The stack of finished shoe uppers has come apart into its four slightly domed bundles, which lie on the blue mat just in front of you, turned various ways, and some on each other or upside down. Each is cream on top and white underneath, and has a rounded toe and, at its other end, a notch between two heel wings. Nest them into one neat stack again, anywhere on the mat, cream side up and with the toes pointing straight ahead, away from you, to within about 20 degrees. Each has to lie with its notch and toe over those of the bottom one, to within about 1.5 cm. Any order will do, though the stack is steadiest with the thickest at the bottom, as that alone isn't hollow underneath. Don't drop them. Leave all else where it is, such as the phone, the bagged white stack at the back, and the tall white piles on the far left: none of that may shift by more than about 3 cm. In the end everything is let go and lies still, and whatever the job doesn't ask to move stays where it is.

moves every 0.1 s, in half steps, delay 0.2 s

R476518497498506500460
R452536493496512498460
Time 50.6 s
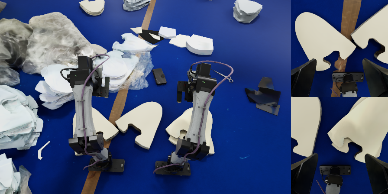C555 R559672368501589547600502494087 L442672375501588548600501495087

R413566485494524498462
R389574480498536496486
R381578480502546494491
R384580488504556494500
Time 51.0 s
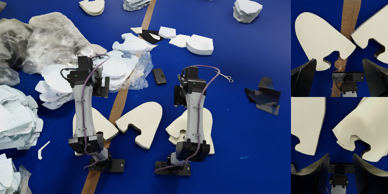C555 R549683366501592539600501494039 L442672375501588548600501495087

R388586494506562496500
R388590496504564496500
R386598498502564498500
R384604500500562498500
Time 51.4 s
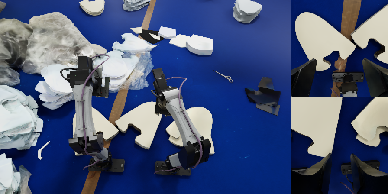C555 R526698361509594534598497480034 L442672375501588548600501495087

R384608496500560500500
R384608496502558500500
R396602494502554500500
R408596495502548500500
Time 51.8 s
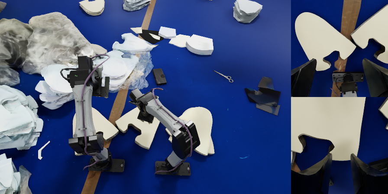C555 R505715359517595526592495460034 L442672375501588548600501495087

R440572499504538500500
R464550502506528500500
R486522503506520500500
R500512498502514498500
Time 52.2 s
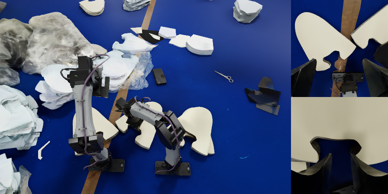C555 R491731357521595522583495445034 L442672375501588548600501495087

R508508494500508494500
R513508491498506492500
R513508489496504492500
R515508489497504490500
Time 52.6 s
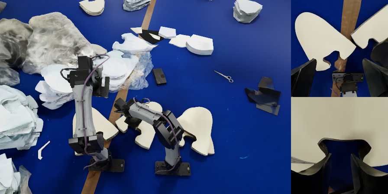C555 R488732359519595523580499440034 L442672375501588548600501495087

R515508489497502490500
R515506491496502492500
R514502493496500492500
R512500495498500494500
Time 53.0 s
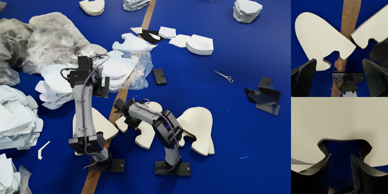C555 R488733358520595523579498439034 L442672375501588548600501495087

R508500496
R504498498
hold
hold
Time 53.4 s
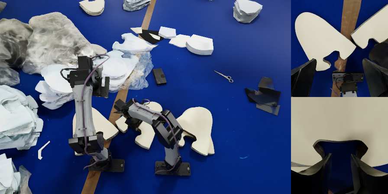C555 R490733358523595522579495438034 L442672375501588548600501495087

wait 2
R492516504
R488534507
R490548507
R491556512
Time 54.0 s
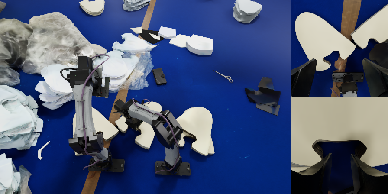C555 R490734357524595521579494439034 L442672375501588548600501495087

R491546514506500508526
R493538518507500510526
R489524519507500510517
R487512519506500508500
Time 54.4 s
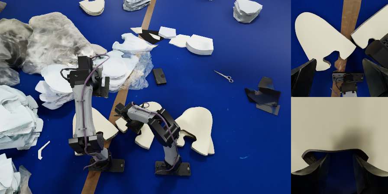C555 R491742356526595519579491439051 L442672375501588548600501495087

R487504517504500506500
R489502515504500506500
R489502515504500506500
R489500515504500506500
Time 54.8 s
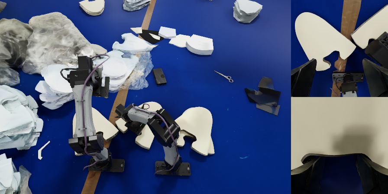C555 R491744356525595520579492439059 L442672375501588548600501495087

R491500514504500506500
R495500510
R498500506
hold
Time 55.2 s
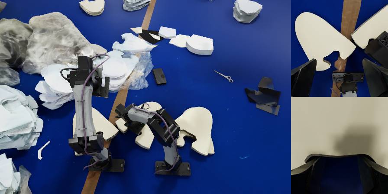C555 R490744357523595522579495438059 L442672375501588548600501495087

hold
hold
hold
R502500498498498500527
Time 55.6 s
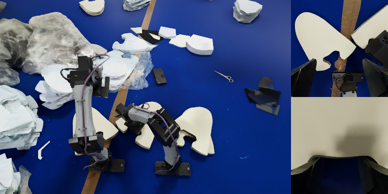C555 R490744358522595523579496438059 L442672375501588548600501495087

R504500498496498498527
R504498498496498498517
R504498498498500500512
R510498509498496500511
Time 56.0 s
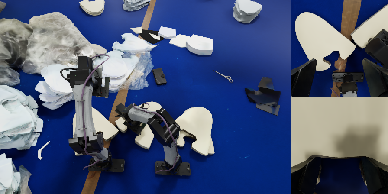C555 R490744358522595522579496439074 L442672375501588548600501495087

R517500519498494500511
R527500552498486498511
R538500584500480498511
R538498616504462498511
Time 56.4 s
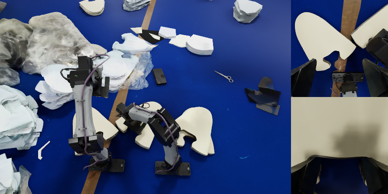C555 R490744359521596521580495441075 L442672375501588548600501495087

R529498634506446498511
R528498606506428498511
R530498576508418500510
R538500542506416500510
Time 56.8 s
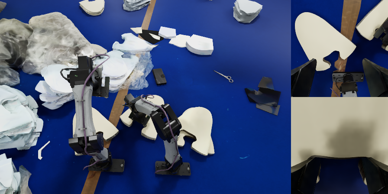C555 R498744373518596521588494453075 L442672375501588548600501495087

R545500522506416502510
R547500513506422502510
R546498508504428502510
R534500508504438502510
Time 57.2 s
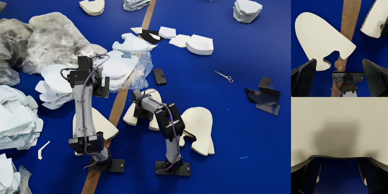C555 R506744379509596527599495485075 L442672375501588548600501495087

R526500505504446502510
R514498503504458502510
R506500502502466502510
R500500500502476502510
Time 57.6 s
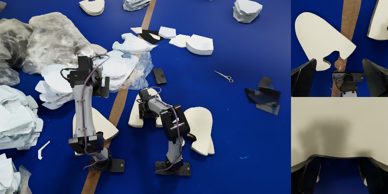C555 R513744380502596529599495510076 L442672375501588548600501495087

R496500500502482502510
R496500498502486502510
R494500498500488502510
R494500496500490502510
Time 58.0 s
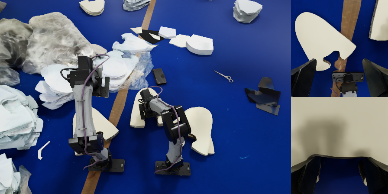C555 R514744380500596529598495517076 L442672375501588548600501495087

R494500496500490502510
R496500496500492502510
R496500496500494502510
R496500496500496502510
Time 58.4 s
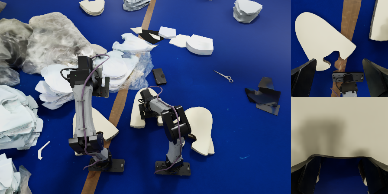C555 R514744380499595530598495520076 L442672375501588548600501495087

R496500496500498502510
R496500498498500502510
R496500498498500502510
R496500498498500502510
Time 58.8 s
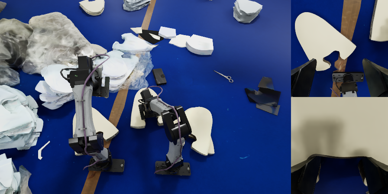C555 R514744380499595530597494522076 L442672375501588548600501495087

R496500498498500502488
R496500498498500502488
R496500498498502502491
hold
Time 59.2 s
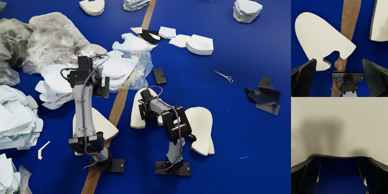C555 R514744380498595530597495523070 L442672375501588548600501495087

R500498504
R500498504
R500500500500500500500
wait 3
R500488504502502500500 L494508502500498500460
R500474506504506498500 L488514501498496500460
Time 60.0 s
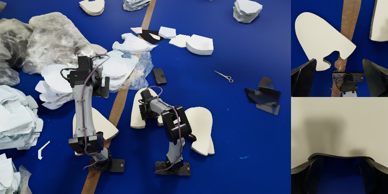C555 R514744380497596529597496524065 L442672375501588548600501495087

R500454506504506498500 L472534506496492498460
R497432510506506500500 L455546512496486498460
R497412516508504502500 L433570518494480498464
R497402516510504503500 L425582524496478498484
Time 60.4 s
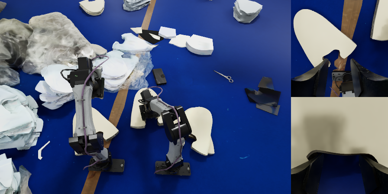C555 R514743378498596527597496523065 L439676374500590544600500498032

R461400486509514525500 L410598531494476498500
R422404456506522546500 L402610537494474498500
R388422430502530568500 L396616540494474498500
R366442415500534580500 L394620540494472498500
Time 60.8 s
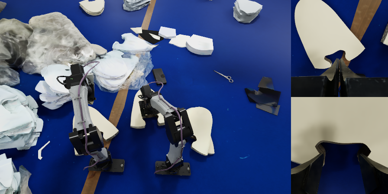C555 R512732379495595529598499520065 L427691375496593537599499513002

R359464412495536588516 L396614540494474500500
R350468428499540592516 L398610537494474502500
R341462441505542598511 L408602531494476502500
R335456449508544603500 L415594525494476502500
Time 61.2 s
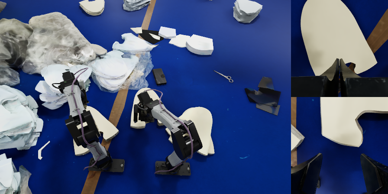C555 R496728363469591529595531506076 L412711379495596528596497528002

R338452461510544603500 L427582520496478502500
R341448471510544603500 L435574515496478502500
R356448488513544597500 L447558513498482502500
R368450501515546591500 L457548510498484502500
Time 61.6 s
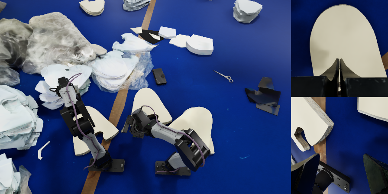C555 R476733346443576533577563490081 L400726382493597522592498538002

R393462516514542579500 L470534508498488502500
R413462523514538571500 L476526505498490502500
R444462531515532557500 L482522497496490500500
R471474526512524539500 L488520491494490500500
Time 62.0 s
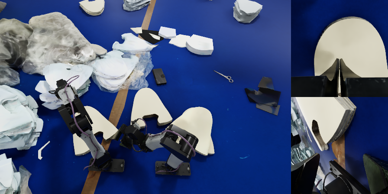C555 R459738339428556541553583481081 L395732384491597523591498542002

R491476524511518525500 L491518487492490498500
R497478520509514517500 L493518486492492498500
R499480516507512510500 L493518486492492498500
R499480514507510510500 L493518486492492498500
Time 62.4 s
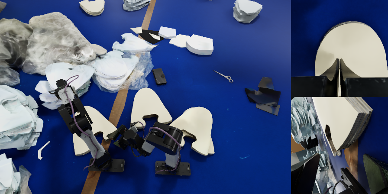C555 R454737341424543549538590480081 L394733385490597524591499542002

R499480514506508508500 L495516486492492498500
R499480512506508508500 L497514488492494498500
R497482510506506508500 L501512486492496498500
R496482508506504508500 L503512486492496496500
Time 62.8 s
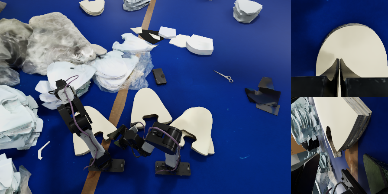C555 R454737341424542551537591480081 L393734386489596524590499544002

R496484506504502508500 L505510484492498496500
R496490502 L507510484492498496500
R498496500 L507510484492498496500
L509510484492498496500
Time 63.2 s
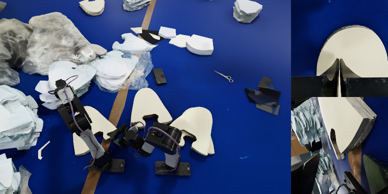C555 R454735343424538553533592481081 L392734386488596524589500545002

L509508484494500496500
L509508486494500496500
L509508484494500496500
R496502498498498498500 L511520477490500493500
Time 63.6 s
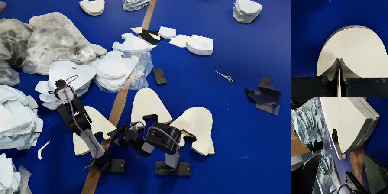C555 R454735343424537554532593481081 L392734386488596524589500545002

R492502498 L514534467488500493500
R488504499 L514542467488500493500
R484506505 L514550467488500493500
R479506511 L514550467488500493500
R471500514 L520554461486500491500
R467492518 L524556455484500491500
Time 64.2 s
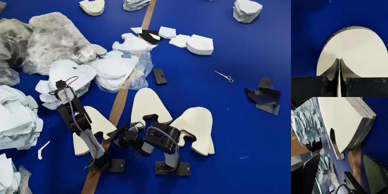C555 R453736342425538553533592481081 L392736386488596525589500546002

R465492520 L529558449483500489500
R467492522502498504500 L529554449481500487500
R467494522504498504500 L529550449481500487500
R469490520506496508500 L531550448479500485500
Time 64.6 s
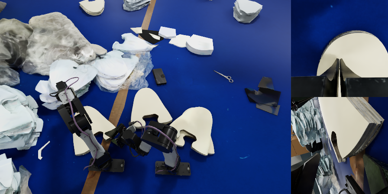C555 R450736344424537553532593481081 L391737387485595528589500546002

R467478520509496515500 L531550446477500485500
R469472520513496517500 L533548446477500485500
R469466522515498519500 L533548444477500485500
R475466521513498515500 L533548444477500485500
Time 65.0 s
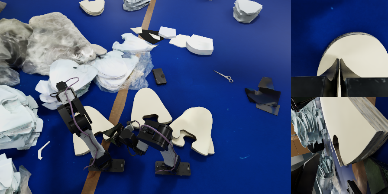C555 R446737346423534554529594482081 L391737387485595529589501546002

R479468517511496513500 L533548444477500485500
R483470513510496509500 L533548444475500483500
R485474513508496506500 L533548444475500483500
R485474513508498506500 L535548442475500483500
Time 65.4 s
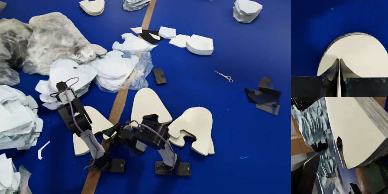C555 R445736347422530555525595484081 L391737387484594529589501546002

R485474513508498506500 L533548444475500483500
R487476513508498506500 L533548444475500483500
R489480509506498506500 L535548444475500483500
R494486504504498504500 L535548442475500483500
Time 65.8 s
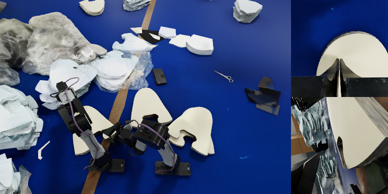C555 R444735348422528555525596486081 L391737387484594529589501546002

R496490498 L535548442475500483500
R496492498 L535548442475500483500
R496492498 L535548442475500483500
R496492498 L535548442475500483500
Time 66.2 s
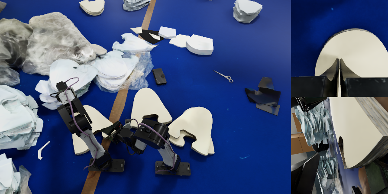C555 R443734349421527555524596488081 L391737387484594529589501546002

R496494500 L535548442475500483500
R498494500 L535548442475500483500
R498496500 L535548442475500483500
L535548442475500483500
L500500500500500500500
hold
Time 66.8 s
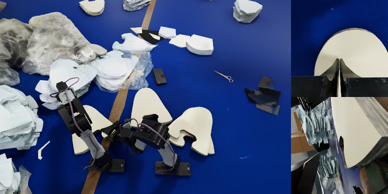C555 R443733349421526555523597488081 L391737387484594529589501546002

hold
L506508492
L506508492
L506500492
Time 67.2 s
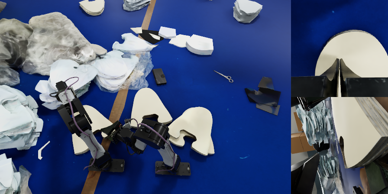C555 R443733349421526555523597488081 L390737388484594530589501546002

L506492492
L507482490
L507474490
L509466490
L504454496
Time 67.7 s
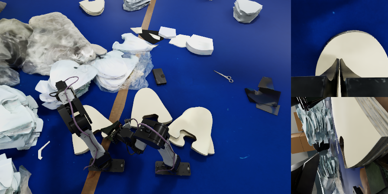C555 R443733349421526555523597488081 L390736388484594530589501546002

L502446502
L497432516510504505500
L494424528514506507500
L494422532518508509500
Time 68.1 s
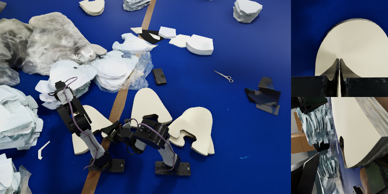C555 R443733349421526555523597488081 L391735383487597521587501549002

L494430532518508509500
L496442530518508509500
L496446532518508509500
L494446534520508509500
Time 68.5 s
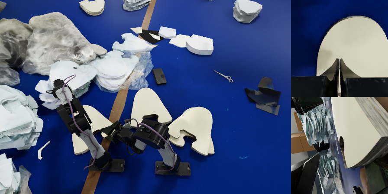C555 R443733349421526555523597488081 L391732383488597520587501549002

L492446536522508509500
L492448538521508511500
L494452534520508509500
L496458528518508509500
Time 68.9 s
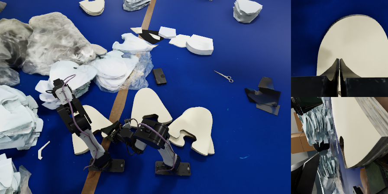C555 R443733349421526555523597488081 L391731383487597520587501549002

L499462524516508507500
L499472520512506505500
L497486516508504504500
L497500510
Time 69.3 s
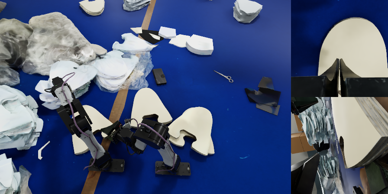C555 R443733349421526555523597488081 L390726385485596524587501549002

L502504506
L504506502
L504506500
L504506500
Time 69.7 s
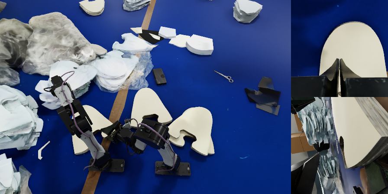C555 R443733349421526555523597488081 L389724386484595527588501548002

L504506498
L502506496
L502506496
L502506496
L502506496
L502506496
L506478496
L512450495500500500500
L526400505510500505500
L539354514518498509500
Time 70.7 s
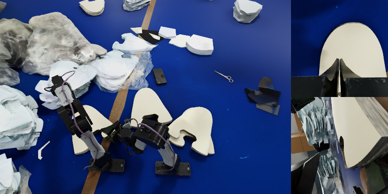C555 R443733349421526555523597488081 L390724387484595528588501547002

L556332535531494516500
L568334548541490520500
L579364564547486523500
L576388582551480525500
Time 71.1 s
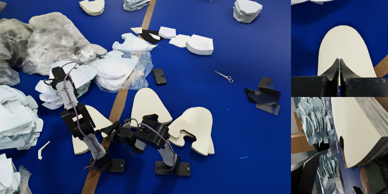C555 R443733349421526555523597488081 L396705393479589540590502544002

L568410610555478527500
L561426623557474527500
L547446625549474523500
L536454620543474518500
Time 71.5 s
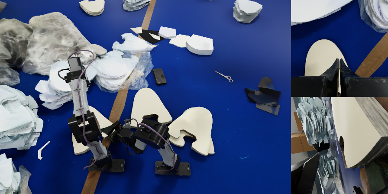C555 R443733349421526555523597488081 L414688406470574560590502543002

L511470597531474512500
L498482580522478507500
L483482551518480505500
L480476535516484505500
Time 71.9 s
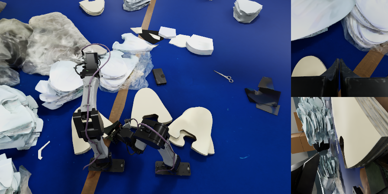C555 R443733349421526555523597488081 L424684420462562569589502546002

L481478527514486503500
L485480525512488503500
L485482525512488503500
L487484523512490503500
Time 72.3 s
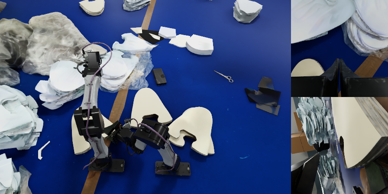C555 R443733349421526555523597488081 L424684423459560569587503549002

L489490519508492500500
L493496514504494500500
L496498508
hold
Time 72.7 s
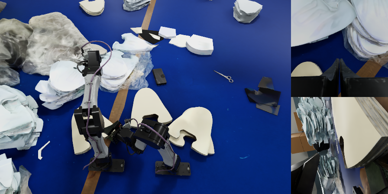C555 R443733349421526555523597488081 L422682425456557570585501553002

hold
hold
hold
L492524492508498494540
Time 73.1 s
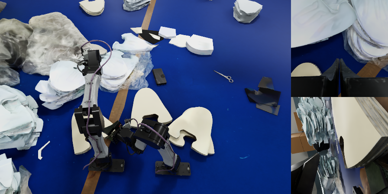C555 R443733349421526555523597488081 L422682426455556570584501554002

L483546485517494489540
L469572474537482476540
L459560472562474463529
L451528481584466456522
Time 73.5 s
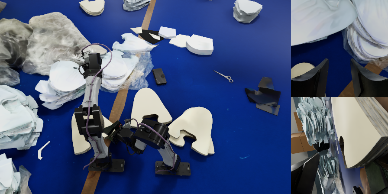C555 R443733349421526555523597488081 L421690425455556569583498556044

L454498500599464455507
L461484512607466456500
L465484512607466454500
L464484508607466454500
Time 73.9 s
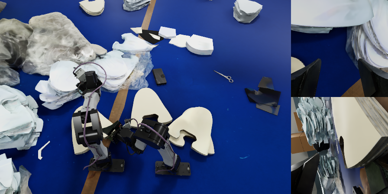C555 R443733349421526555523597488081 L414707419450546573567467567070

L460484508607464454500
L456504506601464453500
L452520495595462453500
L452516491584464460500
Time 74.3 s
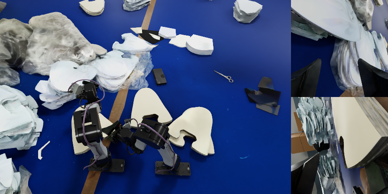C555 R443733349421526555523597488081 L409712420443524579543427553070

L452506491578468466500
L460494490559476479500
L467494488543484486500
L477486487528490494500
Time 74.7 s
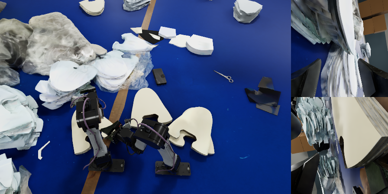C555 R443733349421526555523597488081 L404721421433511574518406530070

L481484487518494497500
L487490487510496499500
L487496489
L489502489
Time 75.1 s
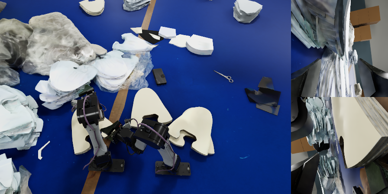C555 R443733349421526555523597488081 L402720421430503572513402517070

L489506489
L491506489
L496508492
L500510494
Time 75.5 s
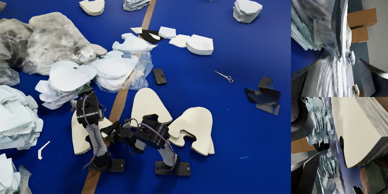C555 R443733349421526555523597488081 L401719421429502571513402515070

L504510496
L504510496
L502506498
L502504500
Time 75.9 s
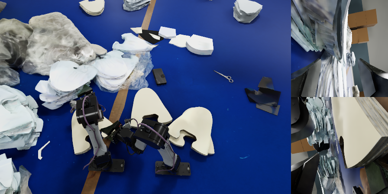C555 R443733349421526555523597488081 L400719420429502570513402516070

hold
hold
L495496490498500500492
L487490477496500500492
L472478460486502491495
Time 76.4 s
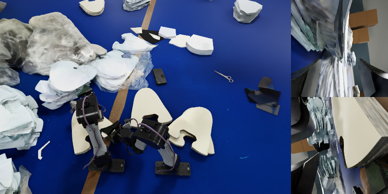C555 R443733349421526555523597488081 L400720420429503570512402516068

L463456450481502485500
L456442466475504479500
L459460484467508474500
L455508516460510470500
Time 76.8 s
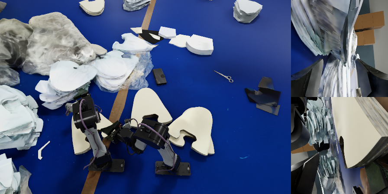C555 R443733349421526555523597488081 L394717413427509568508403522062

L452534539460510470500
L460540544467510476500
L470548542475508483500
L485550527479506485500
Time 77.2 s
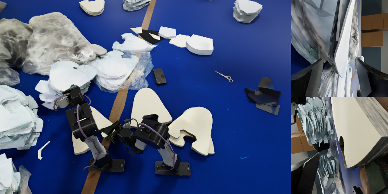C555 R443733349421526555523597488081 L383711415429523567500405532062

L489534519484504491500
L489506511492502496460
L494506506492502496460
L494508504492502498471
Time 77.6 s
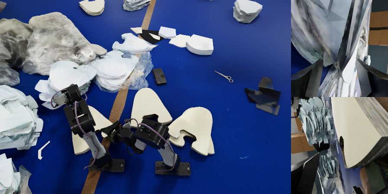C555 R443733349421526555523597488081 L381717419433532567495408538057

L498532494484500495495
L498532492484500495500
L498532492484500495500
L498532494484500495500
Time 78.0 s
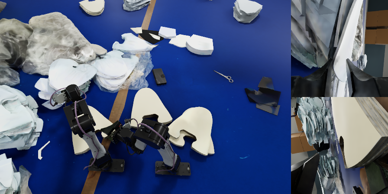C555 R443733349421526555523597488081 L380714421433529568496407535025

L500532494486500495500
L500530492486500495500
L500530492488500495500
L500528492488500497500
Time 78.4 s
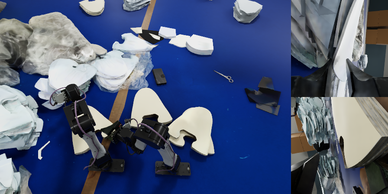C555 R443733349421526555523597488082 L380714421433530568495407536024

L502526492490500497500
L502526492490500497500
L502526492492500498500
L502524492492500498500
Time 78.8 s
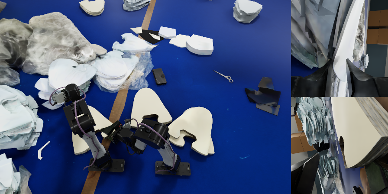C555 R443733349421526555523597488082 L380714421433531568496407537024

L502522492492500496500
L502522492494500496500
L502522492494500496500
L502522494494498496500
L502522494494498498500
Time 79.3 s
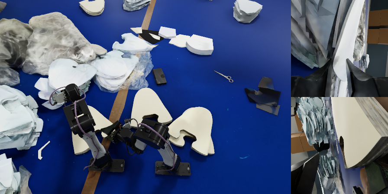C555 R443733349421526555523597488082 L380714421433531568496408538024

L502522494494498498500
L502522492494498498500
L502522492494498496500
L502520494494498496500
L502522494494498498500
L502522492494498498491
L502520494494498498491
L502520494494498498492
L502520492494498498493
L500520492494498498493
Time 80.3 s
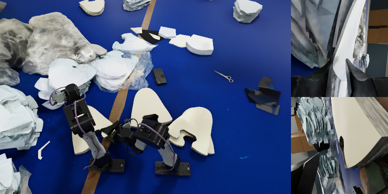C555 R443733349421526555523597488082 L380714421434531568496408538022

L502520492494498498493
L502520492494498498504
L500522492494498498500
L500522492494498498500
L500522492494498498500
L500520492494498498500
L500520492494498498500
L500520492494498498500
L502520492494498498500
L502522492494498498500
L500522492494498498500
L500520492494498498500
L500520492494498498500
L502520492494498498500
L502520492494496498490
L502520492494496498490
L505520490494492498490
L507518488494488498481
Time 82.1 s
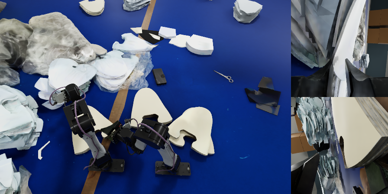C555 R443733349421526555523597488082 L380714421434531568496408538020

L511516485494480498481
L513516481492474496485
L515522475490470495500
L515496481502468498500
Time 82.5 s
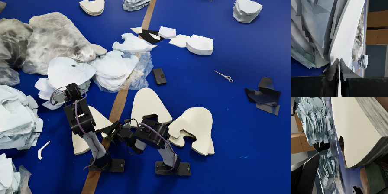C555 R443733349421526555523597488082 L380715421432532566495408539001

L516438503522470509500
L515408515533470512500
L511400517537470514500
L507394516541468514500
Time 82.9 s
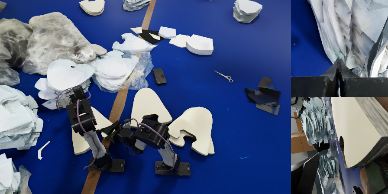C555 R443733349421526555523597488082 L383729414426547548485419556000

L503388520543472514500
L503386524545474514500
L498384530547482513500
L498382536547486513500
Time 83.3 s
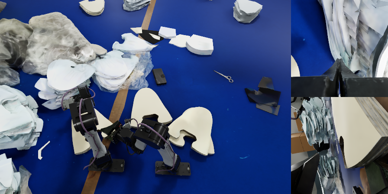C555 R443733349421526555523597488082 L385730411420547538480420557000

L498380540549492513500
L498378544549494513500
L500378546549496513500
L500378546549496513500
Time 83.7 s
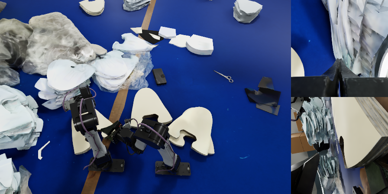C555 R443733349421526555523597488082 L385731409418547533478421557000

L500382544547496513500
L496394536541496512500
L492414528535498512500
L491444520526498509500
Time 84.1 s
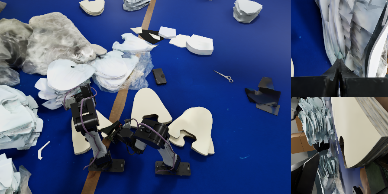C555 R443733349421526555523597488082 L386725412417543536479416550000

L495470514516500505500
L497484510510502503500
L498492508506502502500
L500496504
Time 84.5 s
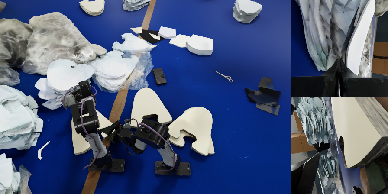C555 R443733349421526555523597488082 L385717415415536539481411540000

hold
L500508500
L502510498
L502510498
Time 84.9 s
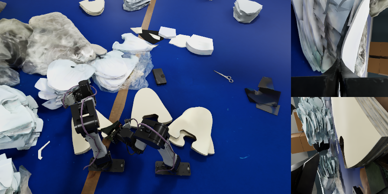C555 R443733349421526555523597488082 L384714416415533540482409537000

L502510498
L502510498
L502510498
L502510498
L504486498486510505514
L506462498475518511506
L500428502459532522500
L490396505448544531500
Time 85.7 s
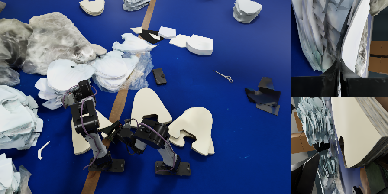C555 R443733349421526555523597488082 L385714416415533541484410540005

L467392512440552537500
L453410511432556538500
L443450517424560540500
L441480521418562538500
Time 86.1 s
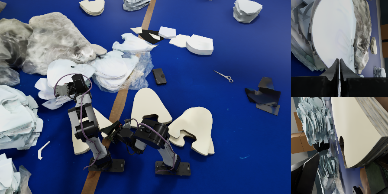C555 R443733349421526555523597488082 L382698418419530551506418557002

L434512528416562538500
L428546534412564535500
L426574536410564533500
L424580534412564533500
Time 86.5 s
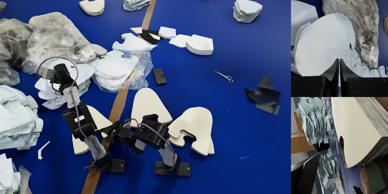C555 R443733349421526555523597488082 L369685422427529562539443572002

L436578531420560532500
L446578527426556528500
L467574516441544519500
L482568507453534511500
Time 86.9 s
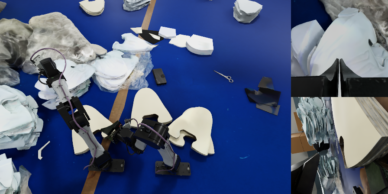C555 R443733349421526555523597488082 L356690429438539568566479572002

L492562496466522504500
L494548494478512501500
L494540494486506497500
L492536496490504495500
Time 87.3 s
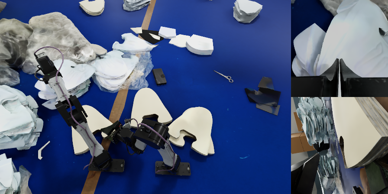C555 R443733349421526555523597488082 L353694432445547569578498563002

L492534496490502495500
L492534496492502496500
L492530496492500496500
L496522498494500496500
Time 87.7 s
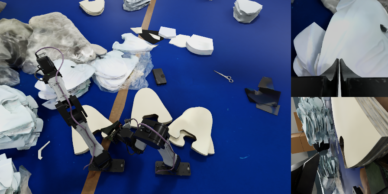C555 R443733349421526555523597488082 L353695431446549569579500562002

L498512500
hold
L502494502
L500492502
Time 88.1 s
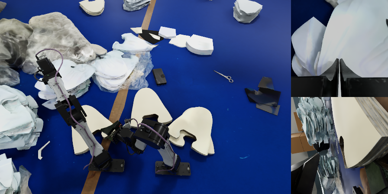C555 R443733349421526555523597488082 L352700431447553567579501561002

L500492502
L500494502
hold
hold
hold
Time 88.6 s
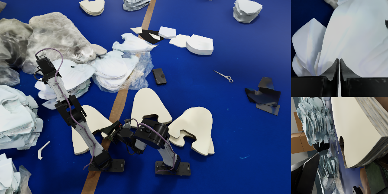C555 R443733349421526555523597488082 L352699431447552567579501561002

L491516514504502502500
L480532529508502502500
L483562525504502500500
L487584517498502496500
L494596494490498493500
L498622472479494487500
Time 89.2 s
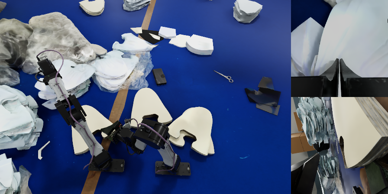C555 R443733349421526555523597488082 L351703433448552568580500561002

L499632448473490485500
L502640426465486480500
L507636412463486478500
L511632400461484476500
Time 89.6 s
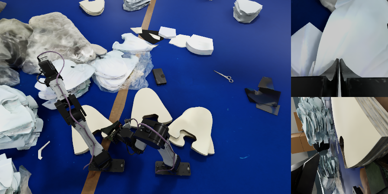C555 R443733349421526555523597488082 L350704435447547570580500560002

L514630391461482476500
L514628381459480474500
L514628381457478474500
L512626382457478474500
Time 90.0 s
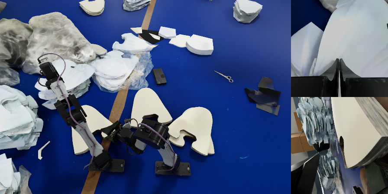C555 R443733349421526555523597488082 L350704432445544571579500561001

L512620392459480474500
L509614400461480474500
L506582424471484480500
L505548444481486485500
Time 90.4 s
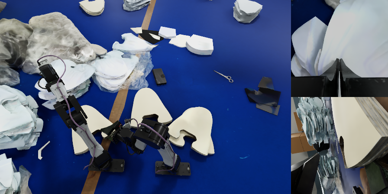C555 R443733349421526555523597488082 L352704428444544570579500562001

L504516454487488489500
L504482462492490492500
L504464462492490492500
L504450462492490492500
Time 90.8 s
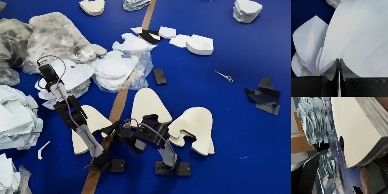C555 R443733349421526555523597488082 L352703427444545570578500562001

L502452468496490496500
L499456476500490498500
L501466478502492500500
L499464482502492500500
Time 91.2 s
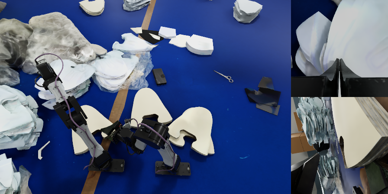C555 R443733349421526555523597488082 L352701425446550567578500563001

L497460484506492502500
L497458486506492504500
L497460488506492504500
L499464490506494504500
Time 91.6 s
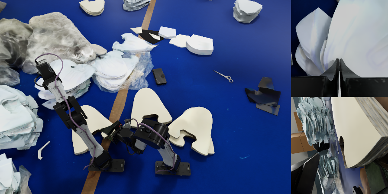C555 R443733349421526555523597488082 L353702424446552566577500563001

L500474494504496502500
L500490496
L500504500
L500510500
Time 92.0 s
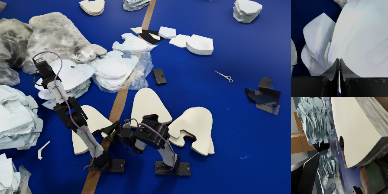C555 R443733349421526555523597488082 L352696422443549566575500566001

L500510500
L500510502
L500510502
L500508502
L500508502
L500508502
L500508502
L500506502
L484508503502514502500
L470508506506526504500
L439512511510544509500
L419516524515560511500
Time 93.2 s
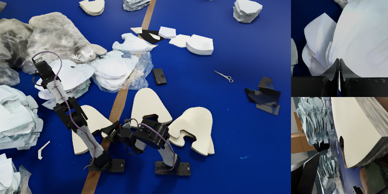C555 R443733349421526555523597488082 L351696421443549566576499565001

L418532540515566513500
L433548548513568511500
L473558555508560508500
L503564552504550504500
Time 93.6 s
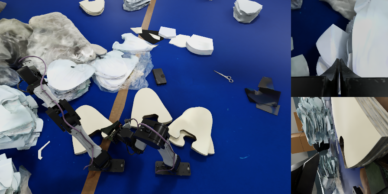C555 R443733349421526555523597488082 L335697420455543578586498551001

L528566542498538500500
L532560534498530500500
L539546528496522500500
L541540522496516498500
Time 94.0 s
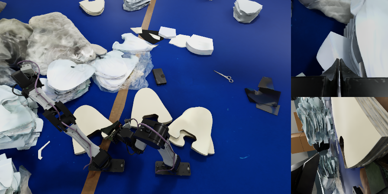C555 R443733349421526555523597488082 L331703425469539586594498535001

L557542517496516496500
L573530514498518496500
L578494510502516502500
L580464506504514504500
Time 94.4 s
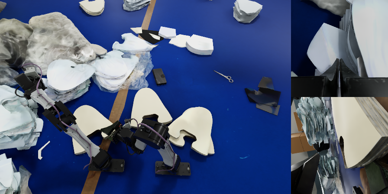C555 R443733349421526555523597488082 L334712424473544586595495532001

L570464508506510506500
L558464507508506508500
L542464510507506510500
L529464514509504511500
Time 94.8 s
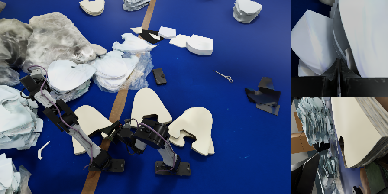C555 R443733349421526555523597488082 L343713422477548585595493530001

L521464517509506511500
L519468517509506511500
L519468517508506508500
L519468517508506508500
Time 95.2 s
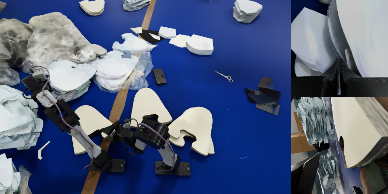C555 R443733349421526555523597488082 L346713421476547585595494531001

L521468517508506508500
L519470517508506508500
L515474517508506506500
L509486513506504504500
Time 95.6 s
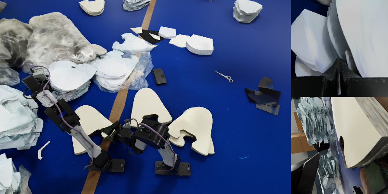C555 R443733349421526555523597488082 L346711421475546585595496530001

L508498508
L506506502
L506508500
L506508500
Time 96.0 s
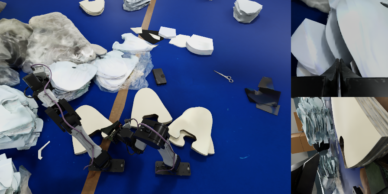C555 R443733349421526555523597488082 L347708423474542587596498530001

L506508500
L506508500
L506508500
L504508500
L504508500
L504506500
L504508500
L511480491502498492500
L515454479507496488500
L553430453519482475500
L582408428534466464500
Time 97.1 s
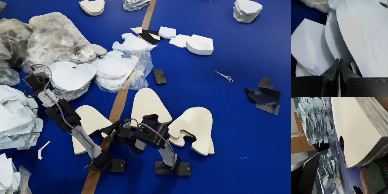C555 R443733349421526555523597488082 L348708423475542587596497529001

L607418418546452456540
L606420430558442457540
L591452447563432455540
L572478456565426453519
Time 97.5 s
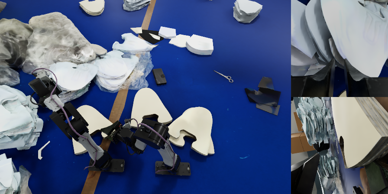C555 R443733349421526555523597488082 L368702411475538589589472537029

L546492466567422452512
L527496473567418450500
L501492488571414450500
L486490495573412450500
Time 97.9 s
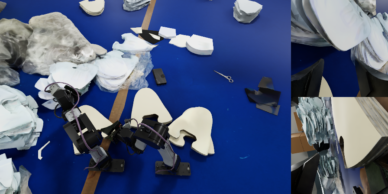C555 R443733349421526555523597488082 L392707404463529588565441547059

L462490504570414456500
L446502507564418457500
L434508502548430467500
L434504492537442476500
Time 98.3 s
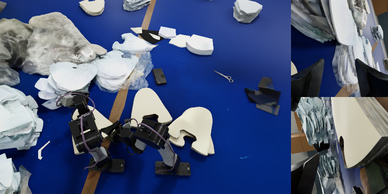C555 R443733349421526555523597488082 L401711406445519581533416543059

L439490485527454487500
L445490485518464495500
L453492485510472499500
L457498488506476502500
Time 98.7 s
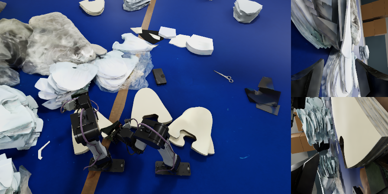C555 R443733349421526555523597488082 L398712408433516573513407533059

L461502488502478502500
L461504488502478502500
L464502490500480502500
L470496492502484502500
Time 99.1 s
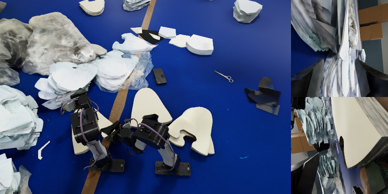C555 R443733349421526555523597488082 L396712408431515570511406531059

L478490497504490504500
L486488499504494502500
L492494500
L496496500
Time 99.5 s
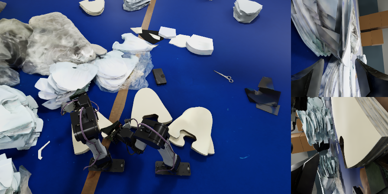C555 R443733349421526555523597488082 L394713407426514566510406531059

hold
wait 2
L485500509496502502493
L473500519494502504493
L462502528492504506495
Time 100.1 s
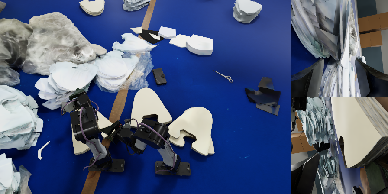C555 R443733349421526555523597488082 L393711407425513565510405531058

L462514532486506505500
L474522529482508505500
L483524525482510503500
L495528518482510501487
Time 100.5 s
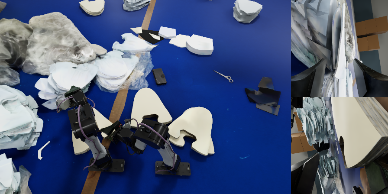C555 R443733349421526555523597488082 L385708410423509563512405529052

L503524516484510501487
L511520517488512499460
L517512519492512502460
L519506519496514500472
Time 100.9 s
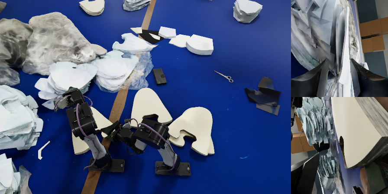C555 R443733349421526555523597488082 L381710411422512561512407534034

L519504521496514500475
L519504519496514500476
L519504519496512502476
L517498515500512502490
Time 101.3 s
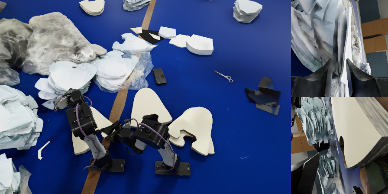C555 R443733349421526555523597488082 L380711410421513560511407535025

L517494513502512502490
L517490511504512502490
L518484509506512504490
L518486509506510504490
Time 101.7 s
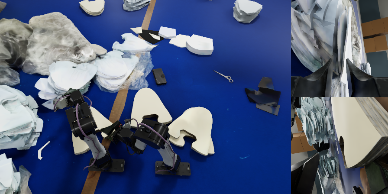C555 R443733349421526555523597488082 L380711410422513561512407536024

L518486509506510504490
L518486509506510504490
L518486509506510504490
L518486509506510504490
L518486509506510504490
L518486509506510502490
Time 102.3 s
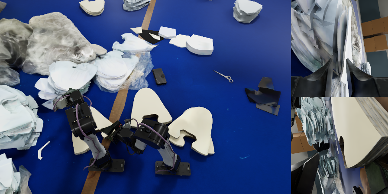C555 R443733349421526555523597488082 L380711410422513561512407536024

L518486509508510502490
L518488509508510502490
L518488509508510502490
L518488509508510502490
L518488509508510502490
L518488509508508502490
L518488505508508502490
L518486501508508502490
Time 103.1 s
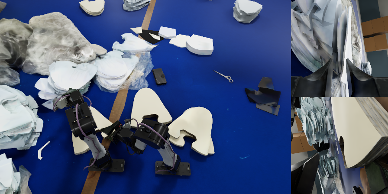C555 R443733349421526555523597488082 L380711410422513561513408536024

L521486491508508502490
L521486483508508502490
L521486475506508500490
L518484467506506500490
L514484461504502500479
L512486459504500500484
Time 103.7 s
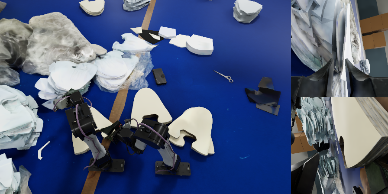C555 R443733349421526555523597488082 L382711410424512564515407534019

L504496460
L498502458498494498500
L500500500500500500500
L500500500
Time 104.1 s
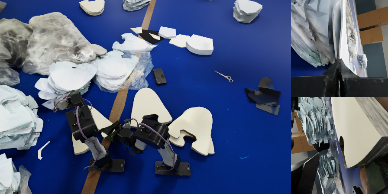C555 R443733349421526555523597488082 L385709408428511569516407532000

hold
L493504490
L481506477498484500500
L470506464498474500500
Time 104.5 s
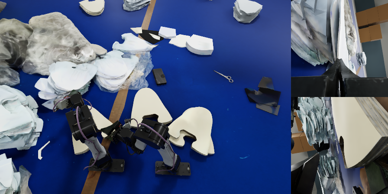C555 R443733349421526555523597488082 L386709409430510571517406531000

L470506456498474500500
L475504451498476500500
L483506451498480500500
L487504451498482500500
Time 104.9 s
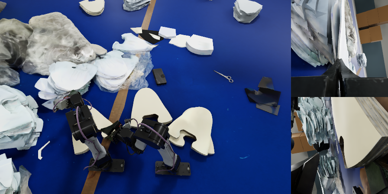C555 R443733349421526555523597488082 L385709409428510569517406531000

L484498455500482500500
L484490459502482502500
L482490461502482502500
L482492461502482500500
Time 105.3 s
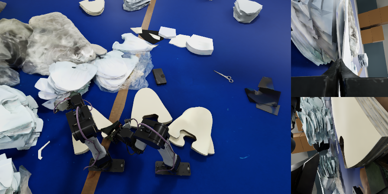C555 R443733349421526555523597488082 L386710407428512569516407532000

L482492461502482500500
L482492467502484500500
L485496477500488500500
L491500487500492500500
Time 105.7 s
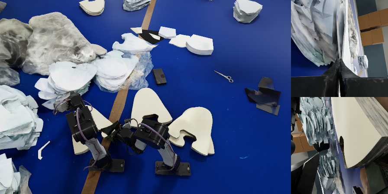C555 R443733349421526555523597488082 L385709405426511566516407532000

L496504494
L500504498
hold
hold
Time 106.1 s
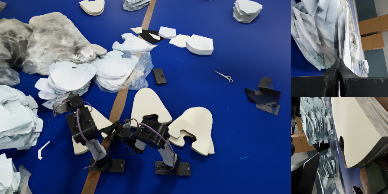C555 R443733349421526555523597488082 L383709402423510563515407533000

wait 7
L508504506493512490540
L513506513487522479540
L521508519480534469540
L526506529474542461527
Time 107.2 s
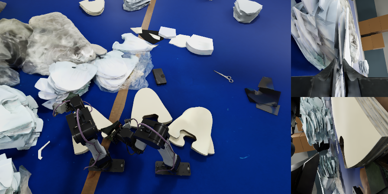C555 R443733349421526555523597488082 L383709402424512563514407534025

L532512532470544456522
L539524528468544454509
L526538529472534464500
L512542535479522473500
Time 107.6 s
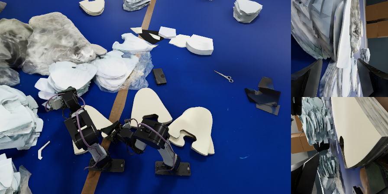C555 R443733349421526555523597488082 L384706406437526573507408539065

L498542542485514481500
L488548545487508485500
L488542535489506487494
L490528530492504492494
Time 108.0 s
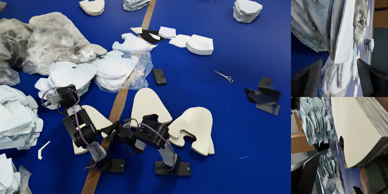C555 R443733349421526555523597488082 L385708411447536577503410544066

L497518520494504492460
L499518516494504494460
L501520512494504492460
L501512516496504494475
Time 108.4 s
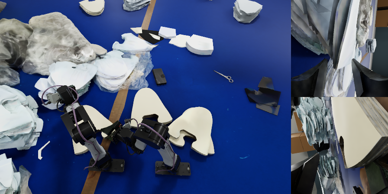C555 R443733349421526555523597488082 L383711413448539576502411546035

L501508516498504496476
L501506518498504496477
L501506516498504496477
L499506512
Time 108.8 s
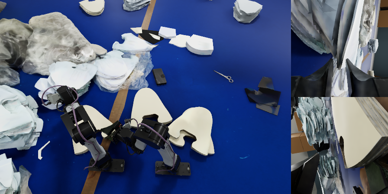C555 R443733349421526555523597488082 L383712413448541575500412547023

L506504508
L506504498
L509502490
L511500483
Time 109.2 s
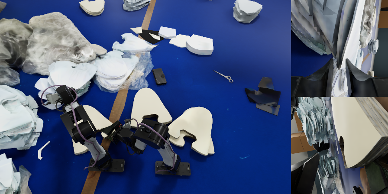C555 R443733349421526555523597488082 L382712413448541575500412548023

L517500477
L519500473
L520498469
L515500473498502500484
L511504475498502500488
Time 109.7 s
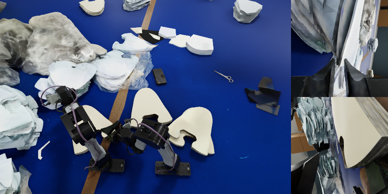C555 R443733349421526555523597488082 L383711412450541576500412547015

L507506480498502500495
L500500500500500500500
L500500500
hold
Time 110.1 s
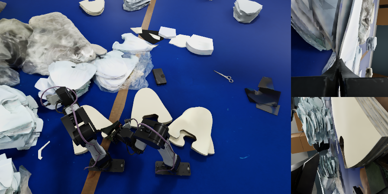C555 R443733349421526555523597488082 L384710411451540577500411546000

hold
L501504490498498500500
L501508482496498502500
L501508480
L501508480
L501508480
L501504480
L501504482
L501504482
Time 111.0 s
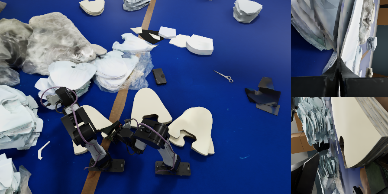C555 R443733349421526555523597488082 L384711410451541577500411547000

L501504482
L501500484
L499492490
L500492496
hold
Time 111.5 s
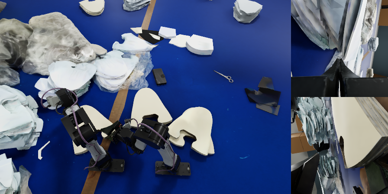C555 R443733349421526555523597488082 L384712409450542576499412547000

hold
hold
hold
hold
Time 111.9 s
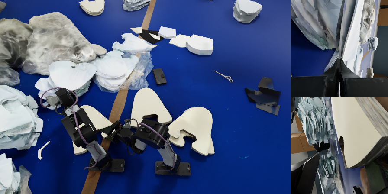C555 R443733349421526555523597488082 L384711408450541576500412547000

L519504477496504504500
L538506456490508507500
L549512437475524525500
L546512432462538542500
L533528440449548551500
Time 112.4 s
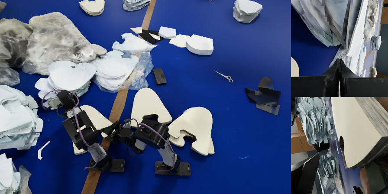C555 R443733349421526555523597488082 L388712404451542576504414550000

L527546443439554555500
L521560453433556554500
L518564455431558554500
L510562460433560556500
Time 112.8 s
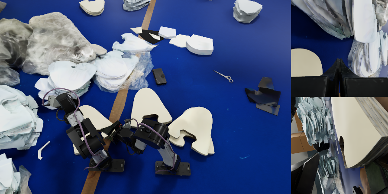C555 R443733349421526555523597488082 L391713395454546576536431563000

L502556466435560559500
L493564474439560559500
L489576479439560557500
L489582487452546541500
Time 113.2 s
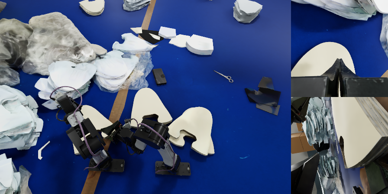C555 R443733349421526555523597488082 L393722388460557572568467565000

L492584492462532528500
L498572498477520517500
L502564502487512509500
L506554500490506503500
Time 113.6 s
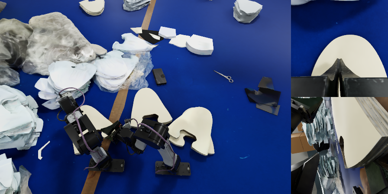C555 R443733349421526555523597488082 L391731385463564567585494553000

L510550499490504497500
R496502504 L510538501492502498500
R492502506 L508530502492502498500
R488502507 L508526502494502498500
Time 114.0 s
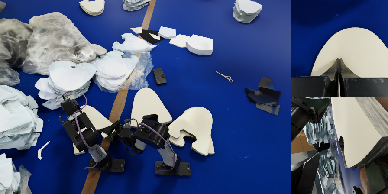C555 R443733349421526555523597488082 L392737383464567565587499550000

R483504511 L508526502494502498500
R483504513 L508528502494500496500
R485504511 L510528501492500496500
R489502509 L510528499492500496500
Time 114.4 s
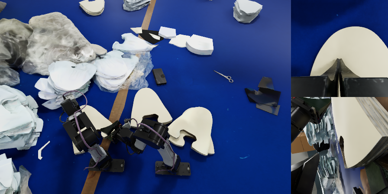C555 R442733349421525555523597488082 L392738383463566565587499550000

R490500507 L512526495492500494500
R490500507 L514526493492502492500
R492500508 L515526491490502491500
R492500508 L515524489490500491500
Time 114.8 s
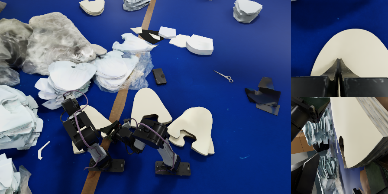C555 R441734350421526555523597488082 L391738385461565565587501550000

R492498508 L515524489490500491500
R492498508 L515524487491502489500
R496498506 L515524487491502489500
R498496504 L517524487491502489500
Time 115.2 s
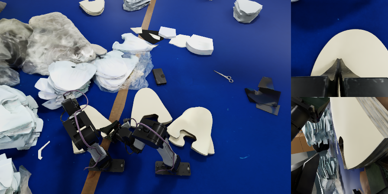C555 R441734350421526555523596488082 L390738385461565565586501550000

R500496504 L517524487491502489500
R500496504 L517524487491502489500
R500496504 L517524487491502489500
R500496504 L517524487491502489500
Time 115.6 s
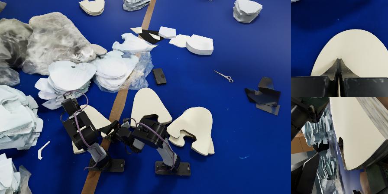C555 R440734350421526555524596488082 L390738385461565566586501550000

R500496502 L517524487491502489500
L517524487491502489500
L517524487491502489500
L517522487491502489500
R498496502500500500481 L517522487493502490500
R496494504500500500481 L515522487493502490500
R492486504500500502468 L515522487493502490500
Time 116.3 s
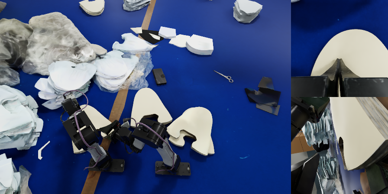C555 R440734350420526555524596488079 L390738385461564566586502550000

R490474503500500506479 L517524487491502489500
R490462503500502506460 L517494487492502492500
R488450503500502508460 L515464485494502492500
R490440503499502510465 L515414485498502494500
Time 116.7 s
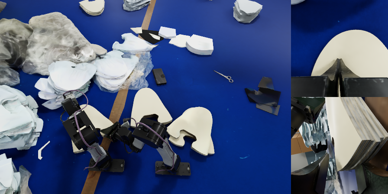C555 R440736351421529554526596487040 L390737386460564566586502550000

R494448500498502506471 L515370485504502496500
R498454498498502504472 L509332490512502503500
R500458498496502504473 L494302504522502509500
R502444496496502504490 L492322506521500511500
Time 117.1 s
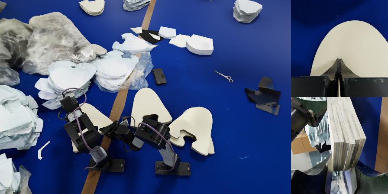C555 R438730352420526555522597487028 L392731383463569563587501550000

R502432496 L496358502518500509500
R502440496 L498408496514500505500
R502456496 L498432496512500505500
R500468496498502506490 L496436498514500507500
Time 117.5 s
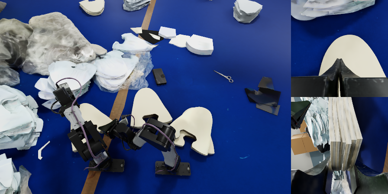C555 R438724352421527555523596485027 L391711385462564566587501549000

R500470496500502508490 L492430504518500509500
R500470496500502508490 L490426505519500511500
R500470496500502506490 L488424507519500511500
R500472496500502506490 L486430507519498511500
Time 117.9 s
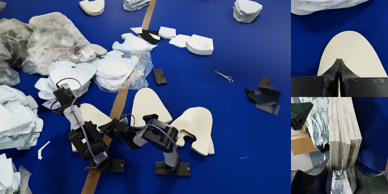C555 R438723352421528555523596484027 L393712383464567565587500549000

R500474498502500506490 L488450505514498509500
R498478502504502508490 L496480504506500504500
R498480502504502508490 L496498504
R498482502504500508490 L496500504
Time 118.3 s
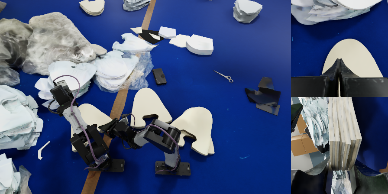C555 R439722351421529554524596483027 L391703384461560570587501549000

R498482502504500506490 L496502504
R498482500504500506490 L496502504
R498484500504500506490 L496500504
R498488500 L496500504
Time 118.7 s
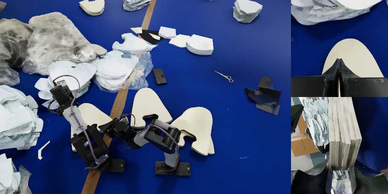C555 R439721352422529555523596483027 L392703384461560570587500549000

R500494500 L496500504
L496500504
R502506498 L498502502
R502506498
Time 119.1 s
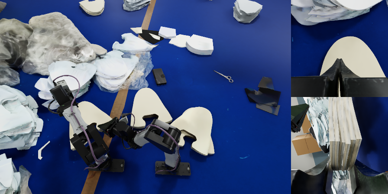C555 R438719352421525556520597484027 L391703384461560570587500549000

R502508498 L498504502
R502506498 L500504500
R502506498 L500504500
R502506498
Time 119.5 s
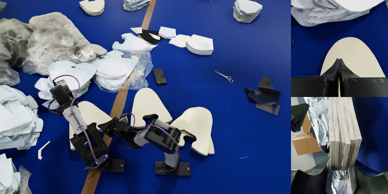C555 R438719352421525556520597485027 L391703384460559570587501549000

R502506498
R502506498
R500506498
R500504498
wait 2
R508480500
R518458503500502498490
R567440518500510500490
R614434534500516500490
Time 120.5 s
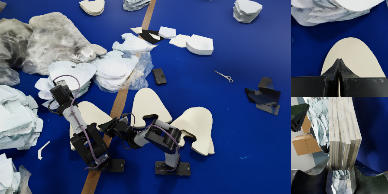C555 R439718352421525556520597484027 L391703385460559570587501549000

R656458548496524496490
R667484555494526492490
R666508547491522487490
R658522535489516485490
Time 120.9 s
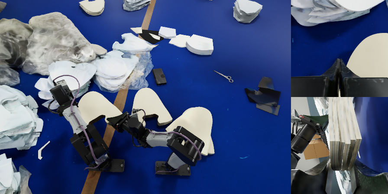C555 R457702358427518566511598486027 L391703385460559570587501549000

R655528528487512487490
R653528526487510487490
R649532522487508489490
R645534520486504491490
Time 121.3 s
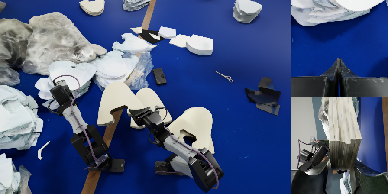C555 R488698368442517580507599485027 L391703385460559570587501549000

R631544513484500493490
R618548510484496495490
R578560498486488499490
R546572494488482501490
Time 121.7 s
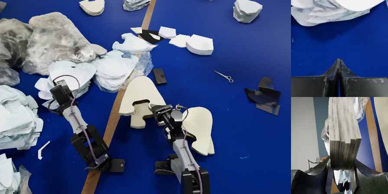C555 R518698376460518590506598483027 L391703385460559570587501549000

R507566486492476502490
R487546483498476502490
R481518487502478500490
R484504491504482500490
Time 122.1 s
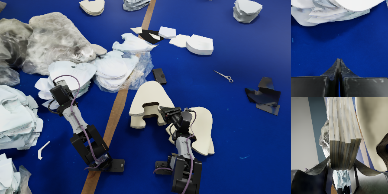C555 R529708378462525589505597475027 L391703385460559570587501549000

R488504493502486500490
R490510491498486502490
R490516491494488502490
R490518491492488502490
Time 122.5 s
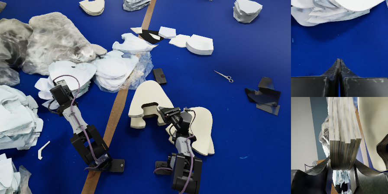C555 R528707377459521589506598480027 L391703385460559570587501549000

R490518491492490502490
R492512492494492502490
R494506494496494502490
R498504496
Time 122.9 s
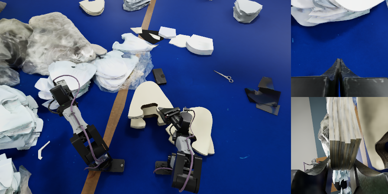C555 R528709377456522587507598479027 L391703385460559570587501549000

R498506498
R500504500
hold
hold
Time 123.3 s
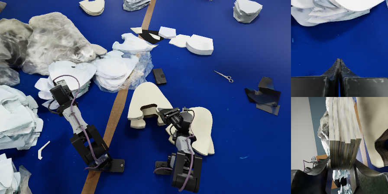C555 R527709376454522586507597479027 L391703385460559570587501549000

hold
R502498502
R502496504
R502496504
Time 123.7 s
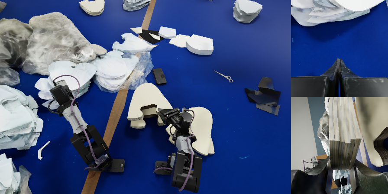C555 R527710376454523586506597477027 L391703385460559570587501549000

R502496502
R502494502
R502494502
R506508504502500498490
R512520507502498496490
R510528505
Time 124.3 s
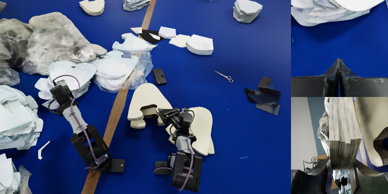C555 R527710376454524586506597477027 L391703385460559570587501549000

R504526500506498496490
R496516496510496497490
R492514492510496497490
R493514490506496498490
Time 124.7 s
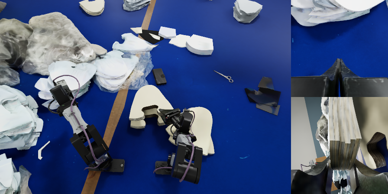C555 R529715378455526586507596474027 L391703385460559570587501549000

R493514488506496498490
R493510488504496498515
R493510486504496500515
R491510485502496500513
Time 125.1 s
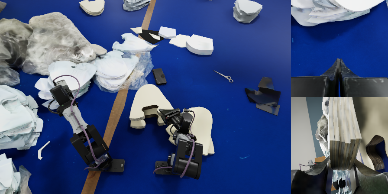C555 R529716378455524586508597477027 L391703385460559570587501549000

R493520484
R495528484490498501500
R495530484490500501500
R497526488490500501500
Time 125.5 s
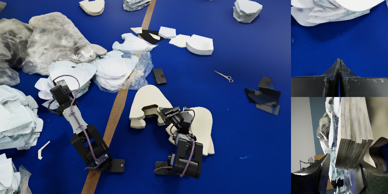C555 R529713378454520587509598482041 L391703385460559570587501549000

R503530490484500499511
R508534496478502499511
R510544499472502496516
R512546503468504496509
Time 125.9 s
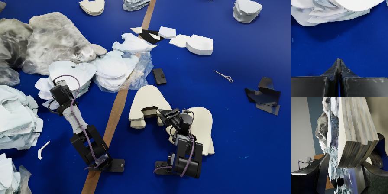C555 R528717376454523586509597478048 L391703385460559570587501549000

R513546511468504494513
R515548515468506492508
R515538511476506493505
R516524505484506493500
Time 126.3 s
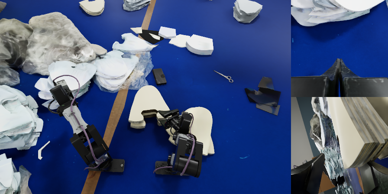C555 R529723375453535581509593465065 L391703385460559570587501549000

R518510497490506495500
R523504491494506496500
R527498481496504496500
R524496471
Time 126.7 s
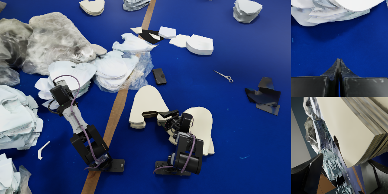C555 R530728374455542579510590458067 L391703385460559570587501549000

R525494451
R524498435494496502500
R511506443490496503500
R491518453486492505500
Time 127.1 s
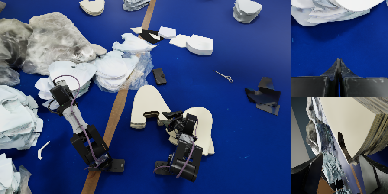C555 R537725372459540582512591461067 L391703385460559570587501549000

R480526467484492507500
R483524475486494507500
R487518479488496505500
R489516481488498505500
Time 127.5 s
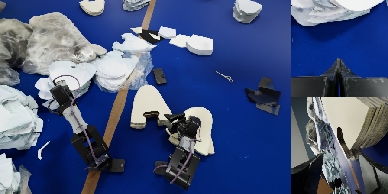C555 R538724368459540582513591462067 L391703385460559570587501549000

R491514483490498505500
R493510490492500504500
R496506494
hold
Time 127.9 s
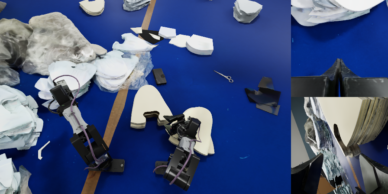C555 R537725366457542580512590458067 L391703385460559570587501549000

hold
hold
hold
hold
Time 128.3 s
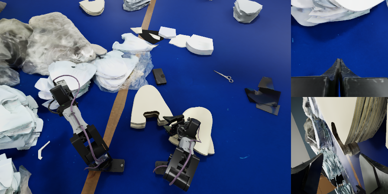C555 R536726365456544579511589456067 L391703385460559570587501549000

R496484506499492490466 L525490511502500500514
R489468511497486480466 L551482521502500500506
R479454523494470456479 L587470555506500500500
R474446535493458438500 L610458582510500503500
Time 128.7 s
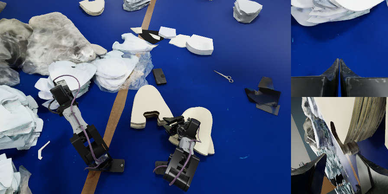C555 R536726365455545577512589456045 L392703385461560570588501548005

R470462532488452423500 L602452610518498507500
R475488525480454419500 L583462625522494507500
R477512517475454415500 L554488641522490507500
R483518515475456411500 L540496656526490507500
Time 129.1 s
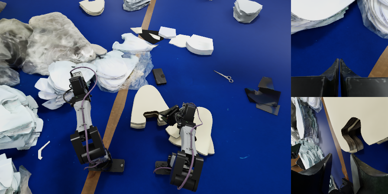C555 R529714372451556567546582466034 L412699400466557575592501540002

R489518517477454409500 L525492668532490510500
R493518520481454407500 L519482675537494512500
R497526522483452407500 L508480681539496512500
R499532522483452405500 L502486682540498510500
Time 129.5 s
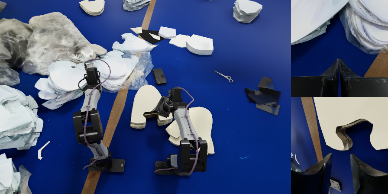C555 R520712376461578548582554479034 L421704423466554577592503539002

R505550522485456411500 L494494682536498510500
R509562523488460417500 L490502678532500510500
R523562513491474437500 L485506659528500508500
R527552513496486456500 L480510641522500507500
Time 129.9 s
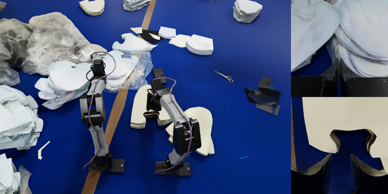C555 R513717380483592534598518503034 L422708451464543583592502538002

R527526515502496472500 L483506599516500507500
R523514513503500480500 L484506565510500505500
R517512513503500484500 L489506527
R515512511501502486500 L495506514
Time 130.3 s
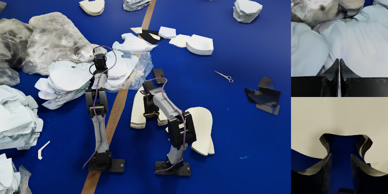C555 R514723380496595530599501512034 L420710473464533587592500538002

R513514511501502488500 L500514506
R511514511501502488500 L500518504
R510510509501500490500 L498522502
R506504508 L498520502
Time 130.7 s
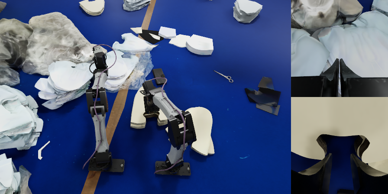C555 R515724380498595530599498512034 L419708476464531588592499538002

R500498506 L498518502
R498496506 L500512502
R496496506
R496496506 L500496502
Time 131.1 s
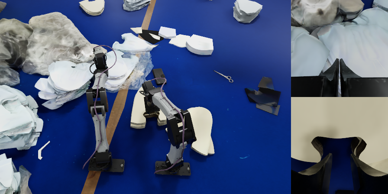C555 R517725381502595530599494512034 L419711476464533587592500538002

R496496506 L500494502
R498496504 L500494502
R498498502 L500494502
L500494502
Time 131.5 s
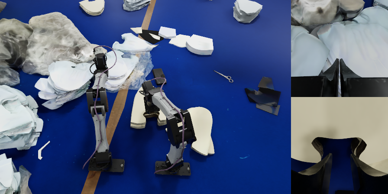C555 R516725381502595530599494512034 L419712476464533587593501538002

L500496500
hold
hold
hold
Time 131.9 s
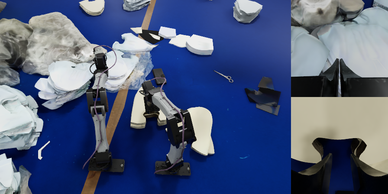C555 R516725381502595531599494512034 L419711476464533587593501538002

R496516502500502502500
R494536506
R494552504
R498566498
R503566488494500500526
R503558490496500502526
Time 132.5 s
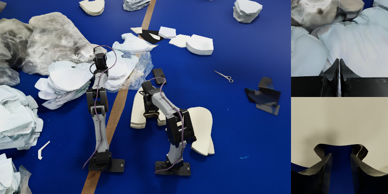C555 R515728383501594533599494512034 L419711476464533587593501538002

R503540490496502502517
R503528490
R503522490
R505520486
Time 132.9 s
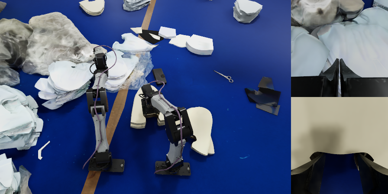C555 R515734383501594533599494512059 L419711476464533587593501538002

R505520484494502500500
R505520482494502500500
R505518484494502500500
R503512490
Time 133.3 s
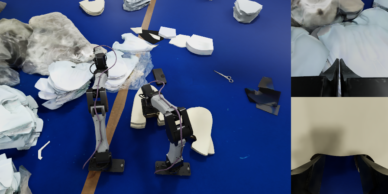C555 R515734384501594533599494512059 L419711476464532588593501538002

R500506496
hold
hold
hold
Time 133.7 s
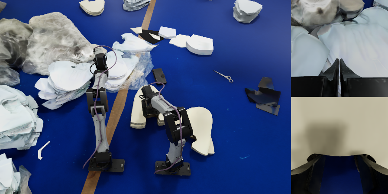C555 R516736382502595531599494512059 L419712476464532587593501538002

hold
R498500502498500502527
R498500502498500502527
R498498502498500502517
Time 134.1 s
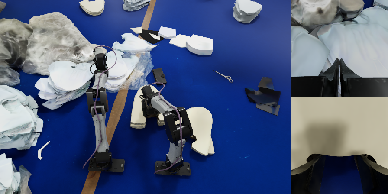C555 R516736382502595531599494512064 L419712476464533587593501538002

R498496502498498502510
R492496492498492502510
R489494481498486502510
R489494481498486502510
R493494484498488502510
R493494484498488502510
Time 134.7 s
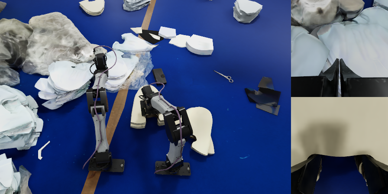C555 R516737382502595531599494512076 L419712476464533587593501538002

R493494484498488502510
R493494484498488502510
R493494484498490502510
R493494488498492502510
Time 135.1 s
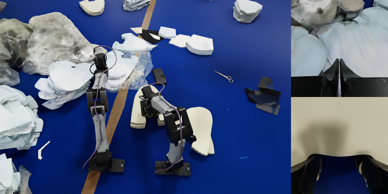C555 R516737382501595532599494513076 L419712476464533587593501538002

R492494492498496502510
R494494496498498502510
R496496496498500502510
R496496498500500502509
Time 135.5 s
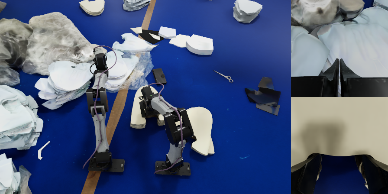C555 R515736381500595531598494517076 L419712476464533587593501538002

R496496498500500502509
R498496498500502502509
R498496500500502502509
R500496500500502500509
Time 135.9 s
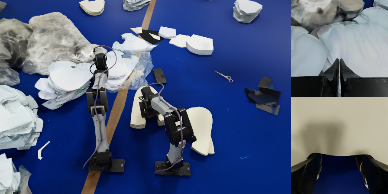C555 R515736380500595531598494518077 L419712476464533587593501538002

R500496500500502500509
R500496502500502500509
R502496502500502500509
R502496502500502500509
R502498502500502500509
R502498502500502500509
R502498504500502500488
R502498504502502500488
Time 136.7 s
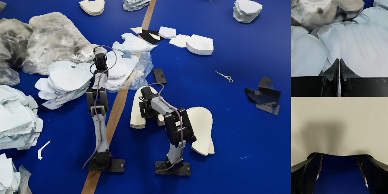C555 R515736380499595530598495519077 L419712476464533587593501538002

R502498506502502500491
R503496514506502498500
R505496516508502496500
R500500500500500500500 L500500500
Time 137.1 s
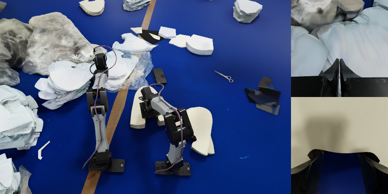C555 R514737378498596527598497519066 L419712476464533587593501538002

R500500500
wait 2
R503486510504500496500 L495506510502494502500
R507474518508502494500 L493514518504488502500
R505456518508502494500 L486528531508478504500
R507444510506502496500 L481542547512470507500
R510434503504502494500 L485570551510466505500
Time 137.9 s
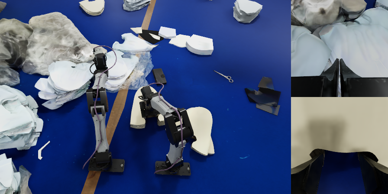C555 R514734379497596529598497519066 L418711476461531587591501541002

R512430499502502494500 L490590546506466502500
R524430495502506496500 L492586528502474500500
R536430492502510498500 L493574512500484500500
R583436486509526511500 L480558499496490498500
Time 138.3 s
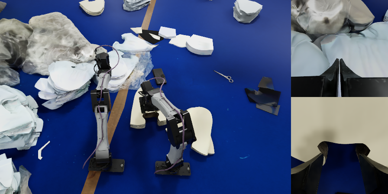C555 R513724381496595532598498519066 L416714484448522582585501553002

R627438487515544523500 L470544500498494498500
R656454474522558537500 L464548498
R654474460524560543500 L458548494
R633494451525556549500 L449550489
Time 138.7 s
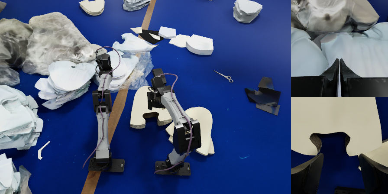C555 R527711380496591540600504502066 L415717484445521581583502556002

R621498456531554552500 L445550487494498498500
R607500452537554552500 L449532487
R599498447541554552500 L454512490
R585498439543552552500 L456504490
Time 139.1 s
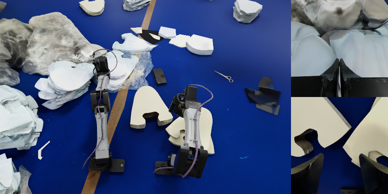C555 R554708369494584553590528466066 L408722482443524579581502558002

R578496434543550552500 L449494485
R562500427545548553500 L447480487
R550504423545546551500 L449474487
R531512414545544551500 L458474490
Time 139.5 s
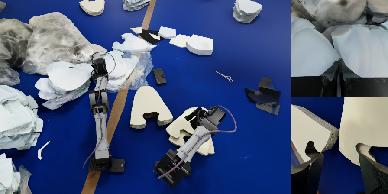C555 R572707355500572570560556442066 L406727481445525580582502556002

R517514409545542551500 L468476492
R501520408547544551500 L476478493
R491528411547544551500 L476478495
R474548416549546549500 L476478495
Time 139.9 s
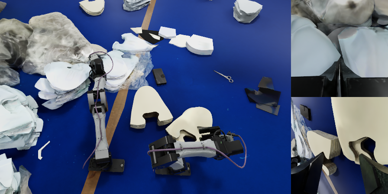C555 R584709338514558580522577440066 L403726481444525579582501557002

R468562422550546545500 L476478495
R465582452540532532500 L478480495
R469592480529518516500 L482482495
R476576503516504501500 L490486497
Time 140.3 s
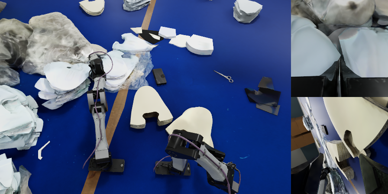C555 R584719320527547584480588457066 L402726480445525580582501557002

R488562505508500494500 L500492500
R496536504504500492500 L506500500
R494520508504500494500 L506502500
R489510509506502498500 L506502500
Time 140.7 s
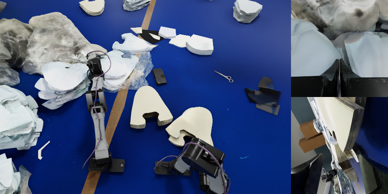C555 R582730318528542586474590464066 L399723480444523579582501558002

R485504513508502502500 L506502500
R485502513510502503500 L506502500
R485500513510502505500 L506502500
R489498511510502505500 L506502500
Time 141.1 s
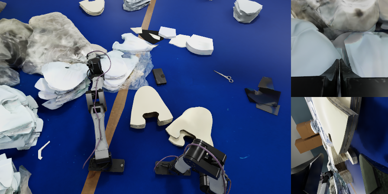C555 R582732318529543586477590463066 L399723480444523579582501558002

R494496508508502502500 L504502500
R498496504506502500500 L504502500
R498496504 L504502500
R498496502 L504502500
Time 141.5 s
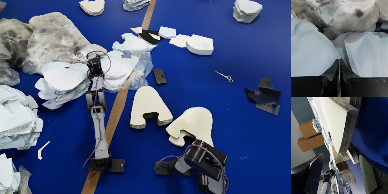C555 R581732319529541587476591465066 L399723480444523579582501558002

R498496502 L502504500
R498498502 L500504500
R498498502
R498498502
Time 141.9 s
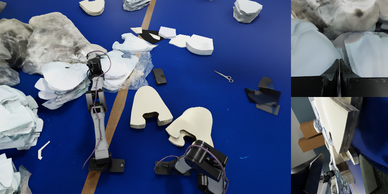C555 R581732319530540587477591466066 L399723480444523579582501558002

R498498502
hold
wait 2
R503506516500500504500 L510500499
R508512530 L520496497
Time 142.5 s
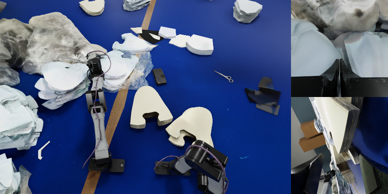C555 R581732319529539587476591467066 L399723480444523579582501558002

R516514539 L534492492
R528510536494502496500 L548484493
R539506528494506492500 L566450474502502498500
R541504528497508490500 L576418458502504496500
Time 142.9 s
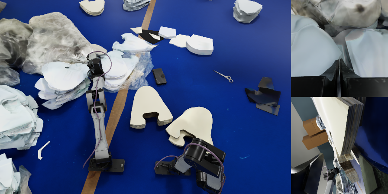C555 R579733325525539589472590468066 L400725478442525578581503559002

R541502526497508490500 L566398421500506492500
R541500524497508490500 L552388395499506488500
R541496512499508488500 L529414367489506483500
R540496502499506488500 L520444359481508481500
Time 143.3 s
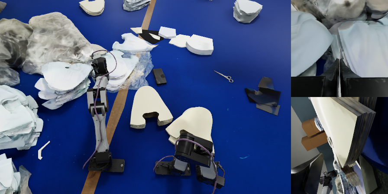C555 R580734330525541588470590467066 L411714469444528578582505557002

R532494496501504484488 L508484354473512479500
R522496493501500480488 L496512348467512476500
R517496491501500476479 L486528343465514476500
R515498491501498474486 L485530341465514474500
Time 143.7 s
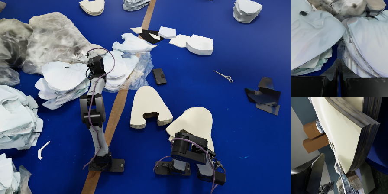C555 R582734332527541587469590468059 L414697445447533578583503555002

R513498489502498472460 L484530343467516474520
R509500490503496474460 L484532343467518476520
R508476498503496474470 L480540345467518478532
R510456505500496472478 L478548345467520478520
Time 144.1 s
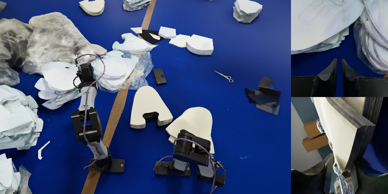C555 R582734331529537588474592470027 L407694419451546574584502554015

R511434511500496472478 L477552361471520480531
R511424513499498474479 L481556375475520481520
R511420517503498482490 L497552416481520483529
R511416519507498486490 L507548446485520485518
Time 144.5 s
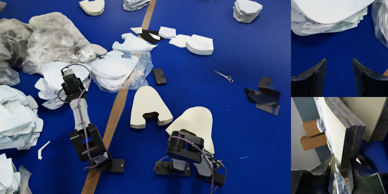C555 R582729332531534589483594470021 L399694394454555570584502554054

R513412519509498486490 L517540477489518487511
R515410517509498486490 L521534491491516487500
R515406511507498488490 L518528497493512490500
R518402507507498488490 L516524499493510490500
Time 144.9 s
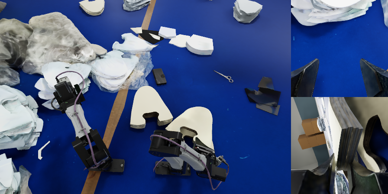C555 R581720334532532589487595470019 L396697385458559569586503551077

R516422503505500488490 L514524497495508490500
R510446505505498490490 L514524497495508490500
R508462504505498490490 L512522499495506490500
R510466505505498488490 L508518498494504492500
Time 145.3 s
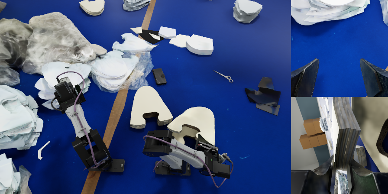C555 R582711335533531589487595471018 L397698385460560569588502548077

R514466503503498484490 L504514500496504496500
R514466503503496482490 L500512502
R514470501503496482490 L498508502
R512476501503498486490 L498508502
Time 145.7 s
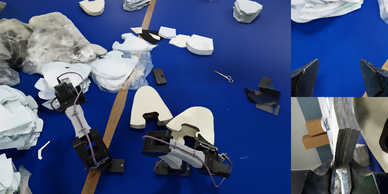C555 R581710335532531589485595472018 L399699384464562570589500546077

R506484502505498490490 L498506502
R504490502504498492490 L498504502
R502492502504498494490
hold
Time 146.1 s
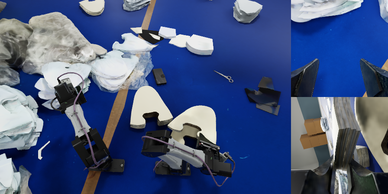C555 R583708335533530589490595472018 L399700384465563569589500546077

hold
hold
hold
hold
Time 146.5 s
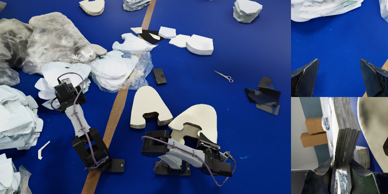C555 R583706336533527590492596474018 L399701384465563569589500546077

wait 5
R496482506498498502490
R495460512500496502490
R484438539500486502490
R475428561500478504490
R455432588499468510490
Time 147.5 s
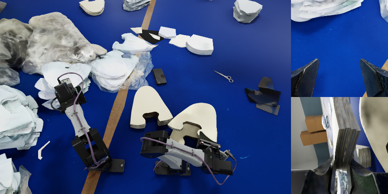C555 R582703337530527591494596474018 L399701384465563569589500546077

R453438598497468512490
R444446603495472510490
R442448605498476504490
R435452599500480498490
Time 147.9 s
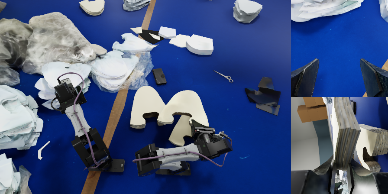C555 R568694352500525597496597475018 L399701384465563569589500546077

R431454596504484494490
R423464588506486494490
R417470586508488492490
R426496574512496493490
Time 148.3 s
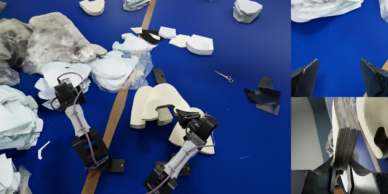C555 R546690365469527591498596471018 L399700385465563569589500546077

R436522567515502491490
R477546555517514491490
R509560549517522491490
R534540546521528489490
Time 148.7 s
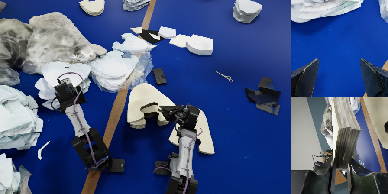C555 R526694370448528581502595468017 L399700385465563569589500546077

R540514544525528487490
R538486542527524485490
R534476538525522487490
R532478534521522487490
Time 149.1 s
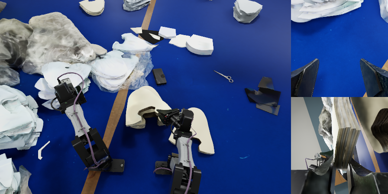C555 R524705372449530581501594466017 L399700385465563569589500546077

R532484532519522489490
R532486532517522489490
R532486530517522489490
R531488528515522491490
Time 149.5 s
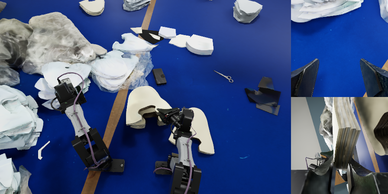C555 R525703373450527582501595469017 L399700385465563569589500546077

R527490523510518493490
R521492519508514494490
R515492513506510494490
R510494509504506496490
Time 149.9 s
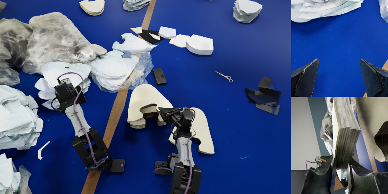C555 R527703375455525586503596473017 L399700385465563569589500546077

R504496504
hold
hold
hold
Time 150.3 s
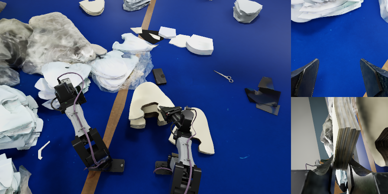C555 R528702376459524588503597475017 L399700385465563569589500546077

hold
R498512498
R498526496504498500490
R498536496
R496540496
R496524498
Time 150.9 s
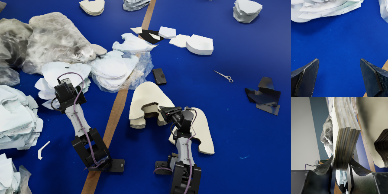C555 R529704376459524588503597475017 L399700385465563569589500546077

R496512500506498500490
R498506500
R496506498
R498506498502498500515
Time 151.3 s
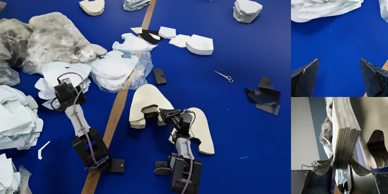C555 R529709376459524588503597475017 L399700385465563569589500546077

R496504496500498502515
R496508496498498502513
R494516494494498502500
R496520492492498504500
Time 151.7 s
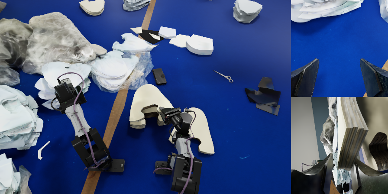C555 R529707377460520589504598480031 L399700385465563569589500546077

R496520492492498504500
R496518494492498502500
R502528492484498501510
R508538492478500501510
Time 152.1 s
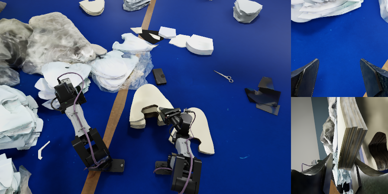C555 R529708376460521589504598479031 L399700385465563569589500546077

R510552493470500500514
R514558495466502498508
R512558499466500496512
R514552503470500494508
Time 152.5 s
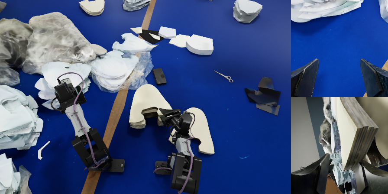C555 R529714375460529587502595469046 L399700385465563569589500546077

R514530503480500493505
R516514499490500493500
R518500493496502494500
R519494487500500494500
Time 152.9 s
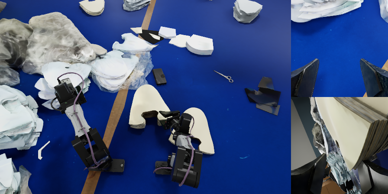C555 R530723374459542581501589455055 L399700385465563569589500546077

R519492475502498494500
R518496465502496496500
R519496447498494496500
R518500431496492498500
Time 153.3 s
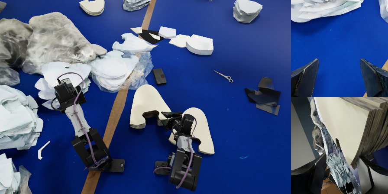C555 R534722373463542583501589455055 L399700385465563569589500546077

R505506440494492500500
R490516455490488503500
R480524469486488505500
R483522475488490505500
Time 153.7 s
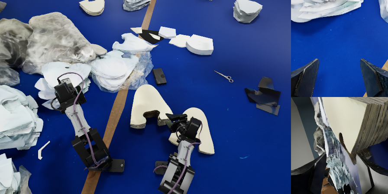C555 R539718367466539585503591459055 L399700385465563569589500546077

R489518481490494503500
R491516483492494502500
R493512488494496502500
R497508490
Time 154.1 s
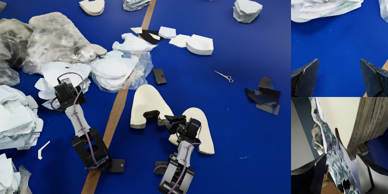C555 R537720365462541583504590457055 L399700385465563569589500546077

R498504494
hold
hold
hold
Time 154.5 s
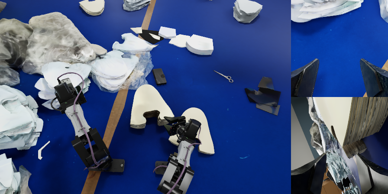C555 R537721364461543581504589454055 L399700385465563569589500546077

hold
R514480501498504498512 L519482513500500500507
R528460500496506494512 L539462526500500502507
R574440494493512488508 L560440569501498512500
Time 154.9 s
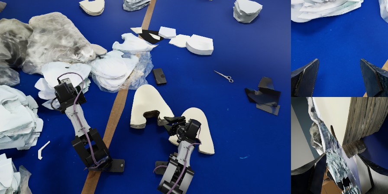C555 R537721363460544581503589454057 L399700385465563569589500546079

R613426490489516481500 L572420604505496520500
R632444467485518483500 L557434635506492530500
R623468443481514489500 L532458646506484536500
R609494418482512497500 L500478656510480543500
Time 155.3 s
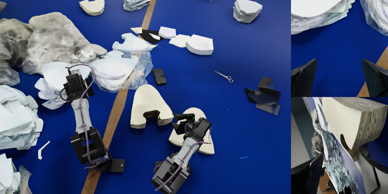C555 R552711364475547584505588452067 L410693398465559572592506539084

R597498407490510499500 L481478665515482549500
R588500397502510498500 L467474672521484551500
R578506392510512497500 L458470676523488553500
R562518385518516495500 L452476678523490553500
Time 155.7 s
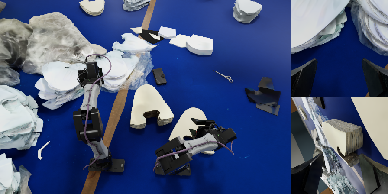C555 R576710351491556583498583444067 L415697423454554571589524540084

R552528385525520489500 L449484673521494551500
R538550392529524484500 L441496667519494547500
R527568399529524480500 L435504659518496543500
R510584432525518481500 L431508636516496535500
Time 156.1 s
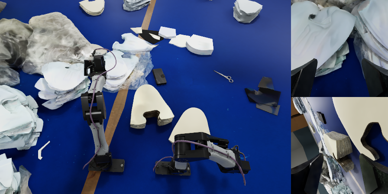C555 R591716331507550586490586450067 L409702452442537573580542542084

R496594460519510485500 L428514612512496529500
R493574486513502487500 L434506569509496519500
R500556496507500486500 L442498537505494512500
R502528500505500490500 L461494510500496506500
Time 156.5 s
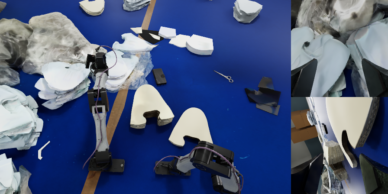C555 R593730318521540589489592462067 L403709475439523576574551544084

R500512504 L480492503
R498502504506500502500 L490502497
R494500506508502506500 L492508498494498502500
R492498506508502508500 L492508498
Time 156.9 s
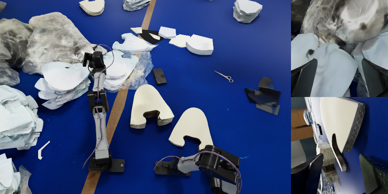C555 R594736317523539589497592461067 L397707478437518575571551548084

R492498506507502510500 L492508498
R492496508507500510500 L494508498
R492496506506500508500 L494510498
R494494506504500506500 L494510498
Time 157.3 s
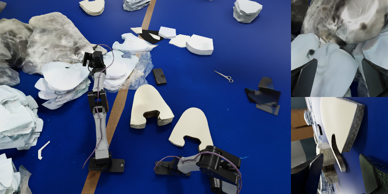C555 R594736317523538590497592462067 L397707478437519575571552547084

R494494504 L494506498
R496494504 L494500498
R496496504 L494496498
R498498502 L496494500
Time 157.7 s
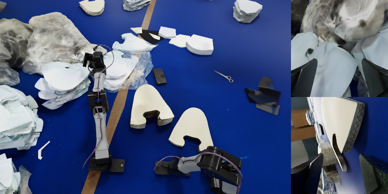C555 R594736318523537590495593463067 L397709478437520575571553546084

L498494500
L502496500
L502500500
hold
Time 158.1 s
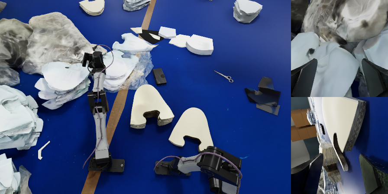C555 R593736318522537590494593464067 L396708478436520574571553547084

L494518504
L488534507500504498500
L483548509500502500500
L481556513502500500500
L487548511502498500500
L493530512
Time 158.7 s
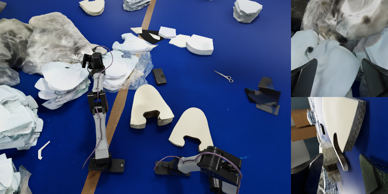C555 R593736318522537590494593464067 L394713478435521573570554547084

L494500500508494500500
L490478491512488501500
L491474477512480501500
L496476468512476501500
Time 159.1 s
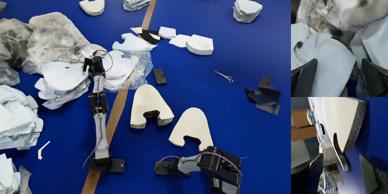C555 R593736318522537590494593464067 L392722478434524571569555546084

L504474458510470501500
L509472446508464498500
L511474447506466496500
L509476446506468496500
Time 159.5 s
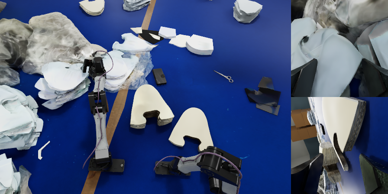C555 R593736318522537590494593464067 L391721474427520565563556553084

L506476458506474496500
L504476468506482496500
L499478476506486496500
L499478478504490496500
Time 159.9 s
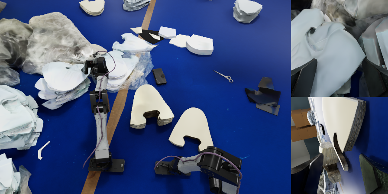C555 R593736318522537590494593464067 L393721470420520557557556560085

L499478478504490496500
L499478480504490496500
L499478482504492496500
L499480488504494498500
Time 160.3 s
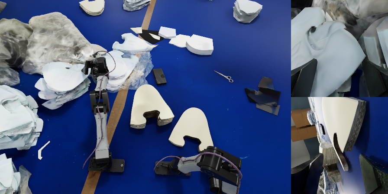C555 R593736318522537590494593464067 L393721469419520556556555562085

L498484494
L500484500
L502486504
L502486504
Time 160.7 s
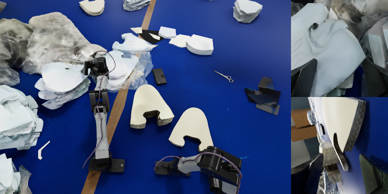C555 R593736318522537590494593464067 L393720467417520552554554564085

L502486504
L502486504
L502486504
L502486504
L502488504
L502488504
L502490504
L500490504
L502494504
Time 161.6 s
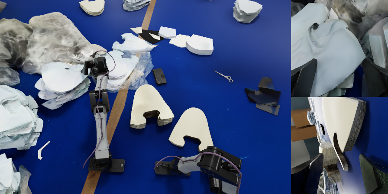C555 R593736318523537590494593464067 L393719466417520552554554565085

L502496504
L500496504
L500496504
L500496504
L502496504
L502496504
L502496504
L500496504
L502498504
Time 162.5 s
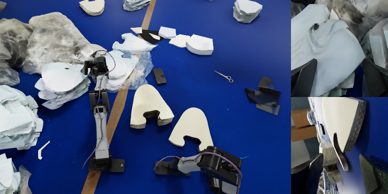C555 R593736318523537590494593464067 L393719467417520553554554564085

L500496504
R505506518 L508496502
R512514537 L516494501
R513514549 L528494498
R517508549 L534494494
R524504541504506498500 L527454477500500498500
R526502537506508498500 L520426463498502494500
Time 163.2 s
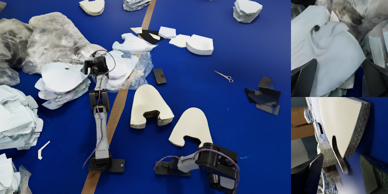C555 R593738323520539590494592461067 L393717467418519553554553565085

R524500533510506499500 L489406437499508486500
R524500531514506499500 L462398418499514478500
R521496519520506499500 L427428404500524466478
R516496509524506499500 L393462398500528458478
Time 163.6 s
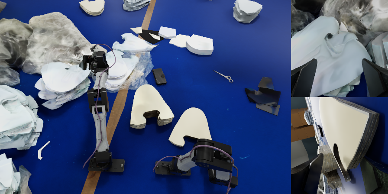C555 R595739329521539590493592462067 L396698462419516557557549566085

R508498502522504499487 L377514399497534452465
R502504500516502499487 L383552410493540448478
R504504496510502495478 L394584422491546445465
R504506494508502492486 L404596431493550442477
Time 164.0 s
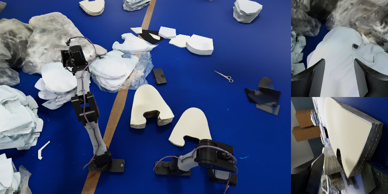C555 R596739331522533592491594468059 L375674443426518565567533566048

R504506494509502490460 L405608435495550444473
R502506494509502490460 L405610437497548444486
R500480502509502490470 L416608455499542452493
R498464506503500490480 L423622476498536456500
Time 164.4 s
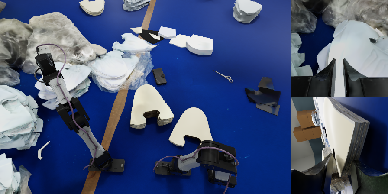C555 R596739330523532592491595470026 L350676426441528576581518556008

R493444510503500488480 L456648496492530458500
R491432514503500490480 L478656507486524461500
R487432517 L503634516486518465500
R483434519 L511604519490514471500
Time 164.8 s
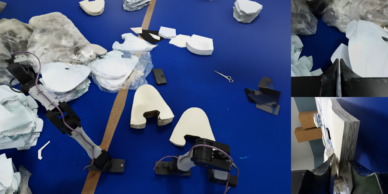C555 R597733330526530592496595470019 L333678417452527583587509548003

R481434519506502506490 L513590515491510475500
R481434519506502508490 L511590513489506477500
R485432515505500510490 L507592512489506477500
R489432511507500514490 L507592510489504477500
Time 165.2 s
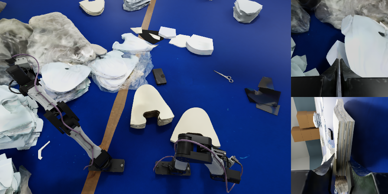C555 R596723332528529591502595469017 L334682418457530585590506543003

R494446508509500515490 L506590508489504477500
R500460506509500511490 L506576506489502481500
R498474506510498509490 L504550502493500488500
R500478506510498507490 L502518500498500494500
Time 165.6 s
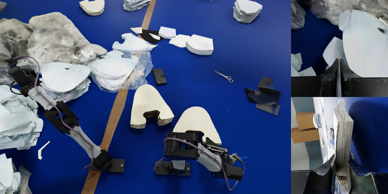C555 R594716333529531591500595467016 L334689419461534585591502541003

R504478506510498505490
R506478506510498503490 L500494500
R506480504510498501490 L500494500
R502484504508498500490 L500494500
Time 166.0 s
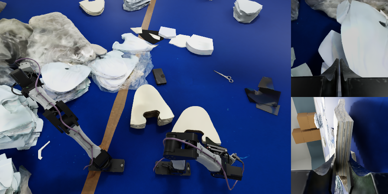C555 R594715333528532591497595468016 L335694419463538584591498541003

R500486504508498500490 L500494500
R498490504508498502490 L500496500
R498494504506498502490 L500494500
L500494500
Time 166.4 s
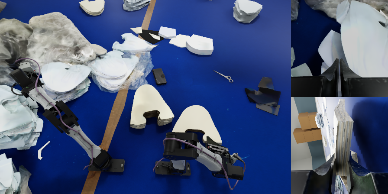C555 R595713333528530591497595469016 L335694419463538584591498541003

L500490502
L498488500
L498486500
L498486500
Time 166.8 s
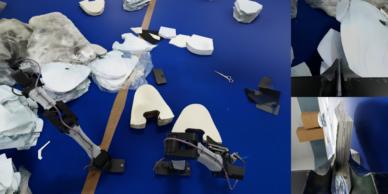C555 R594713334527528592497596472016 L335695419463539584591498541003

L500488500
L500490500
L500490500
L500492500
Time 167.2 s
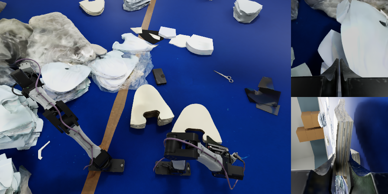C555 R594713334527528592497596472016 L335695419463538585591498541003

L500492498
R500476500 L500492498
R500450502 L500492500
R495400516500498498490 L502492500
R484362529500496498490 L500492500
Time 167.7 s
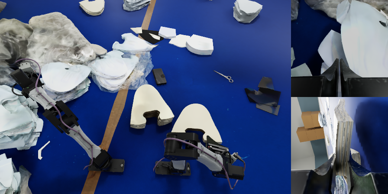C555 R595711334527528592496596472016 L335695419463538585591498541003

R465352554500492502490 L500492498
R454362574499490510490 L500492498
R435398595499488516490 L500492500
R432426604495492516490 L502494500
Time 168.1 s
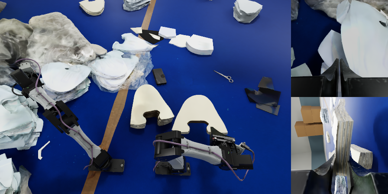C555 R592690340522525594505596473016 L335695419463538585591498541003

R426456606494496508490 L500494500
R426472606496502502490 L500494500
R423500598498506498490 L500494498
R423520592500512496490 L500494500
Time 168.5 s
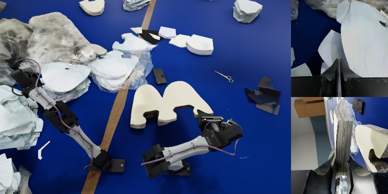C555 R571677358497527596501596473016 L335695419463538585591498541003

R426534580504516492490 L500494500
R430536574511522487490
R441540563519526483490
R451538557525528483490
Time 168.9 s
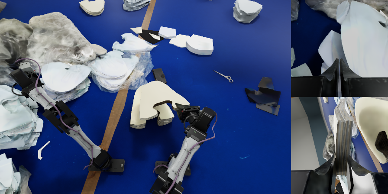C555 R545685369477535591501593464016 L335694419462538585591498541003

R485530551531534486490
R507514552537536486490
R533494550539538488490
R548488545537538490490
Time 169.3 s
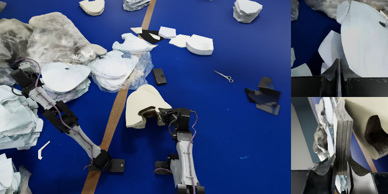C555 R526701371470541586506591459016 L335694419462538585591498541003

R554478541531538490490
R554472539529536490490
R554470537527534489490
R554470535525532489490
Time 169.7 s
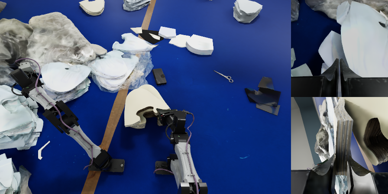C555 R524704373472537589506593463016 L335693419462537585591499541003

R552470531525532489490
R550470531525530489490
R549470529525530491490
R543468526523526491490
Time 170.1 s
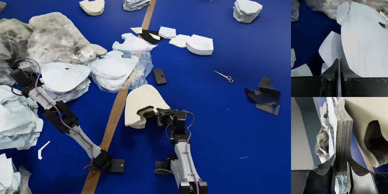C555 R525704374473536590506593464016 L335693419462537585591499541003

R539466524520524493490
R531464520518518495490
R523466515516514495490
R511468511514508497490
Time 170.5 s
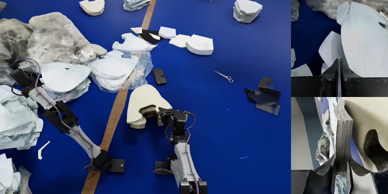C555 R528704375482534592506594467016 L335693419462537585591499541003

R504474506512502499490
R498482504508498500490
R494488502
R494496500
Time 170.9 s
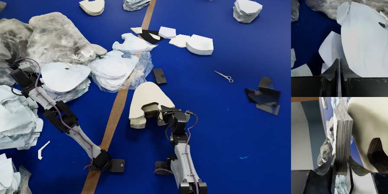C555 R531701377488529595506596472016 L335693419462537585591499541003

R494498500
R496500500
hold
hold
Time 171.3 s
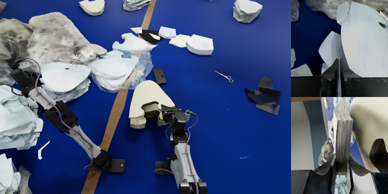C555 R531700377488527596506596474016 L335693419462537585591499541003

hold
hold
hold
hold
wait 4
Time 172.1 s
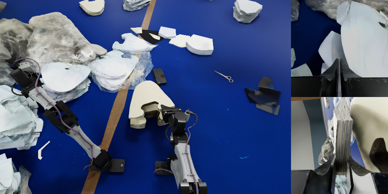C555 R531700377487527595506596473016 L335693419462537585591498541003

hold
R498510498
R496522498498500502490
R496532498
R496544496
R496542496
R496532496
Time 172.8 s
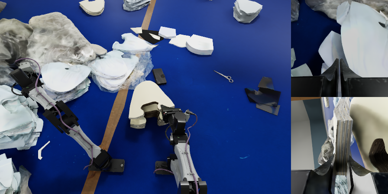C555 R531702377487527595506596473016 L335693419462537585591498541003

R496520498
R496514498
R496514498500500502515
R496514496500500502515
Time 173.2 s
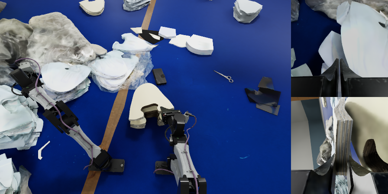C555 R531706377487528595506596472016 L335693419462537585591498541003

R496516496498500502513
R496526492494500502500
R497534490490500501500
R499536490488500501500
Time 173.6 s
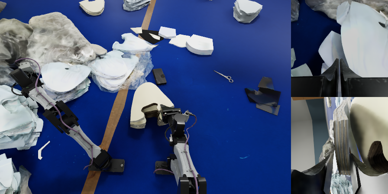C555 R531703378487523596505597477030 L335693419462537585591498541003

R498526492490500499500
R504528494486502505511
R510536493477504509511
R514546493471504512515
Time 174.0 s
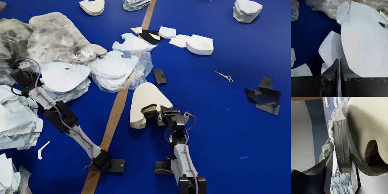C555 R531706377487525596504597475032 L335693419462537585591498541003

R516550493467504514508
R516550497467504516512
R514542499469502518508
R508524496479500513505
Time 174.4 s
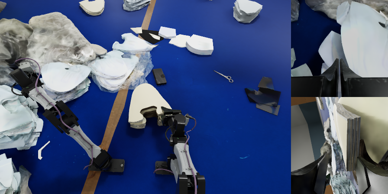C555 R532712376487536593498593464049 L335693419462537585591498541003

R504506492490500507500
R503496482496498504500
R506498472
R510506458
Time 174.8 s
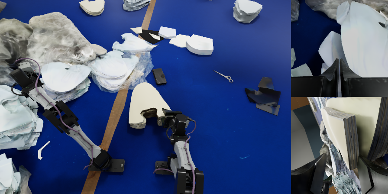C555 R534717375486543589493589456055 L335693419462537585591498541003

R509522448490500501500
R510530432486498501500
R508528420484496499500
R503532436482496499500
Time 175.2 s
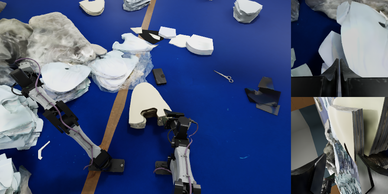C555 R536712371486538592491592461055 L335693419462537585591498541003

R492544456478494499500
R487552473476492501500
R493544482480494499500
R495536486484494499500
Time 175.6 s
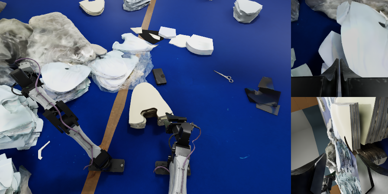C555 R537711364488536592490592463055 L335693419462537585591498541003

R495532488486494499500
R497526490488496499500
R500518492492498500500
R502510496
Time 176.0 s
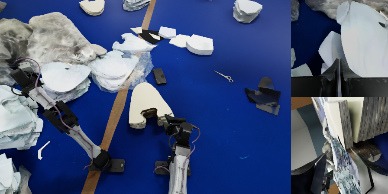C555 R536714363485541590491590457055 L335693419462537585591498541003

R502504498
hold
hold
hold
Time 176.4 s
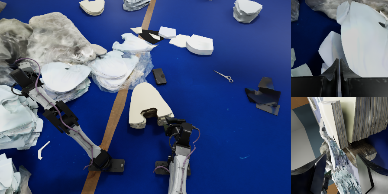C555 R536716362485544589492589455055 L335693419462537585591498541003

hold
R496474504498496492478 L482512503496506500500
R492450508497488486478 L462522508496510500500
R479432517492472466486 L455550516496514500500
R471418526491456449500 L459606510490516491500
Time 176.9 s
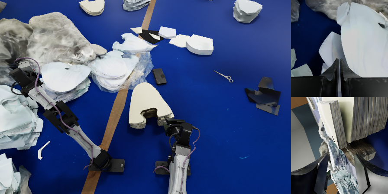C555 R536716362484546587493588453041 L334690420462536585591500541003

R462438528487444437500 L476642503485514485500
R469464524486444431500 L490636503487514485500
R473484519484444427500 L510600509491514489500
R475492515484444423500 L519578511494514494500
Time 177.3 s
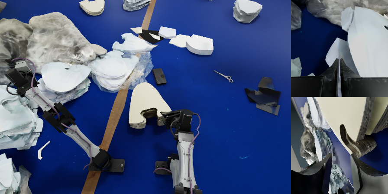C555 R530705367473556579522583448034 L328695422466535587593501536003

R479492517486442423500 L528568508496510496500
R483496517486442423500 L536552504498508498500
R487504517484444421500 L540516498502506502500
R487508515484444421500 L540466500507506510500
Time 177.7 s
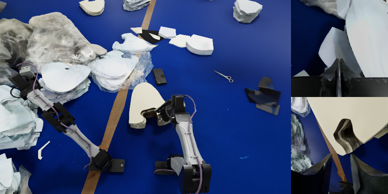C555 R522704371471572563562564455034 L330708421471542586594497533003

R489510515484444421500 L546456500509506511500
R493512516482444421500 L546466500509506511500
R495514516482442421500 L540476504508504508500
R495516514482442421500 L532482508506504508500
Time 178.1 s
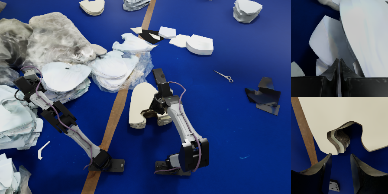C555 R516706375479586547591535476034 L336709419472543586594496533002

R499518510484446425500 L519482511506504508500
R504520508486450429500 L514484509506502506500
R514518505491464443500 L510486509506502506500
R520514503494476456500 L510484507506502506500
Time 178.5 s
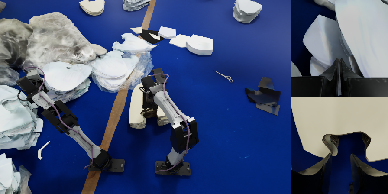C555 R510710379495594535600503505034 L339709419473542586595497532002

R524502501498486468500 L510484507506502506500
R520492503501492478500 L510486507504502504500
R514486505503496482500 L508484506504502504500
R512486503503498486500 L506488506
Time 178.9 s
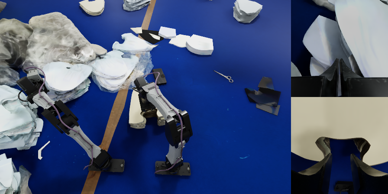C555 R510715379506595531598488519034 L340709419472541587595498532002

R510486503503500486500 L504494504
R508488502503500486500
R508490500503500488500
R508496498500500492500 L500504498
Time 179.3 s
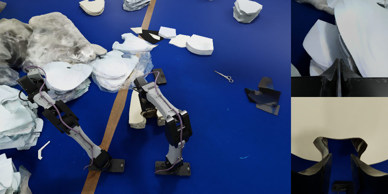C555 R511714380508595531597485520034 L340706420472539588595499531002

R506500498 L500504498
L502504498
L500504498
L500506498
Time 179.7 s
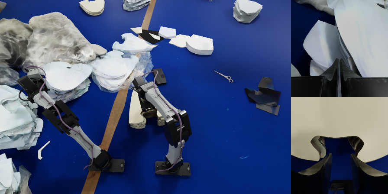C555 R512713380512594532596481520034 L340706420472539588595499531002

L500504498
L500504498
L500504498
R496518504 L502504498
R494536508 L500504498
R494552508 L500504498
R496566506 L502504500
R498562504500500502526 L502504500
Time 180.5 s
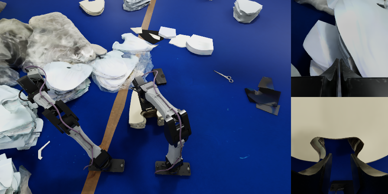C555 R512714380512594532596481520034 L340706420472539588595499531002

R498554504504500504526 L500504498
R496536506504500504517 L500504498
R496524504
R496512506 L500504500
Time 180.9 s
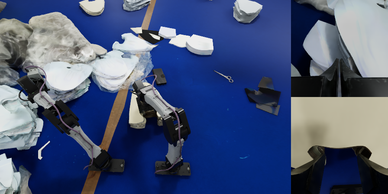C555 R512722380513594530596480520059 L340706420472539588595499531002

R498512502 L500504500
R500514500
R500514498
R500512498
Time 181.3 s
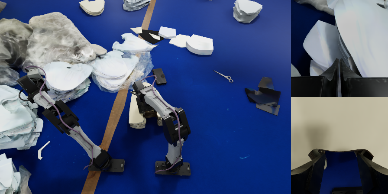C555 R511723381512594532596481520059 L340706420472539588595499531002

R500506500
hold
hold
hold
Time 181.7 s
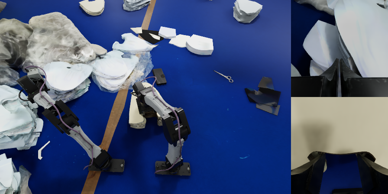C555 R511724381512594532596481520059 L340706420472539588595499531002

R498500496
R498498496
hold
hold
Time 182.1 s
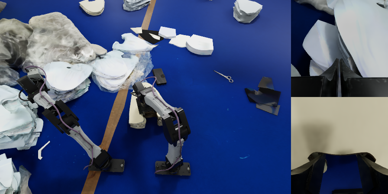C555 R511725381512594532596481520059 L341706420472539588595499531002

hold
hold
R500496500500500502527
R500496502500500500527
R500496502500500500517
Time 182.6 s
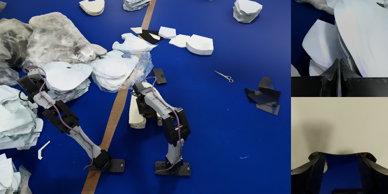C555 R511725380512594532596481520064 L341707420472539588595499531002

R500494502500500500508
R514494499500504500507
R526492495500508500507
R526492495500508500507
R524492495502508500507
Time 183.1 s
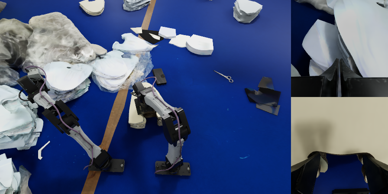C555 R511725380511594532596482520079 L341707420472539588595499531002

R520492499502506498507
R518492499502506496507
R518492501502506496507
R518492501502506496507
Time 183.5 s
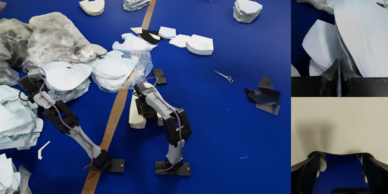C555 R512725380510594531597483519079 L341706420472539588595499531002

R516492501502506496507
R514494501502504496507
R512494499502504496507
R510496499500502496507
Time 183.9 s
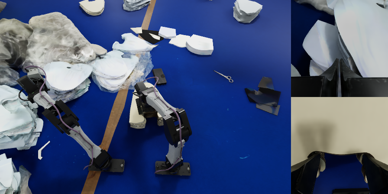C555 R513724380510594531597483519079 L341706420472539588595499531002

R508496500500502496507
R506498500500502496507
R506498500500502496507
R506498500500502496507
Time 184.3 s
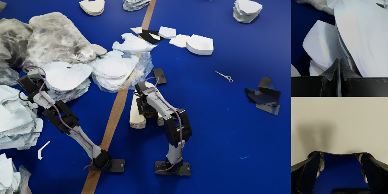C555 R513724380510594531597483518079 L341706420472539588595499531002

R504498500500502498507
R502498502500502498507
R500498502502500500507
R500498502502500500507
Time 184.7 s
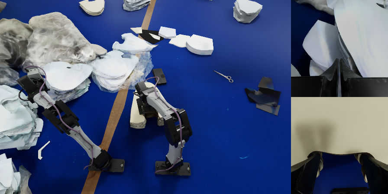C555 R514724380512594531597482518079 L341706420472539588595499531002

R498498502502500500507
R498498502502500500507
R498498502502500502507
R498498502502500502488
R496498502502500502488
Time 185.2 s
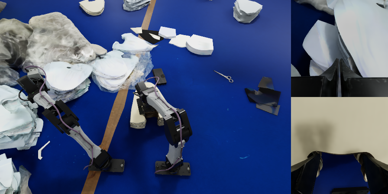C555 R514724380513594531597481517079 L341706420472539588595499531002

R496500502500500502491
R490502499
R490504499
R500500500500500500500 L500500500
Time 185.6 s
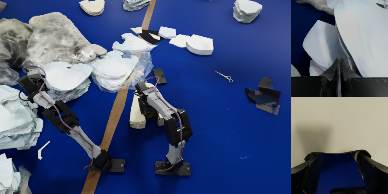C555 R515723380515593532597479516069 L341706420472539588595499531002

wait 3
R494492500498498502500 L488488495
R490484499498498504500 L476474493
R490462501 L490432497500500502500
R490444503 L510402501498498502500
R490434501 L549392521493494510500
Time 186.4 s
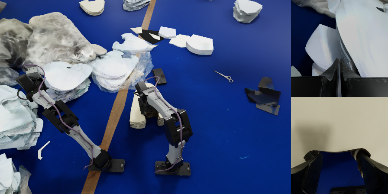C555 R516722380515594532596479516069 L339702421472538588595500530002

R492432496 L584394543491488516500
R531422474500508508500 L620424569487484521519
R570408456503518512500 L642422584490482532519
R615420442509530519500 L636422581494476540531
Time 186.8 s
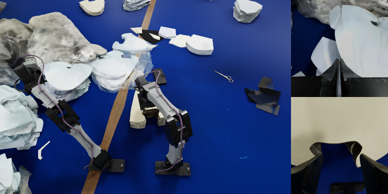C555 R515712381514593534597480515069 L344691427469538587595505532006

R638436437515534523500 L618436572498470544520
R644474438513532523514 L596460569499466548532
R639498447509526523514 L584478571499464550521
R620510468507514520509 L578496574501466548532
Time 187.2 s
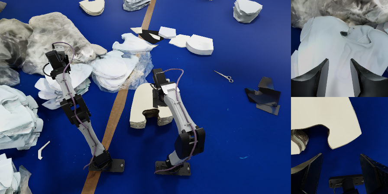C555 R536697374515590541599487492071 L372687446463539584593519532044

R603510488509504519500 L574522584501466548520
R564508507511492515500 L561558587500466544516
R537506518509484511500 L555572585500468542505
R507506524510480509500 L534570566502470534500
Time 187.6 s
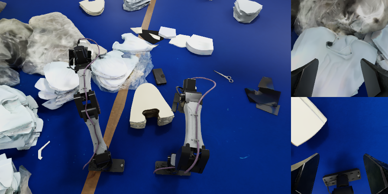C555 R561696364518590539595494470082 L392690462450531580584538538080

R493506526510480507500 L515558551506474528500
R489506525508484506500 L492532528509478523500
R489506523508486506500 L479510513511482517500
R489506521508488504500 L474484501511486513500
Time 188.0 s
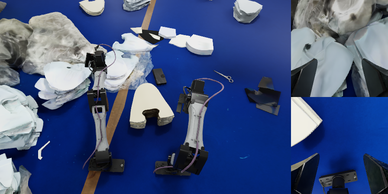C555 R565697364515590541596496472082 L403709475441528576576550541084

R491506522506488504500 L480468497511488511500
R493504520506490504500 L482464497512490509500
R493502516504492502500 L484468497510490509500
R495502510 L486474495508492508500
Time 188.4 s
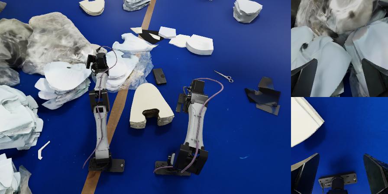C555 R564697365513589543597498476082 L403712477438525574573552544084

R500504504 L486476495506492508500
R500506500 L488484495504494506500
R500506500 L492492496
R500506500 L494496498
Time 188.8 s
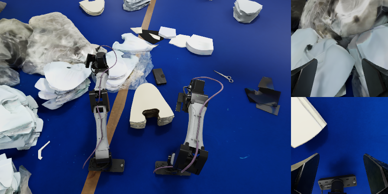C555 R564697367511588545598499478082 L401710477435521573571553547084

R500504500
hold
hold
hold
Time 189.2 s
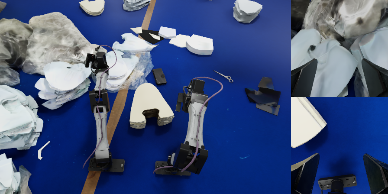C555 R564697367511589545598499479082 L401708476434519573569553549084

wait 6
L488520503498498500500
L476538507498496498500
L473552509498494498500
L475562509498494500500
L484552503498494500500
L488532501502492500500
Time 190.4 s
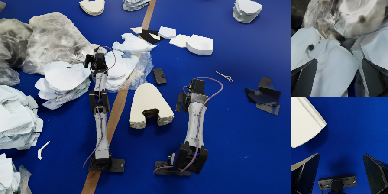C555 R564697367511589545598499479082 L398713477433520571568554550084

L488506493506488500500
L487490487508484500500
L489486475508478500500
L494490466508472500500
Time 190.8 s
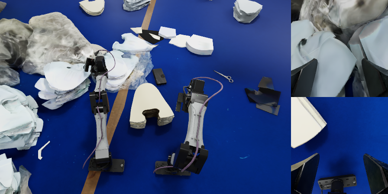C555 R564697367511589545598499479082 L396720476431522569567555549084

L500490456508470498500
L509482452508470498500
L507478446504468498500
L507478448504468498500
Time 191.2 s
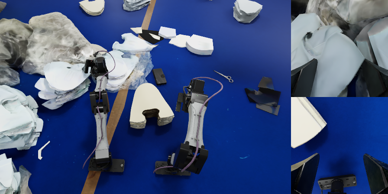C555 R564697367511589545598499479082 L394721473424520562561556557084

L506480458502474498500
L502480466502480496500
L500480472500484496500
L497482474500488496500
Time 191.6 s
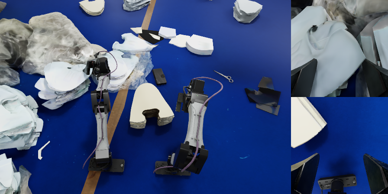C555 R564697367510589544598499479082 L396721469419519555555555563085

L497480474500488498500
L497482476498488498500
L497482478498490498500
L499484486498494498500
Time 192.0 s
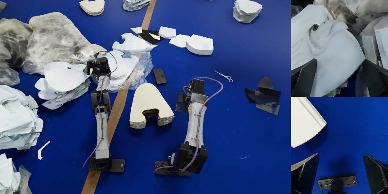C555 R564697367510589544598499479082 L396720468418519554554554564085

L500486492
L500488498
L502488502
L502488506
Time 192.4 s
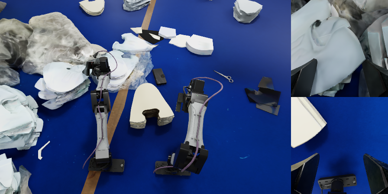C555 R564697367510589544598499479082 L395720465415521549552554566085

L502490506
L502488506
L502490506
L502490506
L502490506
L502490506
L502490506
L502492506
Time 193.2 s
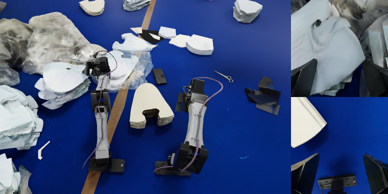C555 R564697367510589544598499479082 L395720465415521549552555566085

L502492506
L502494504
L502494504
L500496504
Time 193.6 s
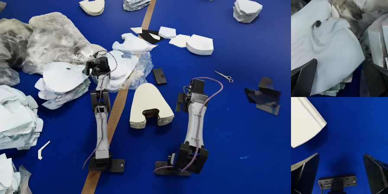C555 R564697367510589544598499479082 L395719465416521549552555565085

L500496504
hold
hold
L500504502
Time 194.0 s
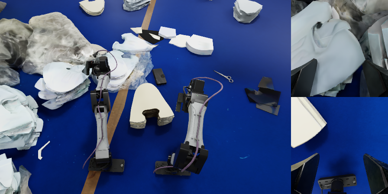C555 R564697367510589544598499479082 L396718465416520550552554566085

L500504502
L500504502
L500504502
L500506502
L500506500
L500508500
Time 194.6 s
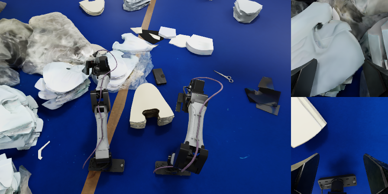C555 R564697367510589544598499479082 L395717466416520550552554566085

L500510500
L500510500
L508508500
L516508501
L528506502
L536504500
L553470479498500498500
L572438458498502494500
L577412414499506480500
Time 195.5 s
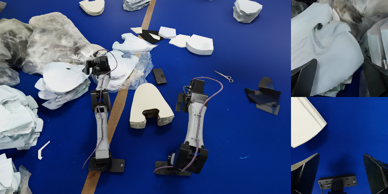C555 R564697367510589544598499478082 L397717466416520551552554566085

L569390382502508468500
L546408352502512456500
L535442342501518448500
L517498331493522442500
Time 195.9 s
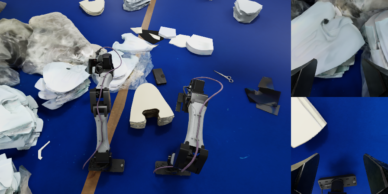C555 R564697367510589544598499478082 L408702454420526555560549564085

L503536328487524439500
L493560327483524437500
L495564329485526439500
L495566333487526443500
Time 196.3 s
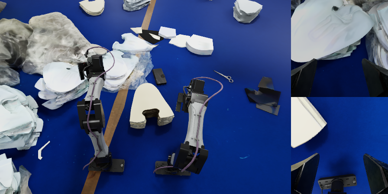C555 R564697367510589544598499478082 L408690428434540563575529560085

L495568335487526445500
L492570353488524455500
L493574369488524463500
L507572408485522473500
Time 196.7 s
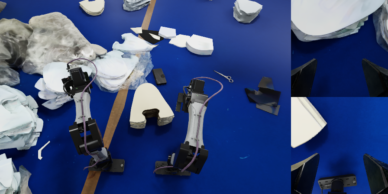C555 R564697367510589544598499478082 L400692401449554567583510555085

L517564439485522479500
L526552469487518485500
L527546477489514487500
L523542479489510489500
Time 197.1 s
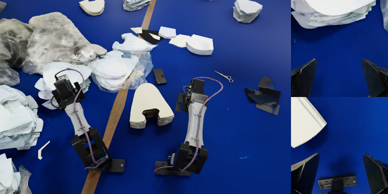C555 R564697367510589544598499478082 L395696387458558569586502551085

L521540479488506491500
L519540481488504491500
L517540481488504491500
L515532485490504491500
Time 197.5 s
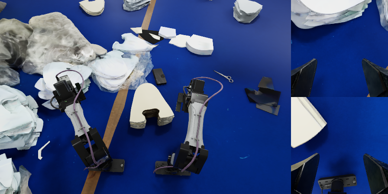C555 R564697367510589544598499478082 L397697387461559571588501548085

L511520489494502494500
L504510494
L502504496
hold
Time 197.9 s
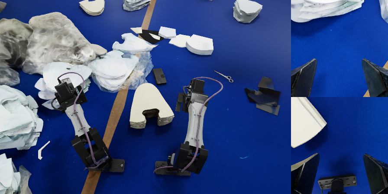C555 R564697367510589544598499478082 L399701385464563569589500546085

hold
hold
hold
hold
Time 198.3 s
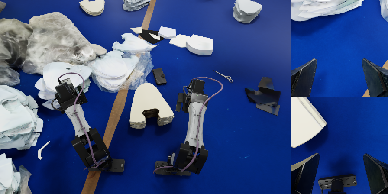C555 R564697367510589544598499478082 L399701384465564568589500546085

hold
hold
hold
hold
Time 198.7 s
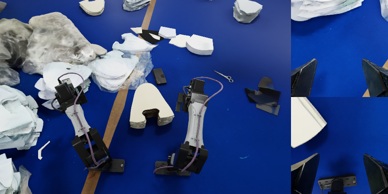C555 R564697367510589544598499478082 L399701384465564568589500546085

hold
hold
hold
hold
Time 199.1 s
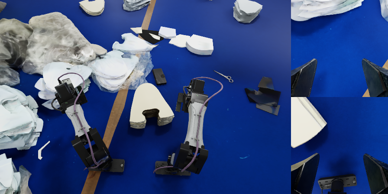C555 R564697367510589544598499478082 L399701384465564568589500546085

done
